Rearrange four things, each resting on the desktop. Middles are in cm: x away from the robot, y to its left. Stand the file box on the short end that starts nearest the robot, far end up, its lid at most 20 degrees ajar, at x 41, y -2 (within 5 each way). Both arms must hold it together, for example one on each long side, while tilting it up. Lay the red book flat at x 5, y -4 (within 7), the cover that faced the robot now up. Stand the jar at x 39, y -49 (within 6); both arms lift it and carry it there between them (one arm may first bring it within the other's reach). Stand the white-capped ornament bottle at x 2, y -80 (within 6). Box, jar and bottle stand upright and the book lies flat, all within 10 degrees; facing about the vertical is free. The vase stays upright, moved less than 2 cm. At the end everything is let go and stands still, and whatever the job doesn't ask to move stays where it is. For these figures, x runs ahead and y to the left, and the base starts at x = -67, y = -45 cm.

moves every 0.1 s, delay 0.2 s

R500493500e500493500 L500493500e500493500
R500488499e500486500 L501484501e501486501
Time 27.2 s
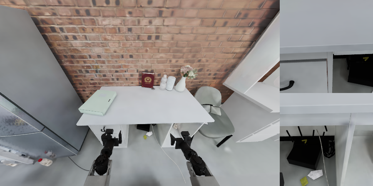C538 R579661326496540592600502503089e578646168 L457654329499535594600503500089e464646169 E500538

R500483499e500480500 L501477501e501481501
R501480500e500478500 L500476501e500478501
R501479500e500478500 L500476501e500478500
R500479500e500477500 L500476500e500478500
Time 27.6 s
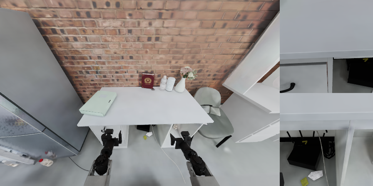C538 R574658325497540592600502503089e572643167 L453651328499535594600503499089e458644169 E500538

R500480500e500477500 L500476500e500478500
R501479500e500477500 L500477500e500477500
R501479499e500477500 L500477501e500478501
R500479499e500477499 L500477501e500478501
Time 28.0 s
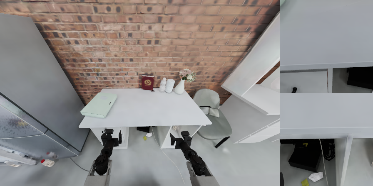C538 R572660325496540592600502503089e571645166 L451653327499535594600503500089e457646167 E500538

R500480499e500478500 L500476500e500478500
R501479500e500478500 L501476500e501478500
R501479500e500477500 L501477500e501478500
R500479500e500477500 L500477501e500477500
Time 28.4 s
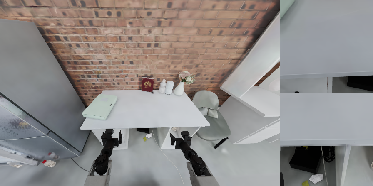C537 R578658322496540592600502504089e578643163 L457651323498535594600503501089e464644164 E500538

R500479499e500477500 L500476501e500478501
R501480499e500477500 L501476500e500478500
R501480500e500478500 L500476500e500478500
R500479500e500477500 L501477500e500478500
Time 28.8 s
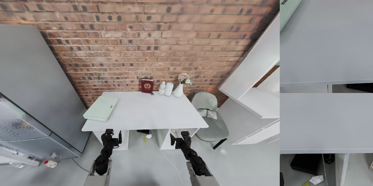C537 R575655326495540592600502504089e575640168 L454648328498535594600503501089e461641168 E500538

R500479500e500477500 L500476501e500478501
R500480499e500477500 L500476501e501478501
R501480499e500477500 L501476501e501478500
R501486500e500483500 L500483500e500483500
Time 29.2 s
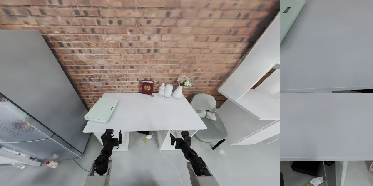C538 R575659325495540592600502504089e575645167 L454653327498535594600503501089e461646167 E500538

R501492500e500491500 L500490500e500490500
R500498500e500496500 L500495500e500496500
Re500497500 L500497501e500498500
Re500497500 L500497500e500498500
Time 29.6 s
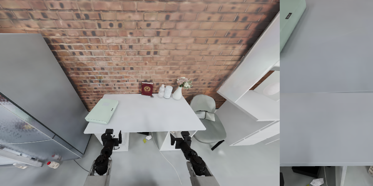C537 R575659327494539592600502505089e576644168 L454652326497535594600503502089e462645168 E500538

Re500497499 L500498500e500498500
hold
L500498500
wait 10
B504503498
B508506495
B512509494
B515512494
B516513493
B516513493
B516513493
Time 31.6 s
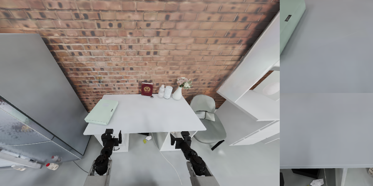C538 R574659325496539592600502504089e573645166 L453652327499534594600503500089e459645167 E500538

B516513493
B516513493
B516513494
B516513493
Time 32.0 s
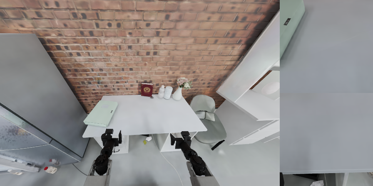C537 R574655320497539592600502502089e572641162 L453649324500534594600503499089e458642164 E500538

B516513493
B516513493
B516513493
B516513493
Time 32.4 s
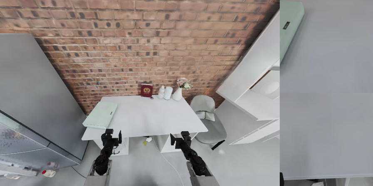C538 R574659326496539592600502503089e572645168 L452653329499534594600503500089e458646169 E500538

B516513493
B516513494
B516513494
B516512493
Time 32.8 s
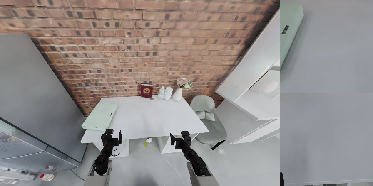C537 R575658325496539592600502504089e574643166 L453651327498534594600503501089e460644167 E500538

B516512493
B516512493
B516513493
B516513493
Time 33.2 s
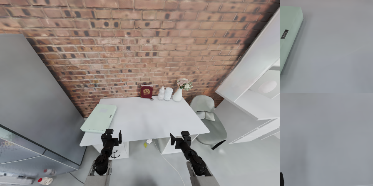C538 R576661329496539592600502503089e574646170 L455654332499534594600503500089e460647172 E500538

B516513493
B516513493
B516513493
B516513494
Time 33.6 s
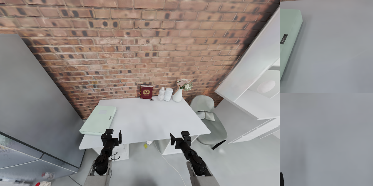C537 R572658329495539592600502504089e572643170 L451651330498534594600503501089e458644170 E500538

B516513494
B516513493
B515513493
B515513493
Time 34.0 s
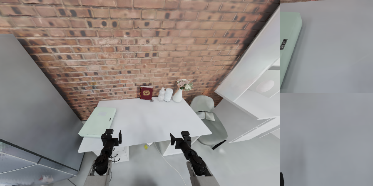C538 R576661325496539592600502503089e575646166 L455654327499534594600503500089e461647168 E500538

B515513493
B516513493
B516513493
B516513494
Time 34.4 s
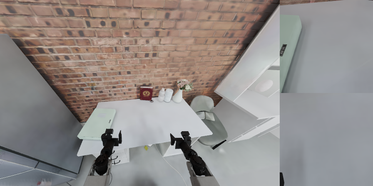C538 R573660324496539592600502503089e571646166 L451654327499534594600503500089e457647167 E500538

B516513494
B516513493
B516513493
B516513493
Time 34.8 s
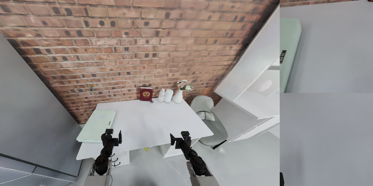C538 R573661322496539592600502504089e572646164 L451654324498534594600503501089e458647165 E500538

B516513493
B516513493
B516513493
B516513493
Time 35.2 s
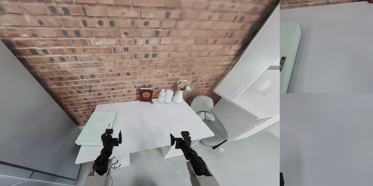C538 R573663321497539592600502502089e570648162 L452656324500534594600503499089e456649165 E500538

B516513493
B516513494
B516513494
B516513493
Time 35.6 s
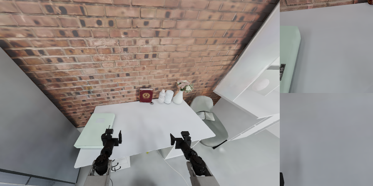C537 R571659322495539592600502504089e570645163 L449652323498534594600503501089e456645164 E500538

B515513493
B515513493
B515513493
B516513493
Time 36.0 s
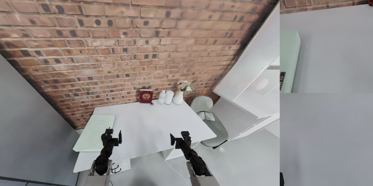C538 R573661325496539592600502503089e571647166 L451654327499534594600503500089e457647168 E500538

B516513493
B516513493
B516513494
B516513494
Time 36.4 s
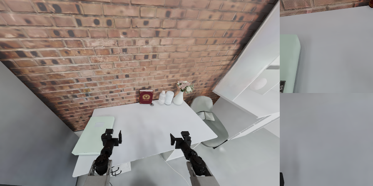C538 R571659330496539592600502504089e570645171 L450653332499534594600503500089e456646172 E500538

B516513494
B516513493
B516513493
B516513493
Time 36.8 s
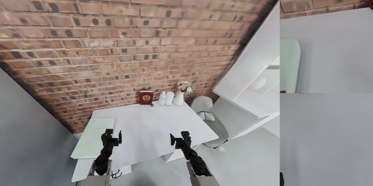C538 R574661325495539592600502504089e573646166 L453654326498534594600503501089e460647167 E500538

B515513493
B515513493
B515513493
R500498500 B516513493
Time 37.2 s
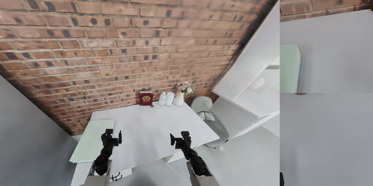C537 R571664326497539592600502502089e569650167 L450657329500534594600503499089e455650170 E500538

B516513494
B516513494
B512510495
B508507497
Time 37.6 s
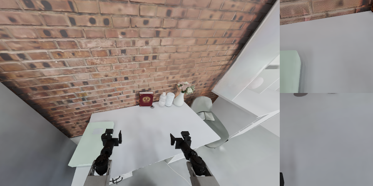C538 R571662325494540592600502505089e573648166 L449656325497534594600503502089e459649165 E500538

B504504499
hold
hold
hold
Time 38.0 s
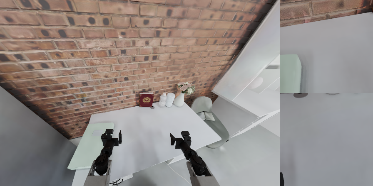C538 R574662325495540592600502504089e574647167 L453655326498534594600503501089e459648167 E500538

R500496508500500500482 L492497501499504501500
R500493515500500500482 L485497501499507502500
R500486528501501500492 L471495502498511505500
R499482536 L468495502497514506500
R499486525 L477496502498510504500
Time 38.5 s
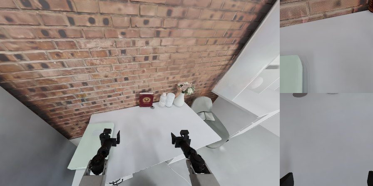C538 R574660331496541591600502504071e574650173 L446653326508536593599505489089e449647168 E500538

R499483532502501500500 L476498502498510505500
R499491521 L481498502497510503500
R498485535e504509538 L472498502497512505500
R499485526e506506528 L470495503498511505500
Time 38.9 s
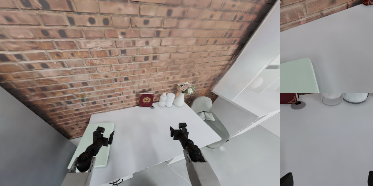C538 R574657341497540591600502502071e573654184 L438653327521540589596509474089e432644170 E500538

R499482538501501499500 L471497503498513505500
R501487527 L473497502498512504500
R500484538 L469499502497513505500
R499486527 L470497502497512505500
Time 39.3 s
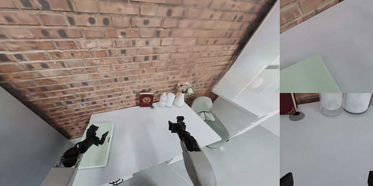C538 R573652352498540592600502502071e573656197 L427652327534544583590512457089e415638174 E500538

R499483539501502500500 L467499503497514506500
R500487528 L471499502498512505500
R498486539e503500542 L465500503497513505500
R498488527e507499528 L471498503497512504500
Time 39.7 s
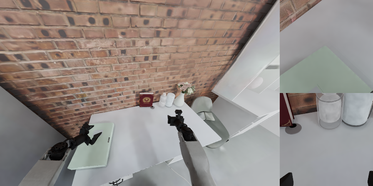C538 R573649363500540592600501500071e573657208 L417652328544549575581515443089e401631178 E500538

R499485538501501499500 L466501504497514506500
R502487527 L470499504498512505500
R501487538 L464500504498513505500
R499488526 L471500503498511504500
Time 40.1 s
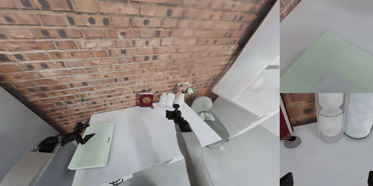C538 R573646375501540592600501499071e573657220 L405653328554555564567517428089e389622185 E500538

R499488537501501500500 L463503504497514506500
R499487526 L472502503498512505500
R498488537e502491537 L461502506498514506500
R498487526e505493526 L471499505499511504500
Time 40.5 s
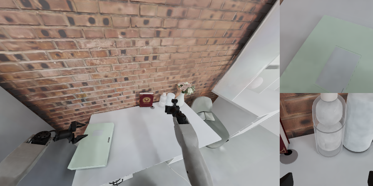C538 R572642387502539592600501498071e573655234 L393655328563560549549517415089e379614195 E500538

R498489536501501500500 L467502505497511505500
R503488524 L475498504499509504500
R500490533 L472501505498510504500
R499489523 L473497506499510503500
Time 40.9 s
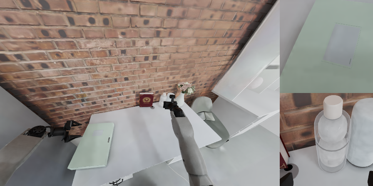C538 R572640397502539592600501497071e572653243 L384657328567565537536516408089e374609203 E500538

R500492526501501499500 L467500506498512504500
R498487529 L463498507499513505500
R498493528 L465497507500512505500
R499488525 L469498506499511504500e495485531
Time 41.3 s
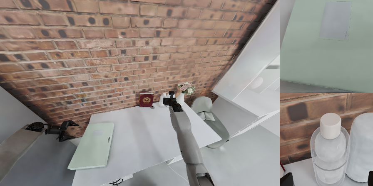C538 R572639407504539592600500496071e572650252 L374659328569568524520514403089e371605213 E500538

R500490514 L480497506500506503500e495487521
R499494505e505496505 L487493505e496490510
R499497501e505498501 L492491504
L498496501
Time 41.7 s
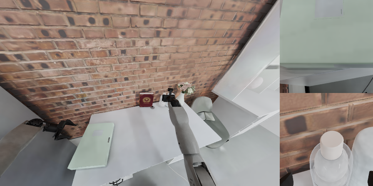C538 R571635413504537593600500496071e572647259 L367660329568571517510514402089e370603221 E500538

R503499500
R502499500
hold
hold
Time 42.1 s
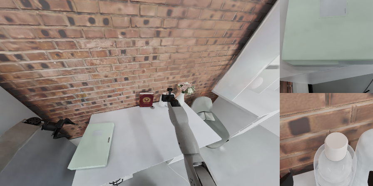C538 R571635413503537593600500496071e572647259 L366659330568571518510515402089e370602221 E500538

hold
R502504507500501500500
R505508515
R506513526
R507509534
R506507538
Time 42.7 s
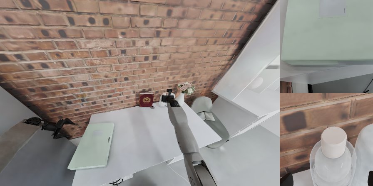C538 R572641417504539592600500495071e572645262 L367659329568571517510514402089e370602221 E500538

R505507538
R502504530
R500500522
R499497512500501500460
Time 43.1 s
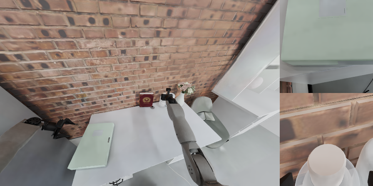C538 R575647431504538592600500495071e573640271 L367659329568571517510514402089e370602221 E500538

R498497505500500500460
R499497501500500500468
R499497501500500500488
R499497501500500500488
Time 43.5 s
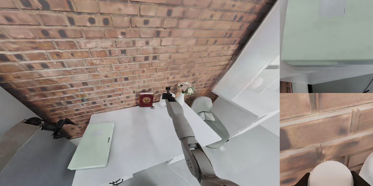C538 R575646434505538592600500495037e573637275 L367659329568571517510514402089e370602221 E500538

R499497501500500500488
R498490497
R498481494
R497477493
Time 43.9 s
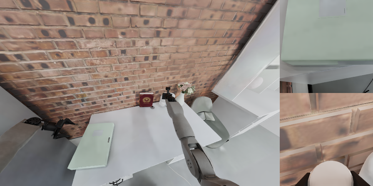C538 R575646433505539592600500495037e572637275 L367659329568571517510514402089e370602221 E500538

R496474495
R497478499503500501490
R498485501503500501490
R500491502
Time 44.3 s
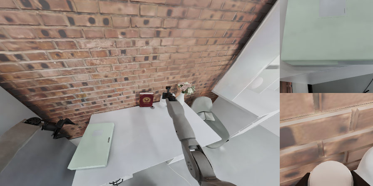C538 R574641430505540591600499495037e572638274 L366659329568571517510514402089e370602221 E500538

R500491502
R500490502
R500490502
R500491502
R500493502
R500495501
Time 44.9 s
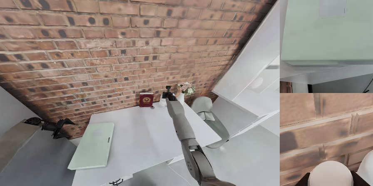C538 R574640431505539592600500495037e572638273 L367659329568571517510514402089e370602221 E500538

R500495501
R500496501
R500497501
R500498500
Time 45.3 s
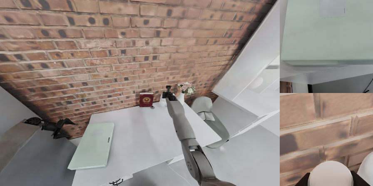C538 R574640431505539592600500495037e572638274 L366659329568571517510514402089e370602221 E500538

hold
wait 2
R501499492
R503499484
R506500472
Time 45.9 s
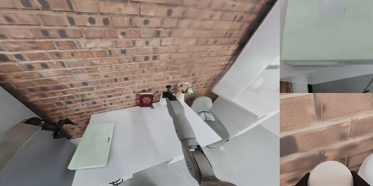C538 R574638430505538592600500495037e572639272 L367659329568571517510514402089e370602221 E500538

R508505464
R512504453
R515506446498499499490
R520505441
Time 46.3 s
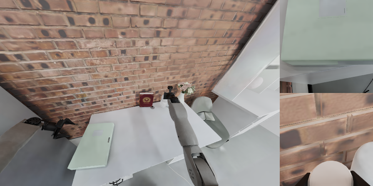C538 R576636418504537593600501495037e574645262 L367659329568571517510514402089e370602221 E500538

R525507439
R530505441
R531505443499499499490
R532506444e532507446
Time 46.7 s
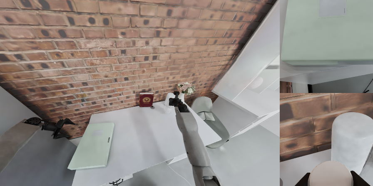C538 R585636396504538593600501495037e582652243 L367659329568571517510514402089e370602221 E500538

R534507444e534503445
R537506445499499498490
R538506446
R534508449498498499490
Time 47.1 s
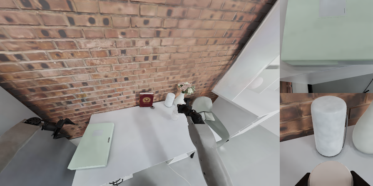C538 R601636372503537593600501497037e594654221 L367659329568571517510514402089e370602221 E500538

R531509451
R525511459
R522512465
R513515476e515491469
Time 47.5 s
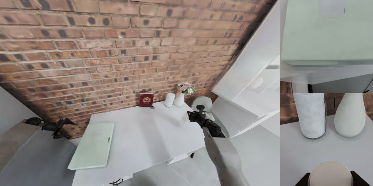C538 R613637357502538593600500498037e601653206 L367659329568571517510514402089e370602221 E500538

R508516484e513491477
R505517492
R502519496
R500518498
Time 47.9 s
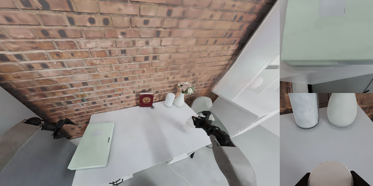C538 R617642351502538593600500498037e605651196 L367659329568571517510514402089e370602221 E500538

R500517498
R501510498500500500536
R501506497499500500536
R501507496498500500525
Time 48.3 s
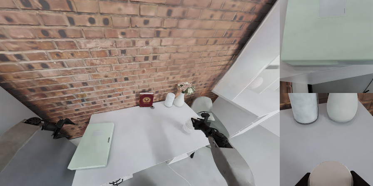C538 R617646351501536593600500499046e605650195 L367659329568571517510514402089e370602221 E500538

R501509497497500500506
R501509497497500500500
R501509497497500500500
R500506497
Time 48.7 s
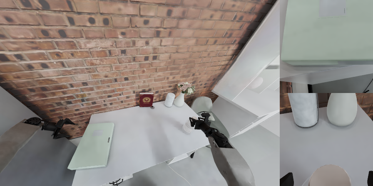C538 R617645351501536593600500499071e605650195 L367659329568571517510514402089e370602221 E500538

R500504498
R500503499
R500502499
hold
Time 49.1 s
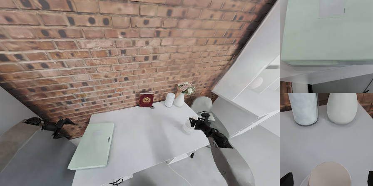C538 R617646351501537593600500499071e605650195 L367659329568571517510514402089e370602221 E500538

hold
hold
hold
R500490499500500500519
R500481498500500500519 L499499500
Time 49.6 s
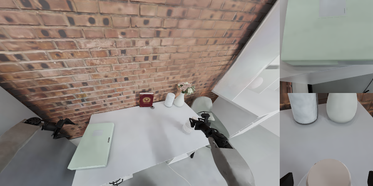C538 R617646350501537593600500499071e605650194 L367659329568571517510514402089e370602221 E500538

R499472497501499500510 L500500500
R498468497 Le494487501
R488473497500497500500 L500500500e492484501
R478479498500495500500 L495497500
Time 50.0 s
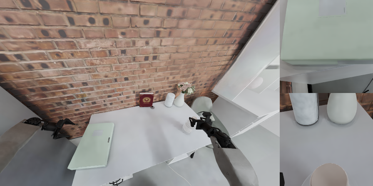C538 R617640349501538592600500499089e606650195 L368660329569570517510514402089e369601221 E500538

R463486498500491500500e515493499 L496493503
R452490498500489501500e517492499
R443494497499486500500 L502504498e495488502
R438499496499485499500 L501503499e494486502
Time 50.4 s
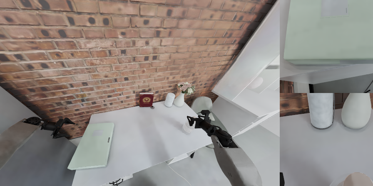C538 R600634347488539591599501513089e609649195 L367659330568571518510515402089e368598222 E500538

R433502496499484499500 L498497500
R434502496499484500500 L497493504
R434501498500484500500 L500498501
R435501499500485499500e514496523 L502502499
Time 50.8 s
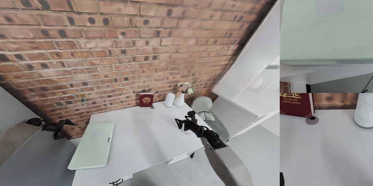C538 R575638344469542585594502533089e613647197 L366659330568571517510514402089e367596222 E500538

R434503500500484499500e514496529 L502503498
R437502501500483499500 Le496490503
R439503503499483499500 L499500500500501499500e496489503
R437503502499483499500 L497497500
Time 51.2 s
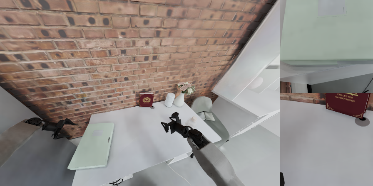C538 R543642341448544573582502557089e616647208 L367661329569571516510514401089e366595222 E500538

R436504502499482499500 L498494504
R436504502498482498500e497497550
R436505504498482498500e494495555 L502503498
R434504504498480498500 L501502498
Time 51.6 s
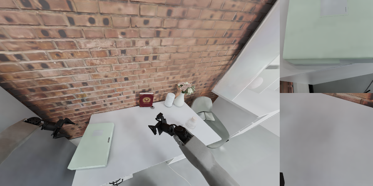C538 R520646339433548557567504574089e615647221 L366659330568571517510515402089e366593223 E500538

R430506503497478498500e482493563 Le497492501
R425508503497476497500e475491568 Le497491501
R420509502496474497500e469487574 L498497501
R416511503495473496500e461483579 L499497501
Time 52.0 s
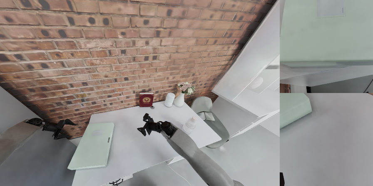C538 R497651337423552536546507588089e610646239 L367661329569571516509513401089e365593223 E500538

R412511502495471496500e453479582
R407512501495469496500e443474584 L500502499
R411511501495470496500e439472579
R415510502496472496500e436470573
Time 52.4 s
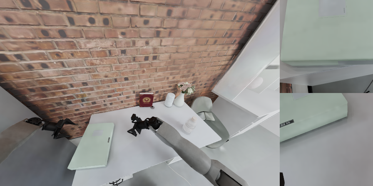C538 R475657335418556513523512597089e600643257 L366660329569571516509514401089e365592223 E500538

R428506503497476497500e441472561
R441502504498481497500e448474549 Le498493501
R463497506500489498500e466481531 Le498493501
R484490507501497500500 L498497500
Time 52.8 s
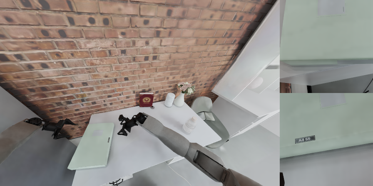C538 R451662333421560485495517598089e585637274 L367661329569570516509513401089e365591223 E500538

R499493505 L498495501
R504502503 L500500499
R502501501 L502501499
L502501499
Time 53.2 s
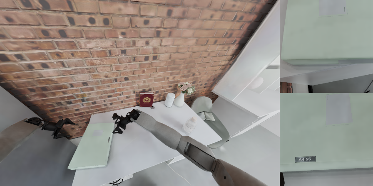C538 R449660335421559485493516598089e579634279 L366660330569571517509514401089e365590224 E500538

hold
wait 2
R498507500 L503507500
R495516499 L506516499
R490530497 L511530498
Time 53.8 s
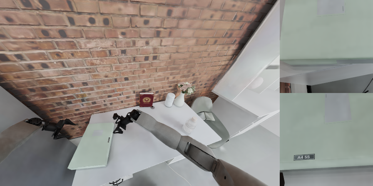C538 R449660335421559485493516598089e579634278 L366661329569571517509514401089e365591224 E500538

R486539495 L516542497
R486543494 L517548497
R488544496 L515548498
R490533499 L513536501
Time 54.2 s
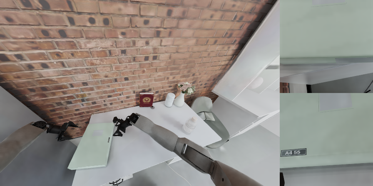C538 R445675334421559485493516598089e575636276 L370675328568571516509514401089e368597225 E500538

R490523500 L513524503
R486509499 L514511502
R482500500 L515502503
R482495500 L514499501
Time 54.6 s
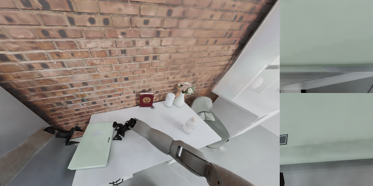C538 R442688333422560485494517598089e569638274 L375687328569570517509514401089e372605226 E500538

R482495500 L514499500
R488496500 L511500500
R491496500 L510499501
R494492500 L512495502
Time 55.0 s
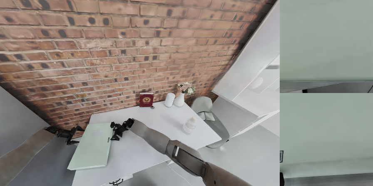C538 R438688333422560484494518598089e565637275 L375686328566573516509514401089e372604225 E500538

R494487500 L512491502
R494481501 L512483503
R492473500 L511478503
R490471498501499503500 L509479503
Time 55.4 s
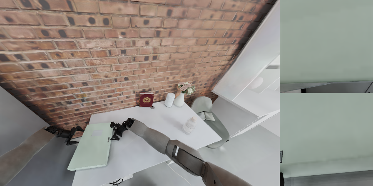C538 R439687334423562485495518598089e565637275 L376685328567573516509513401089e370602225 E500538

R489470498501498504500 L508480504
R490476500501498504500 L509489502
R491482500501499503500 L510495501
R491485499501499503500 L509498501
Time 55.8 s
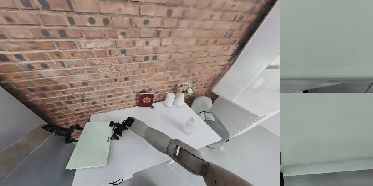C538 R439683333423562485495517598089e567637275 L376677329567573517509514401089e368599223 E500538

R491486498501499503500 L509499501
R491486498501499503500 L509498502
R490486498500499503500 L509499501
R491488498500499503500 L508499501
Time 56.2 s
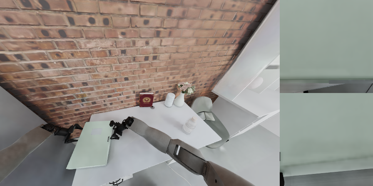C538 R439682333423562485495517598089e567636276 L376678328567573516509514401089e368598223 E500538

R491488498500499503500 L507499502
R490488498500499503500 L507498502
R490488498501499503500 L507499501
R491488498501499503500 L507499502
R490487498501499503500 L507498502
R490487499501499503500 L507499502
R491488498501499503500 L507499502
R491488498501499503500 L507498502
R490487498501499503500 L507499502
R490483502503499503500 L507494505503500499500
R490478506506498503500 L507489508505499499500
R490470512509497504500 L507482512509498499500
R489464517512497504500 L506477514512498499500
R488459521516496504500 L506471518515499499500
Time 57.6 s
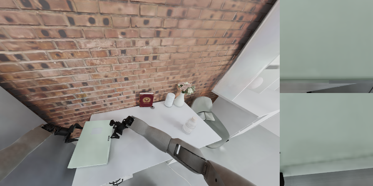C538 R440678338423563489493509599089e568634279 L377674332565572524511522403089e367596221 E500538

R488456523518495503500 L506468519517499500500
R488453526519495503500 L506465521519498500500
R488452528520495504500 L507465520519498501500
R488453528521495505500 L507468519519499501500
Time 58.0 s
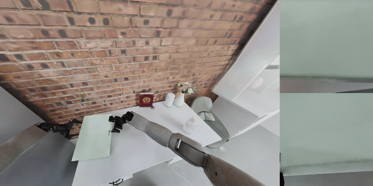C538 R439668347424565499489489599089e569630284 L376664340563566541515542410089e364590218 E500538

R489455526520495505500 L508469519519500502500
R489457525520495504500 L508470520519499502500
R489459525520495504500 L508470520520499502500e502504493
R488461525520495505500 L507471520520500502500e504512494
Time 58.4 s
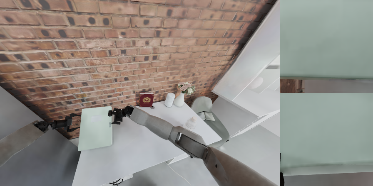C538 R438655360422561513485462591089e570623291 L376652349557556560515564425089e362586215 E500538

R489465524520495505500 L508474521520499501500
R491471523519495504500 L509478520519499502500
R491472524519495504500 L509477521520499502500
R490472526519496505500e491491506 L509476523521499502500
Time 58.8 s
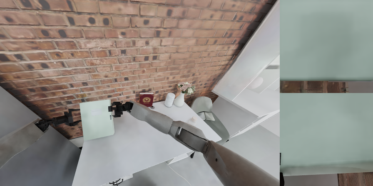C538 R437645372419552525484437576089e570618295 L376643358552542575513583445089e364591214 E500538

R490473526520496505500e489491505 L507476525521499503500
R488478523519496506500 L506479525520499503500
R489481522519496506500 L505481524520498503500
R489482524519496506500 L505483524521498503500
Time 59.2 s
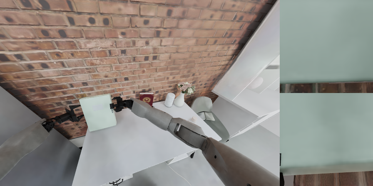C538 R436638384415540535485418556089e568615298 L376637367547524585507595470089e369602216 E500538

R489485523519495506500 L506486524520498504500
R489491520516496505500 L505492523517499504500
R489495517514496505500 L504495521516499503500
R489500512512497504500 L503500517513499502500e513512520
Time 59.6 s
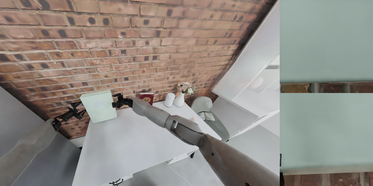C538 R436635396412524541490406533089e563612300 L377634375542504591500600495089e376612221 E500538

R489504509510497503500 L503504514511499502500e510508518
R489506501506497502500 L503506508506501502500
R489505496502497502500 L501504505503501500500
R490503494501497501500 L502502502
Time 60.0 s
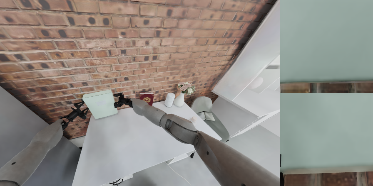C538 R435639402411515543493402520089e557610300 L377638380540494591496600508089e381617227 E500538

R491505494 L504504501
R492506493 L504506500
R492507492 L504509500
R491503492 L504508500
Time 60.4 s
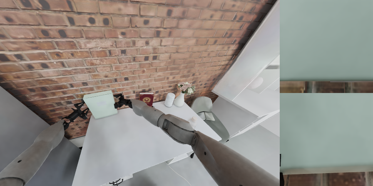C538 R435641403411513543495402520089e553610300 L376639381540491591498599511089e382618229 E500538

R491503491 L505507499e499497501
R492502491 L505507498e498496500
R492502491 L505507498498502502500
R492502491 L505507498498502502500
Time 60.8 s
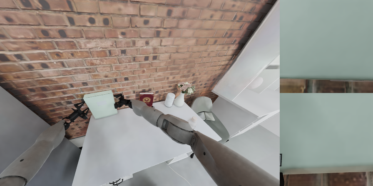C538 R435641404411512543496402519089e553610300 L376639381539489591499599512089e383619230 E500538

R492502491 L505507498498502502500
R493502492 L505506499
R493502492 L505505499
R493502492 L504504499
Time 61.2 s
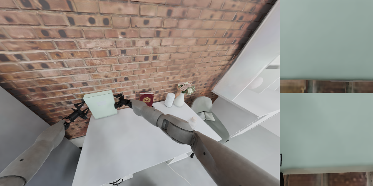C538 R435641404411512543495402519089e553609300 L376639381540490591498599512089e382618230 E500538

R493502492 L504504499
R493502492 L504504499
R493502492 L504504499
R493502492 L504503499
R493502492 L504503499
R493502492 L504504499
R493502492 L504504499
R493501492 L504503499
R493502492 L504503499
R496501495500498499500 L501502499
R499500497500499500500 L499501499
R502499500 L496500498500500500500
R505499502500500500500 L493499498
R511499504 L488499496
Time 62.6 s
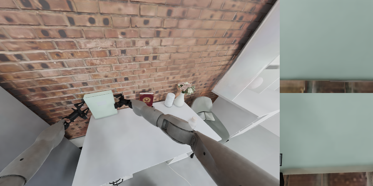C538 R435641403410512542496402519089e553610300 L376639381541490591498599512089e382618230 E500538

R518499508 L481499494
R524499508 L479498491
R528499508499503500500 L479496489501497501500e488486491
R538499501498505499500 L482493480501497501500e483482480
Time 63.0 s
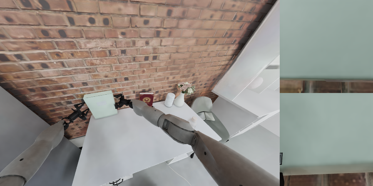C538 R436640402409512539495402519089e557610300 L375641379543491590499599510089e381617229 E500538

R547499496497506498500 L485491473502497501500
R553499489496506499500 L491491463502497501500
R544501494497506499500 L493497475500497501500
R545500492496506499500 L495498475e486481475
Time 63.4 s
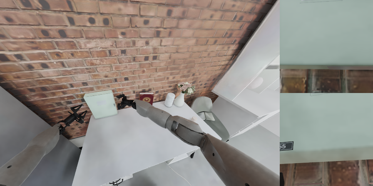C538 R446639396410515540494403523089e571614298 L373640370543490590499599512089e377613221 E500538

R534499496497505499500 L494495478
R538494491497505500460 L499493477
R549496493496507499460 L506494476501498501500
R559494491496506500460 L523498481501500501500
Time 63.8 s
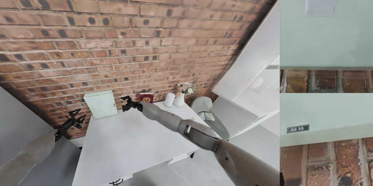C538 R457639391412519543493404528074e588617294 L376642361542492590499599510089e373608212 E500538

R568497498495507499460 L532502487500501501500
R571496504496508500461 L544500500500502501500
R571493506497508501478e547499477 L553500508500502500500
R567494509497507501500e541498478 L557498518501503500500
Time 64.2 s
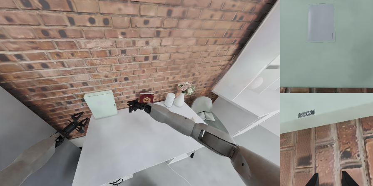C538 R477636385413521546495406534001e605617288 L391644354546494588498600508089e372607207 E500538

R562497509496506501500 L557495523502503499500
R557498510496505500500 L554493530502502499500
R556496512497506500500 L554492531503501499500
R555495515497506500500 L553493534503501499500
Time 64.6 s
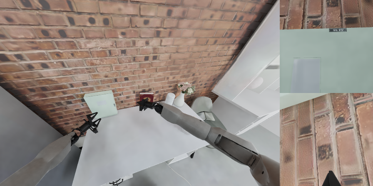C538 R498634386415522549499408539000e619616281 L417649360553497584499600504089e379616212 E500538

R554497515496506500500 L554495534502502499500
R554502515495507499500 L552496536501502499500
R553503516495507498500e519495487 L549496538501501499500
R551507517493507497500e514495490 L548497540501501499500
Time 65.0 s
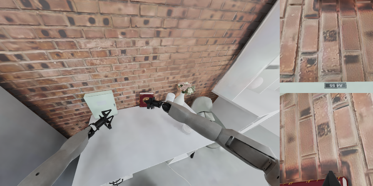C538 R516632390418525551501410545000e628613277 L446652372560498580499600503089e391628225 E500538

R549510518492508497500 L549498541501501498500
R546515519490508495500 L548500544501501498500
R545516521489509494500 L548500545501502499500
R543515523489509494500 L545501545500501499500
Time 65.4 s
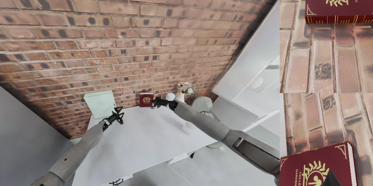C538 R529637393421534552500416554000e632612275 L466656383564499577499600502089e404635238 E500538

R542511524490509494500 L542499545501501498500
R537509522492508495500 L535499540501500498500
R532507519493507496500 L529499536500500499500
R526506515494506496500 L519497528
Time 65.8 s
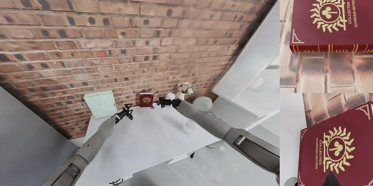C538 R541645400429548552498425566000e633610276 L486660397568500573499600500089e420639253 E500538

R523503513496506497500 L511498523501499499500
R515498510499504499500 L500496515
R511496507500503499500 L491498510500497499500
R510496506500503499500 L487496507501496499500
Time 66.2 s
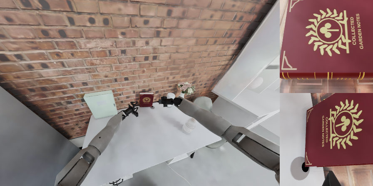C538 R547648402433553551498429571000e633609278 L497661404571500571500600500089e429638262 E500538

R510495506 L487497506501497500500
R510495507500503500500 L487497506500497500500
R511495507500503500500 L487497506500497500500
R508496505 L489498505
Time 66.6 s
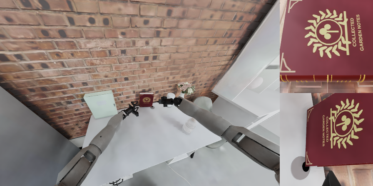C538 R547648403433554551498430571000e632608278 L496660405570499571500600500089e429638263 E500538

R505497503 L493498503
R503497502 L496499502
R502498501 L499498501
R501498501 L500498500
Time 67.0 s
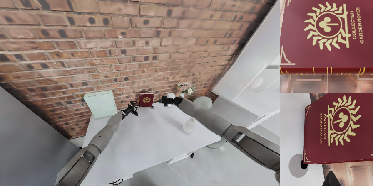C538 R548648403434554552499430571000e632608278 L494660405569500572500600500089e429638263 E500538

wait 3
R500503507 L500499506500498500500
R499507514500498500500 L502499511
R498512525500496500500 L505499518500497499500
R491514530500495500500 L511494524501496499500
R489515535500496500500 L514493528501497499500
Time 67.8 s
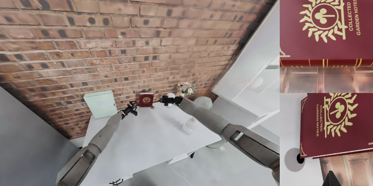C538 R551651409433554551498430571000e627608282 L492662409566501575500600499089e431637266 E500538

R489515537500496500500 L513494531501498499500
R488514537 L509495534
R487513536 L508495534
R484509526 L512494527
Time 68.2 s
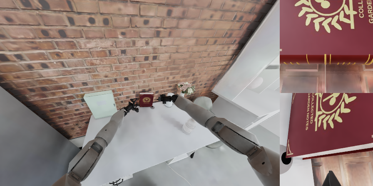C538 R549659425431554548495430571000e610607294 L493662423562499578500600501089e440632276 E500538

R480505518 L516493520
R478501507 L520495510
R481499502 L521498503
R484500498 L520501499
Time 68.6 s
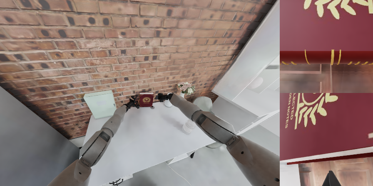C538 R543661432431554548495430571000e598605300 L496659430562498578501600502089e447627284 E500538

R485501497 L518501499
R489501497 L516501498
R490500497 L515501496
R490495496 L514497494
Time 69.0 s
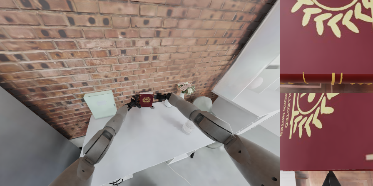C538 R542661432432554550496430571000e596605301 L498660431561498579501600502089e449627285 E500538

R491491494 L514492494
R491482492 L513483491
R492476492501498502500 L514475489
R492474493502498503500 L513472490502502498500
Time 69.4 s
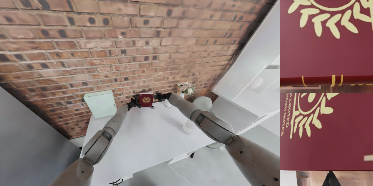C538 R542660431434557549494431572000e599605300 L499660430561502579498600499089e448628284 E500538

R492473496502499503500 L512472492502502498500
R491480498502499503500 L513478495502503498500
R490488498502498502500e498502498 L512485497502503498500
R490493499501498502500e495503499 L512490498502502498500
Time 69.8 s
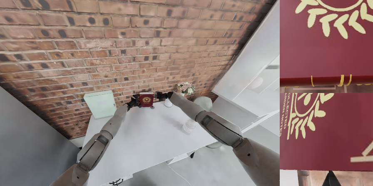C538 R543654429433556549494431572000e604605298 L499654427561502579499600499089e444630280 E500538

R489496498 L512490498502502498500
R490497497 L511492498
R490497497 L512492498501503499500
R490497498 L511492498
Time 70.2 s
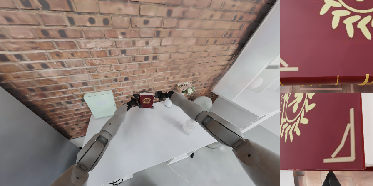C538 R543653429433556549495430571000e605606298 L499654427561501579499600499089e444630280 E500538

R491496498 L510492498
R492497498 L510493498
R492497498 L509494498
R492497498 L509494498
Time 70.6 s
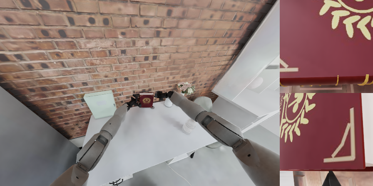C538 R543653429433555549495430571000e604606298 L499654427561502579499600499089e444630280 E500538

R492497498 L509494498
R493496498 L509494498
R492496499 L509494498
R492496499 L509493498
R492496498 L509494498
R492497498 L509494498
R493497498 L509493498
R492497498 L509494498
R493501499 L508498498
R493504499 L508502498
R495506499 L506504498
R498507498 L502507497
R504508498 L496509496
R511510498 L490510496
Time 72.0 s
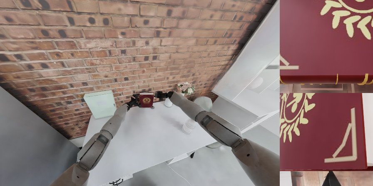C538 R543653430432553550496429570000e604606298 L499654427562499579500600501089e444630280 E500538

R511517498 L490517497
R510524499 L490524498
R507526499498502498500 L493529500498498503500
R505525498498502498500 L496531501497498503500
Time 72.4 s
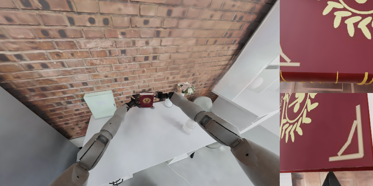C538 R543656430429551548495428570000e602606298 L499654426564495577503600504089e445630281 E500538

R500519497498501497500 L501524501497498503500
R495515496498500497500 L507520499496499504500
R491513495498500497500 L510517498496499504500
R487512493498500497500 L514517497496500504500
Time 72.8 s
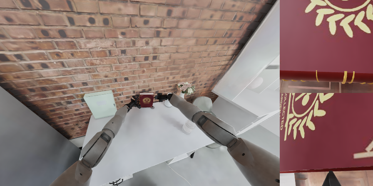C538 R543659431430551551498428569000e599607299 L499658428562495578503600504089e448628283 E500538

R488512492498498497500 L514516496497501503500
R489512490498497498500 L513517494496501503500
R489512489498497499500 L512517493496502503500
R489512490497497499500 L512517493496502503500
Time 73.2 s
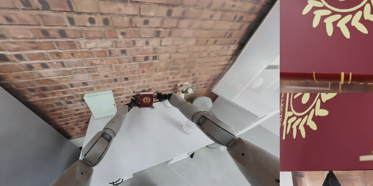C538 R543659432432552552498428569000e599607299 L499658429561494579503600505088e448628283 E500538

R489509490497497499500 L512513492496502503500
R488506490498497498500 L512510493496502503500
R488499490498496498500 L512503492497502503500
R488492490498496499500 L512496492497502502500
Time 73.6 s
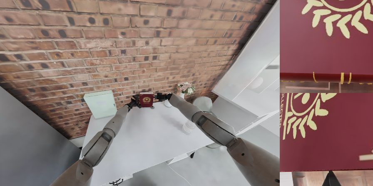C538 R543659432433553552498428570000e600607299 L499658429560496580502600503088e448629283 E500538

R488485492499497500500 L511489492498502501500
R488478496 L511483494
R489478498501498502500 L511482495501503499500
R489479499501498503500 L510481497501503499500
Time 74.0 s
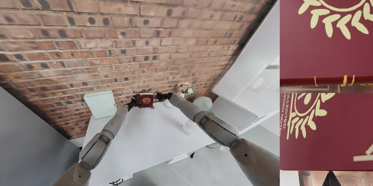C538 R543657429434557549494431572000e603606298 L500656428560502580499600499088e445630281 E500538

R488483499501498503500 L510485497
R487488499501498502500 L510490497
R488490499 L510493497
R488491499 L510494497
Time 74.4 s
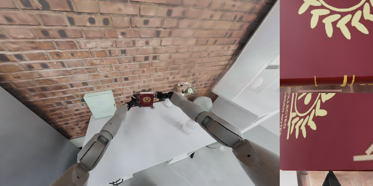C538 R543655429433556549495431572000e604606297 L500654428560502580498600499088e444630280 E500538

R488491499501498502500 L510494497
R488491499501498502500 L510493497
R488491499501498502500 L510494497
R488491499501498502500 L510493497
R488491499501498502500 L510493497
R488491500501498502500 L510494497
R488491499501498502500 L510494497
R488491499501498502500 L510493497
R488491499501498502500 L510493497
R488491499501498502500 L510494497
R490491491501498502500 L512493488
R491491482502498502500 L513493479
R491493469502497502500 L513496466
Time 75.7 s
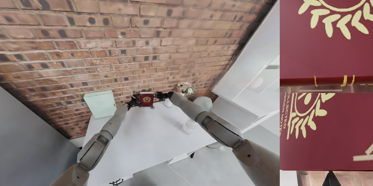C538 R543653427434556550495430572000e608607295 L500652426560501580499600500088e442632277 E500538

R491496461502497503500 L513501457
R486498450501495503500 L508502447499502499500
R485497465501495503500 L507501461
R481495462501495504500 L503499457498501499500
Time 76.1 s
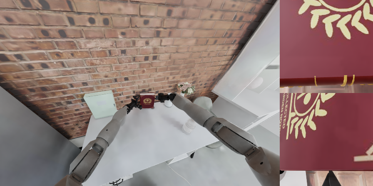C538 R544653416433555550494429571000e618609288 L500652414560501580499600499088e436637268 E500538

R473493454499494504500 L497494452495500499500
R476490464499494504500 L498493459497502498500
R473495461497493503500e507508485 L496499453494502498500
R465496454495493503500e505510485 L490499448489500498500
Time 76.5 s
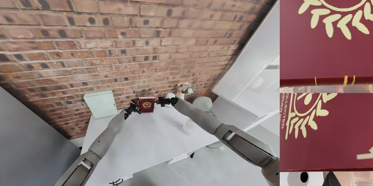C538 R540652402430555546492430571000e626612280 L496652400558505581500600494089e427642253 E500538

R469495464497493504500 L493497458492501498500
R466497462495492504500 L490500456491502497500
R459497457492492504500 L484499450486501496500
R449495449490490504500 L475497441484500495500
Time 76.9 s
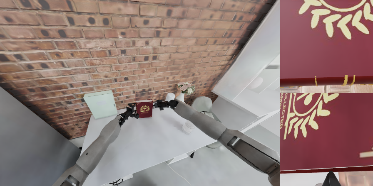C538 R533653390427557538489435575000e628614276 L490653386555516582502598480089e417643238 E500538

R445500449488489504500 L470502442482499495500
R443504449487489503500 L469506444481499494500
R442505452486490503500 L468506448480499493500
R442505454486490503500e472517504 L468506451480499493500
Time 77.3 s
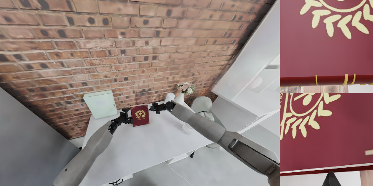C538 R518654373423560522482447583000e626617276 L476655365553533578510589455089e405639222 E500538

R442507456486490503500e468518504 L468507453481499492500
R441510456485491504500 L467509455481498492500
R441513456484491503500 L467512456481498491500
R442514457484490503500 L468512457481498491500
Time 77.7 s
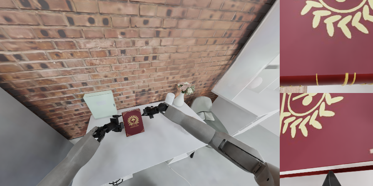C538 R501658360422562504474463589000e616622278 L459660348553549570522571433089e394632208 E500538

R441514458485490502500 L467513459481498490500
R441514459485491502500 L466513461481498490500
R440514459485491502500 L464515463481497489500e488481475
R439514459484491502500 L463517464481497489500e491483476
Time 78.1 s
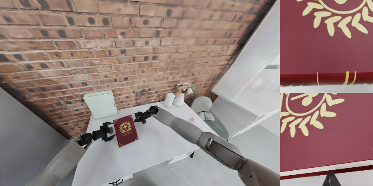C538 R483666349423562485466480592000e603626280 L444667332556560558533547418089e386623196 E500538

R438515459484491502500 L461519464482496488500
R437515459484491502500e441512499 L460519464482495488500
R439513462487492502500e441510497 L461517468484496489500
R441514463488493502500 L462517471485496490500
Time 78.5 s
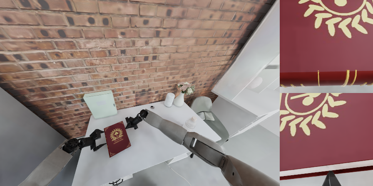C538 R465676338426558467458498591000e585630282 L427675318562564546545519413089e383618188 E500538

R450513467492494504500 L469514476490497492500
R457510472495494505500 L476510482495498494500
R471509478496496504500 L488507490498499495500
R480509483497497503500 L496505496500500496500
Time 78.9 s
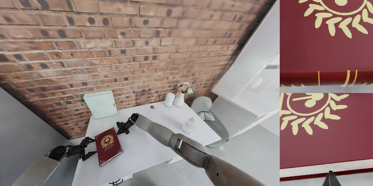C538 R449683330427554458453505588000e569632281 L412684308564565540551503414089e383615183 E500538

R488507487498498502500 L502503500501501497500
R492508489498498502500 L503502501500501497500
R495506492498498502500 L501499501
R497505493497499501500 L498500500
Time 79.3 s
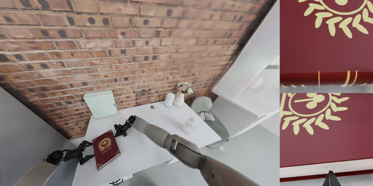C538 R446688328427553457451504587000e564633281 L410689306565564541552501415089e383616182 E500538

R497501492 L499498500
R496499492 L499497500
R497499493 L500496500
R497499493 L500496500
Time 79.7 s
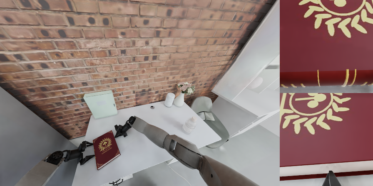C538 R446690328427552456451505587000e563633280 L410690306566563541552501415089e384616182 E500538

R497498493 L500496500
R496498493 L500496500
R496498493 L499496500
R497498493 L499496500
R496498493 L500496500
R496498493 L500496500
R496498493 L499496500
R496498493 L500496500
R497498493 L499496500
R500499496 L497497499
R503499500499500500500 L494497497
R506498503 L492497496
R508498506 L490497494
R510490508500501499500 L489489494
R512484508 L489483494498500501500
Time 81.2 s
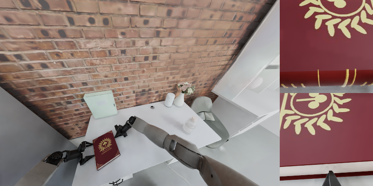C538 R446689327427551455450505586000e563633281 L410689305568561542552501414089e384616182 E500538

R513473509 L490473493
R514468511 L490468492497500502500
R521470514500504497540 L497472495497500502500
R528475518500507497540 L504479498496500502500
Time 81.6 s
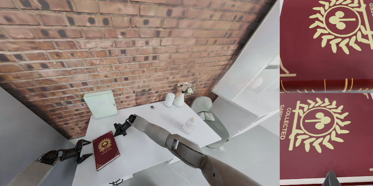C538 R445677326426549454449504586000e568632282 L408677306568559544552503415089e382613180 E500538

R542479524500512496540 L518484505496501501500
R551479527500515496540 L525483513498501500500e501506509
R563479531499519496540 L534484523e503512517
R569484531498521496532 L540483530500500500500
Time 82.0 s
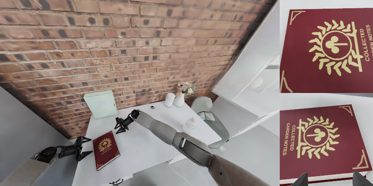C538 R457660335420549466462502593066e583631281 L418668309569559542551501414089e381613181 E500538

R572489531498522496515 L543488530500499499500
R549500519498514496505e532504481 L523493519
R548499519498514496500e528504480 L521495519
R530502511498510496500 L512499512498500501500
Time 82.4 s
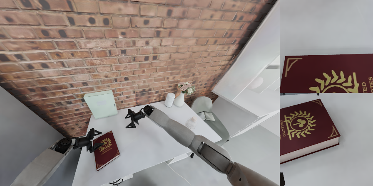C538 R477652345414549484484503599089e598632276 L434663319571556544551502414089e383618188 E500538

R542497514498513497500 L522499517
R536503516498511496500 L513498515
R549496522499515497500 L524499518499499500500
R537504515498511496500 L515499514
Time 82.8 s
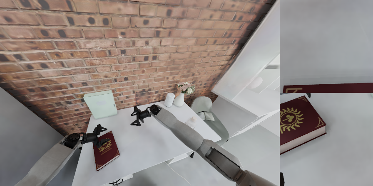C538 R486647349413549496498504600089e605633271 L443662325571555543551501414089e386622194 E500538

R545498517498513497500 L524500518
R536504514498510496500 L516500514498500501500
R546498519498514497500 L524499521499500500500
R535503514498510497500 L514500517
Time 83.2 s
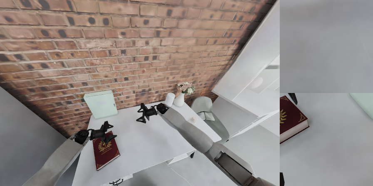C538 R498643356413549509513504599089e612633267 L455661331572554544551501414089e390628201 E500538

R546501519498514496500 L525502521499499500500
R536505513497510496500 L514503514
R548501519498514496500 L526503521498499500500
R561501525497518496500 L537502529499499500500
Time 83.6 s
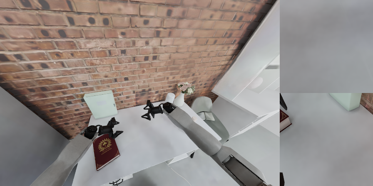C538 R511640362416550522528505596089e617633262 L466660338573552545551502414089e397634210 E500538

R572499531497522496500 L549503535499499499500
R575505530496521495500 L552500538500499498500
R573509529496521494500 L550501538500499498500
R572511528496520494500 L548505537
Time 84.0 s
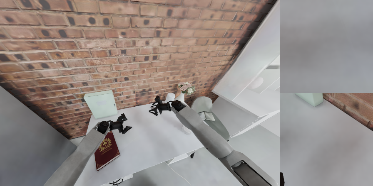C538 R533636374425551542551506586089e622633258 L485660350574549545551502414089e408641223 E500538

R573513528495519494500 L548507536499499499500
R573516528495519494500 L549508536
R574518529495519494500 L549510536499499499500
R573521528495518494500e511490501 L550510536499499498500
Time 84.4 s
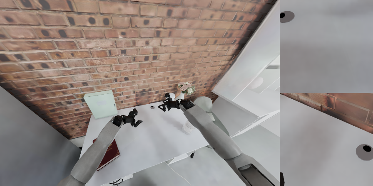C538 R557637385440556557571505570089e626632255 L507661364576546546552502414089e426647238 E500538

R572522527495517494500e512489504 L550511535
R573520527495517494500 L548513533499499499500
R574514529496517494500 L546512533
R564512525496515495500 L539513528499500499500
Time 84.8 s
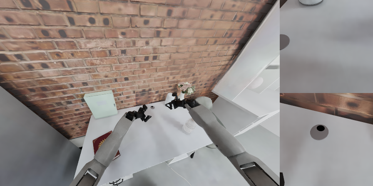C538 R581646396457561566585504552089e627630256 L529663378577542548552501415089e444647252 E500538

R556512520496513495500 L534512524
R543510514496510496500e506489509 L523512518
R535508511497508497500e508488508 L515512514498499501500
R526504505498505497500 L504512507
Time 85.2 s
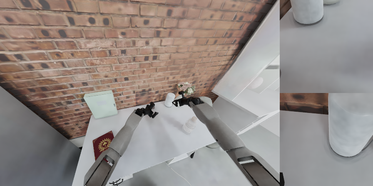C538 R600649405471565571593502536089e627628259 L545665388578540548552501415089e457645262 E500538

R521499502499503497500 L495513501497499502500
R516501499498502498500 L491513498497500502500
R514502499498502498500 L490514498497500502500
R513502499498501498500 L490513498497499503500
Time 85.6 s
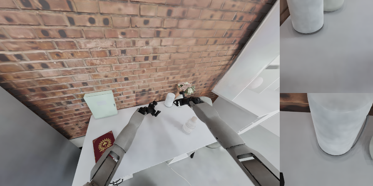C538 R602650407474565571594501534089e628627261 L549664391579538549552501415089e462643265 E500538

R513502499498501498500 L490513498497499503500
R511500499 L491511499498500502500
R506500499 L494507499
R502500499 L497504500
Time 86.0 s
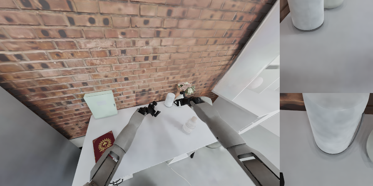C538 R605650407475566570594501533089e629626261 L548666390578540548552501415089e461643265 E500538

hold
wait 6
R497502508500502500500
R494505515500504500500
R488507526500506500500
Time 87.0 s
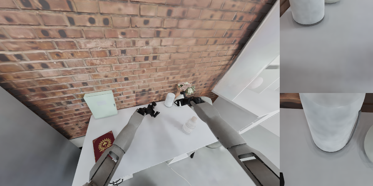C538 R607652408478567571595499531089e626626263 L547667390578541548552500415089e461643265 E500538

R479508532500506501500
R477505536501505502500
R480504537501504502500e474489533
R486500532e482485529
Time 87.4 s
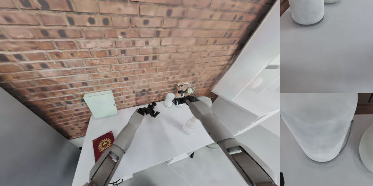C538 R602656418483567572597500523089e619626270 L547667390578541548552500415089e461643265 E500538

R493495527
R498493522
R496495519
R494498515
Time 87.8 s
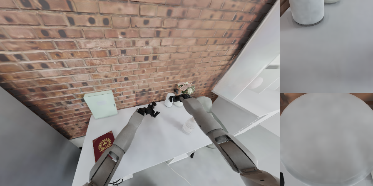C538 R599657429484567573598500521089e612622280 L547667390578541548552501415089e461643265 E500538

R493499514
R495498509500500500480
R497496505500501500480
R498497502501500500488
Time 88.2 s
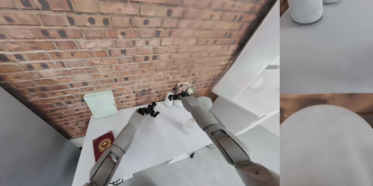C538 R598657433484567572598501521082e609620284 L547667390578541548552501415089e461643265 E500538

R498497501501500500488
R498497501501500500488
R498490500
R499482500
R495478497
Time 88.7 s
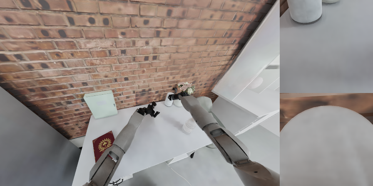C538 R598657433485568572598500520082e609619285 L547667390578541548552501415089e461643265 E500538

R494475495e512498495
R496483497e511497496
R500491499
R503494501
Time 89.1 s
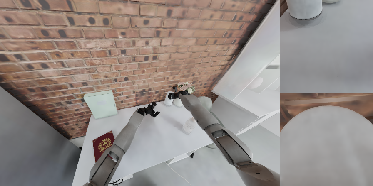C538 R595651431484568572598501521082e610619284 L547667390578541548552501415089e461643265 E500538

R500494502
R499494502
R499494502
R499494502
R499495501
R499495501
R500497501
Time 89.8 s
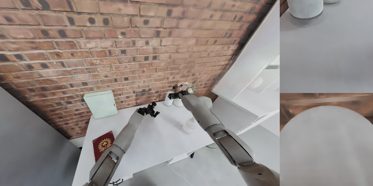C538 R595651431484567572598500521082e612619283 L547667390578541548552501415089e461643265 E500538

R501498501
R501498501
R500498500
R500497500
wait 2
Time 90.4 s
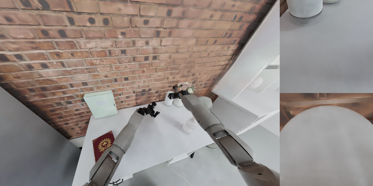C538 R595651431484567572598500521082e612619283 L547667390578541548552501415089e461643265 E500538

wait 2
R497499493500496500490
R494500487500491500490
R491502476499486500490
R492505469499483499490
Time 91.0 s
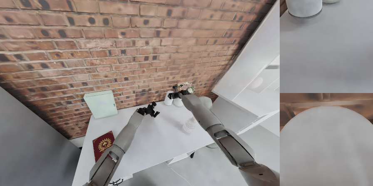C538 R592649428477567571595501530082e617619281 L547667390578541548552501415089e461643265 E500538

R490504465500479499490
R489504464500477499490
R489502469500477499490
R488500474500476499490
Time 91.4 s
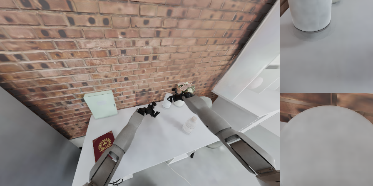C538 R586651416459567562584501555082e626616276 L547667390578541548552501415089e461643265 E500538

R486498481501476499490
R485494487501477500490
R484494492501478500490
R483496493500478500490
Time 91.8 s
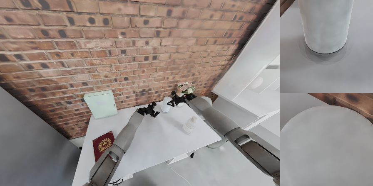C538 R580652406440568543559500581082e632611276 L547667390578541548552501415089e461643265 E500538

R486499496501483500490
R487501497501487501490
R491509498500493501490
R495516499499497500490
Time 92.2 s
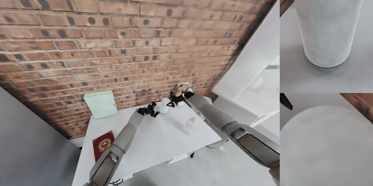C538 R574652403431567527535499593082e630608281 L547667390578541548552501415089e461643265 E500538

R499516500
R499514499
R498507499
R499506499
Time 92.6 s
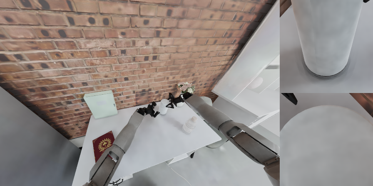C538 R573657403431568525533499595082e628608282 L547667390578541548552501415089e461643265 E500538

R499504498
R499504498
R498503498
R499503498
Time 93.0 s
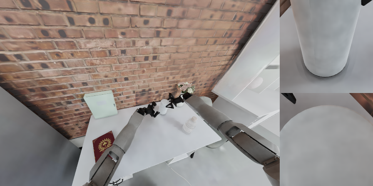C538 R573657403431568525533499594082e627608282 L547667390578541548552501415089e461643265 E500538

R499503498
R499502499
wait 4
L507499505
L514499509
L524497516
L535492519
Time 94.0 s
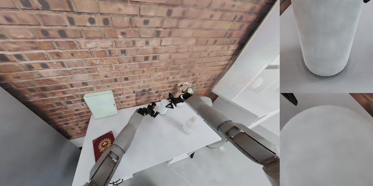C538 R573657403430567525533500594082e627608283 L547670392577542548553500415089e463642266 E500538

L537489519
L533491517
L524495513
L517497510
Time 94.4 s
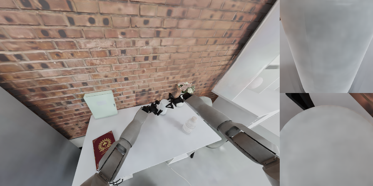C538 R573657403430567525533500594082e627608283 L559668399578541548552500415089e472637273 E500538

L514497508e506488513
L513498508e504488513
L506495507500500500477
L501494505500499500477
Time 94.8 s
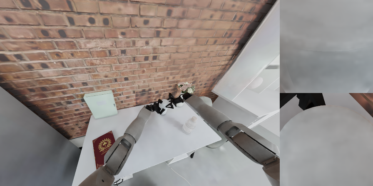C538 R573657403430567525533500594082e627608283 L566669401577542548552500415089e476633277 E500538

L501497501500499500487
L501497501500499499487
L501496501500499499487
R501493500 L501490501
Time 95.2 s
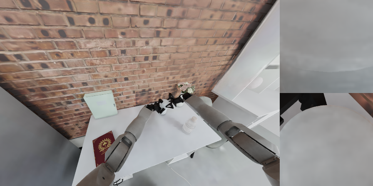C538 R573657403430567525533500594082e627608282 L566669402577542548552501415080e477632279 E500538

R500487500 L501484501
R499479500 L501476502
R500473501 L500469503
R499474501 L500470504
R499479501 L500475504e489495507
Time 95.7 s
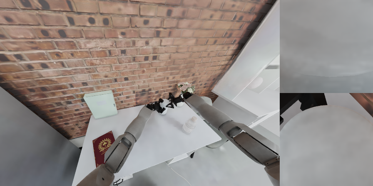C538 R573653402431568524533500595082e629607282 L566664401577543547553499415080e475633279 E500538

R499488501 L500484503e491495506
R499494501 L498489504
R499496501 L498492504
R499497501 L499493503
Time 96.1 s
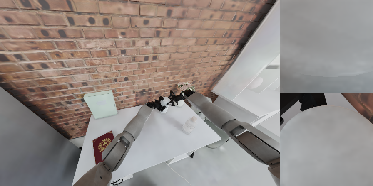C538 R573648402430568524533499595082e630606282 L566660402577543547553499415080e473632280 E500538

R499497500 L499493503
R499497501 L499494503
R499498500 L500494503
R500498500 L500495502
L500496502
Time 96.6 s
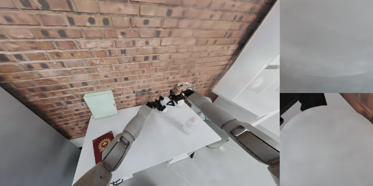C538 R573647403430567525533499595082e630605282 L566659402577542547553500415080e473632280 E500538

L500497501
L500497501
L500498501
L500498501
L500498501
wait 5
R492499502 L492499502
R483499504 L483499504
R471499507500499500490 L471498507
R462500509 L465498509500499500490
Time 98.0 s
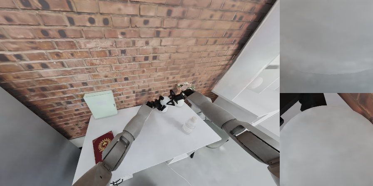C538 R572647403430567525533500594082e629605284 L565658402578542547552499415080e471632280 E500538

R452499512500498500490 L456498511
R447498513 L450498512500498501490
R444497513500497500490 L447499512
R444498513 L447499512500498500490
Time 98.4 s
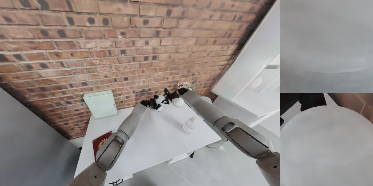C538 R556646408430567524532500595082e620606289 L548657407577542549554499416080e463632280 E500538

R445499513501497500490 L446501513
R445500513 L447502512500498501490
R450503511 L452506511
R455505511500498500490 L457508510
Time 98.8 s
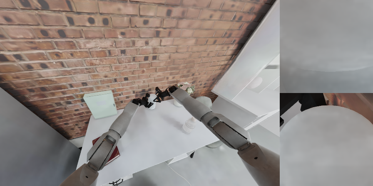C538 R535645413429567522529500596082e606606297 L528657412576541551556500417080e453631281 E500538

R468510508e466501510 L470512507500499501490
R478513505e473503505 L479515504
R488517501 L491518500
R495520498 L498522498
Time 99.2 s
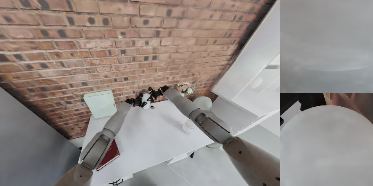C538 R521648416429567521527499596082e594605301 L514660415575541553557501418080e448630281 E500538

R499519498 L501521497
R500516498 L502518497
R499513499 L501515498
R499512499 L500514498
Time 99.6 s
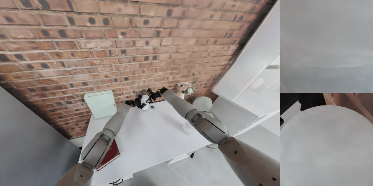C538 R521655416429567521528500596082e590607301 L514666415575541552557501418080e449630282 E500538

R499508499 L501511497
R499505499 L501506497
R499502499 L501504498
R500502499 L501504497
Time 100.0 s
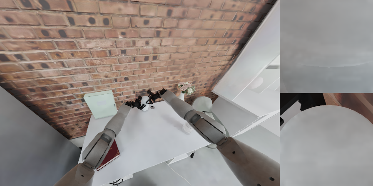C538 R521657416429567521528500596082e589607301 L513669415575541552557501418080e449630282 E500538

L501503498
L501503498
L501503498
L501503498
L501502498
L501502498
L500502498
L500501499
L500501499
R499500499500500500514 L501501499499500500514
R499500499500500500508 L501500499499500500511
R500500499500499500507 L501499499499500500509
R501497501 L500500497
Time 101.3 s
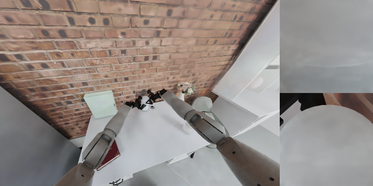C538 R521658416428567521528500596088e589608301 L514669416574541553558501419088e450630282 E500538

R501493502 L498501498
R501495502 L498501499
R501496502
R509494499 L493498495
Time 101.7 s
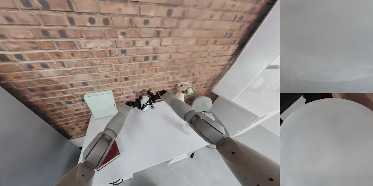C538 R521660415428567520527501596089e589608301 L514669415574541552557500418089e450630282 E500538

R515493497 L486496490
R526492491 L477493483
R537491489 L467495478
R540490479 L470491471
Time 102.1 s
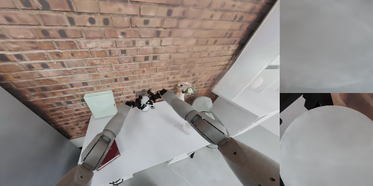C538 R523655414428566520526499597089e594608299 L512665412575540552557500418089e445632278 E500538

R536486472 L478485466
R527482469 L490481464
R521482470 L495482465
R515486476 L498486473
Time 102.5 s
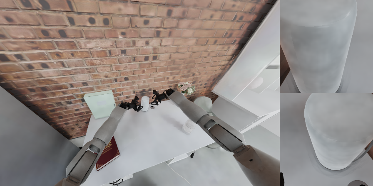C538 R536649405428567520527500596089e609610292 L503659400575541552557500418089e435637268 E500538

R510490482 L499490480
R505496490 L498496491
R503501496 L496499498
L497499500
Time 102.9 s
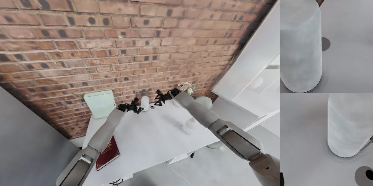C538 R541644398428567520526500596089e619611286 L505655392575541551557500417089e430639261 E500538

L498499501
L498499501
hold
hold
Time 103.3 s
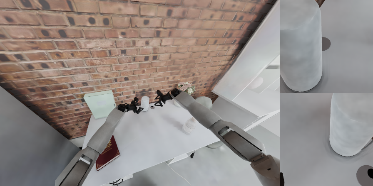C538 R541644398428567520526500596089e620611286 L504655392575541552557500418089e429639261 E500538

hold
hold
hold
hold
hold
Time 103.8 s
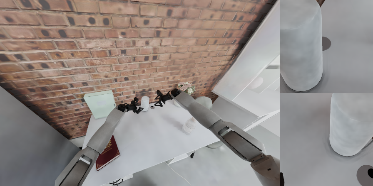C538 R541645397428567520527500596089e620611286 L504655392575541552557500418089e429639261 E500538

hold
hold
hold
hold
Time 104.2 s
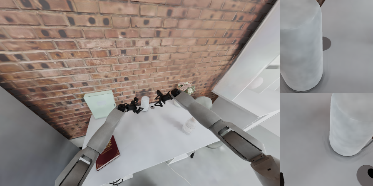C538 R541645397428567520527500596089e620611286 L504655392575541552557500418089e429639261 E500538

hold
hold
hold
hold
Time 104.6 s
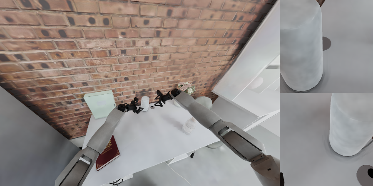C538 R541645397428567520527500596089e620611286 L504655392575541552557500418089e429639261 E500538

done
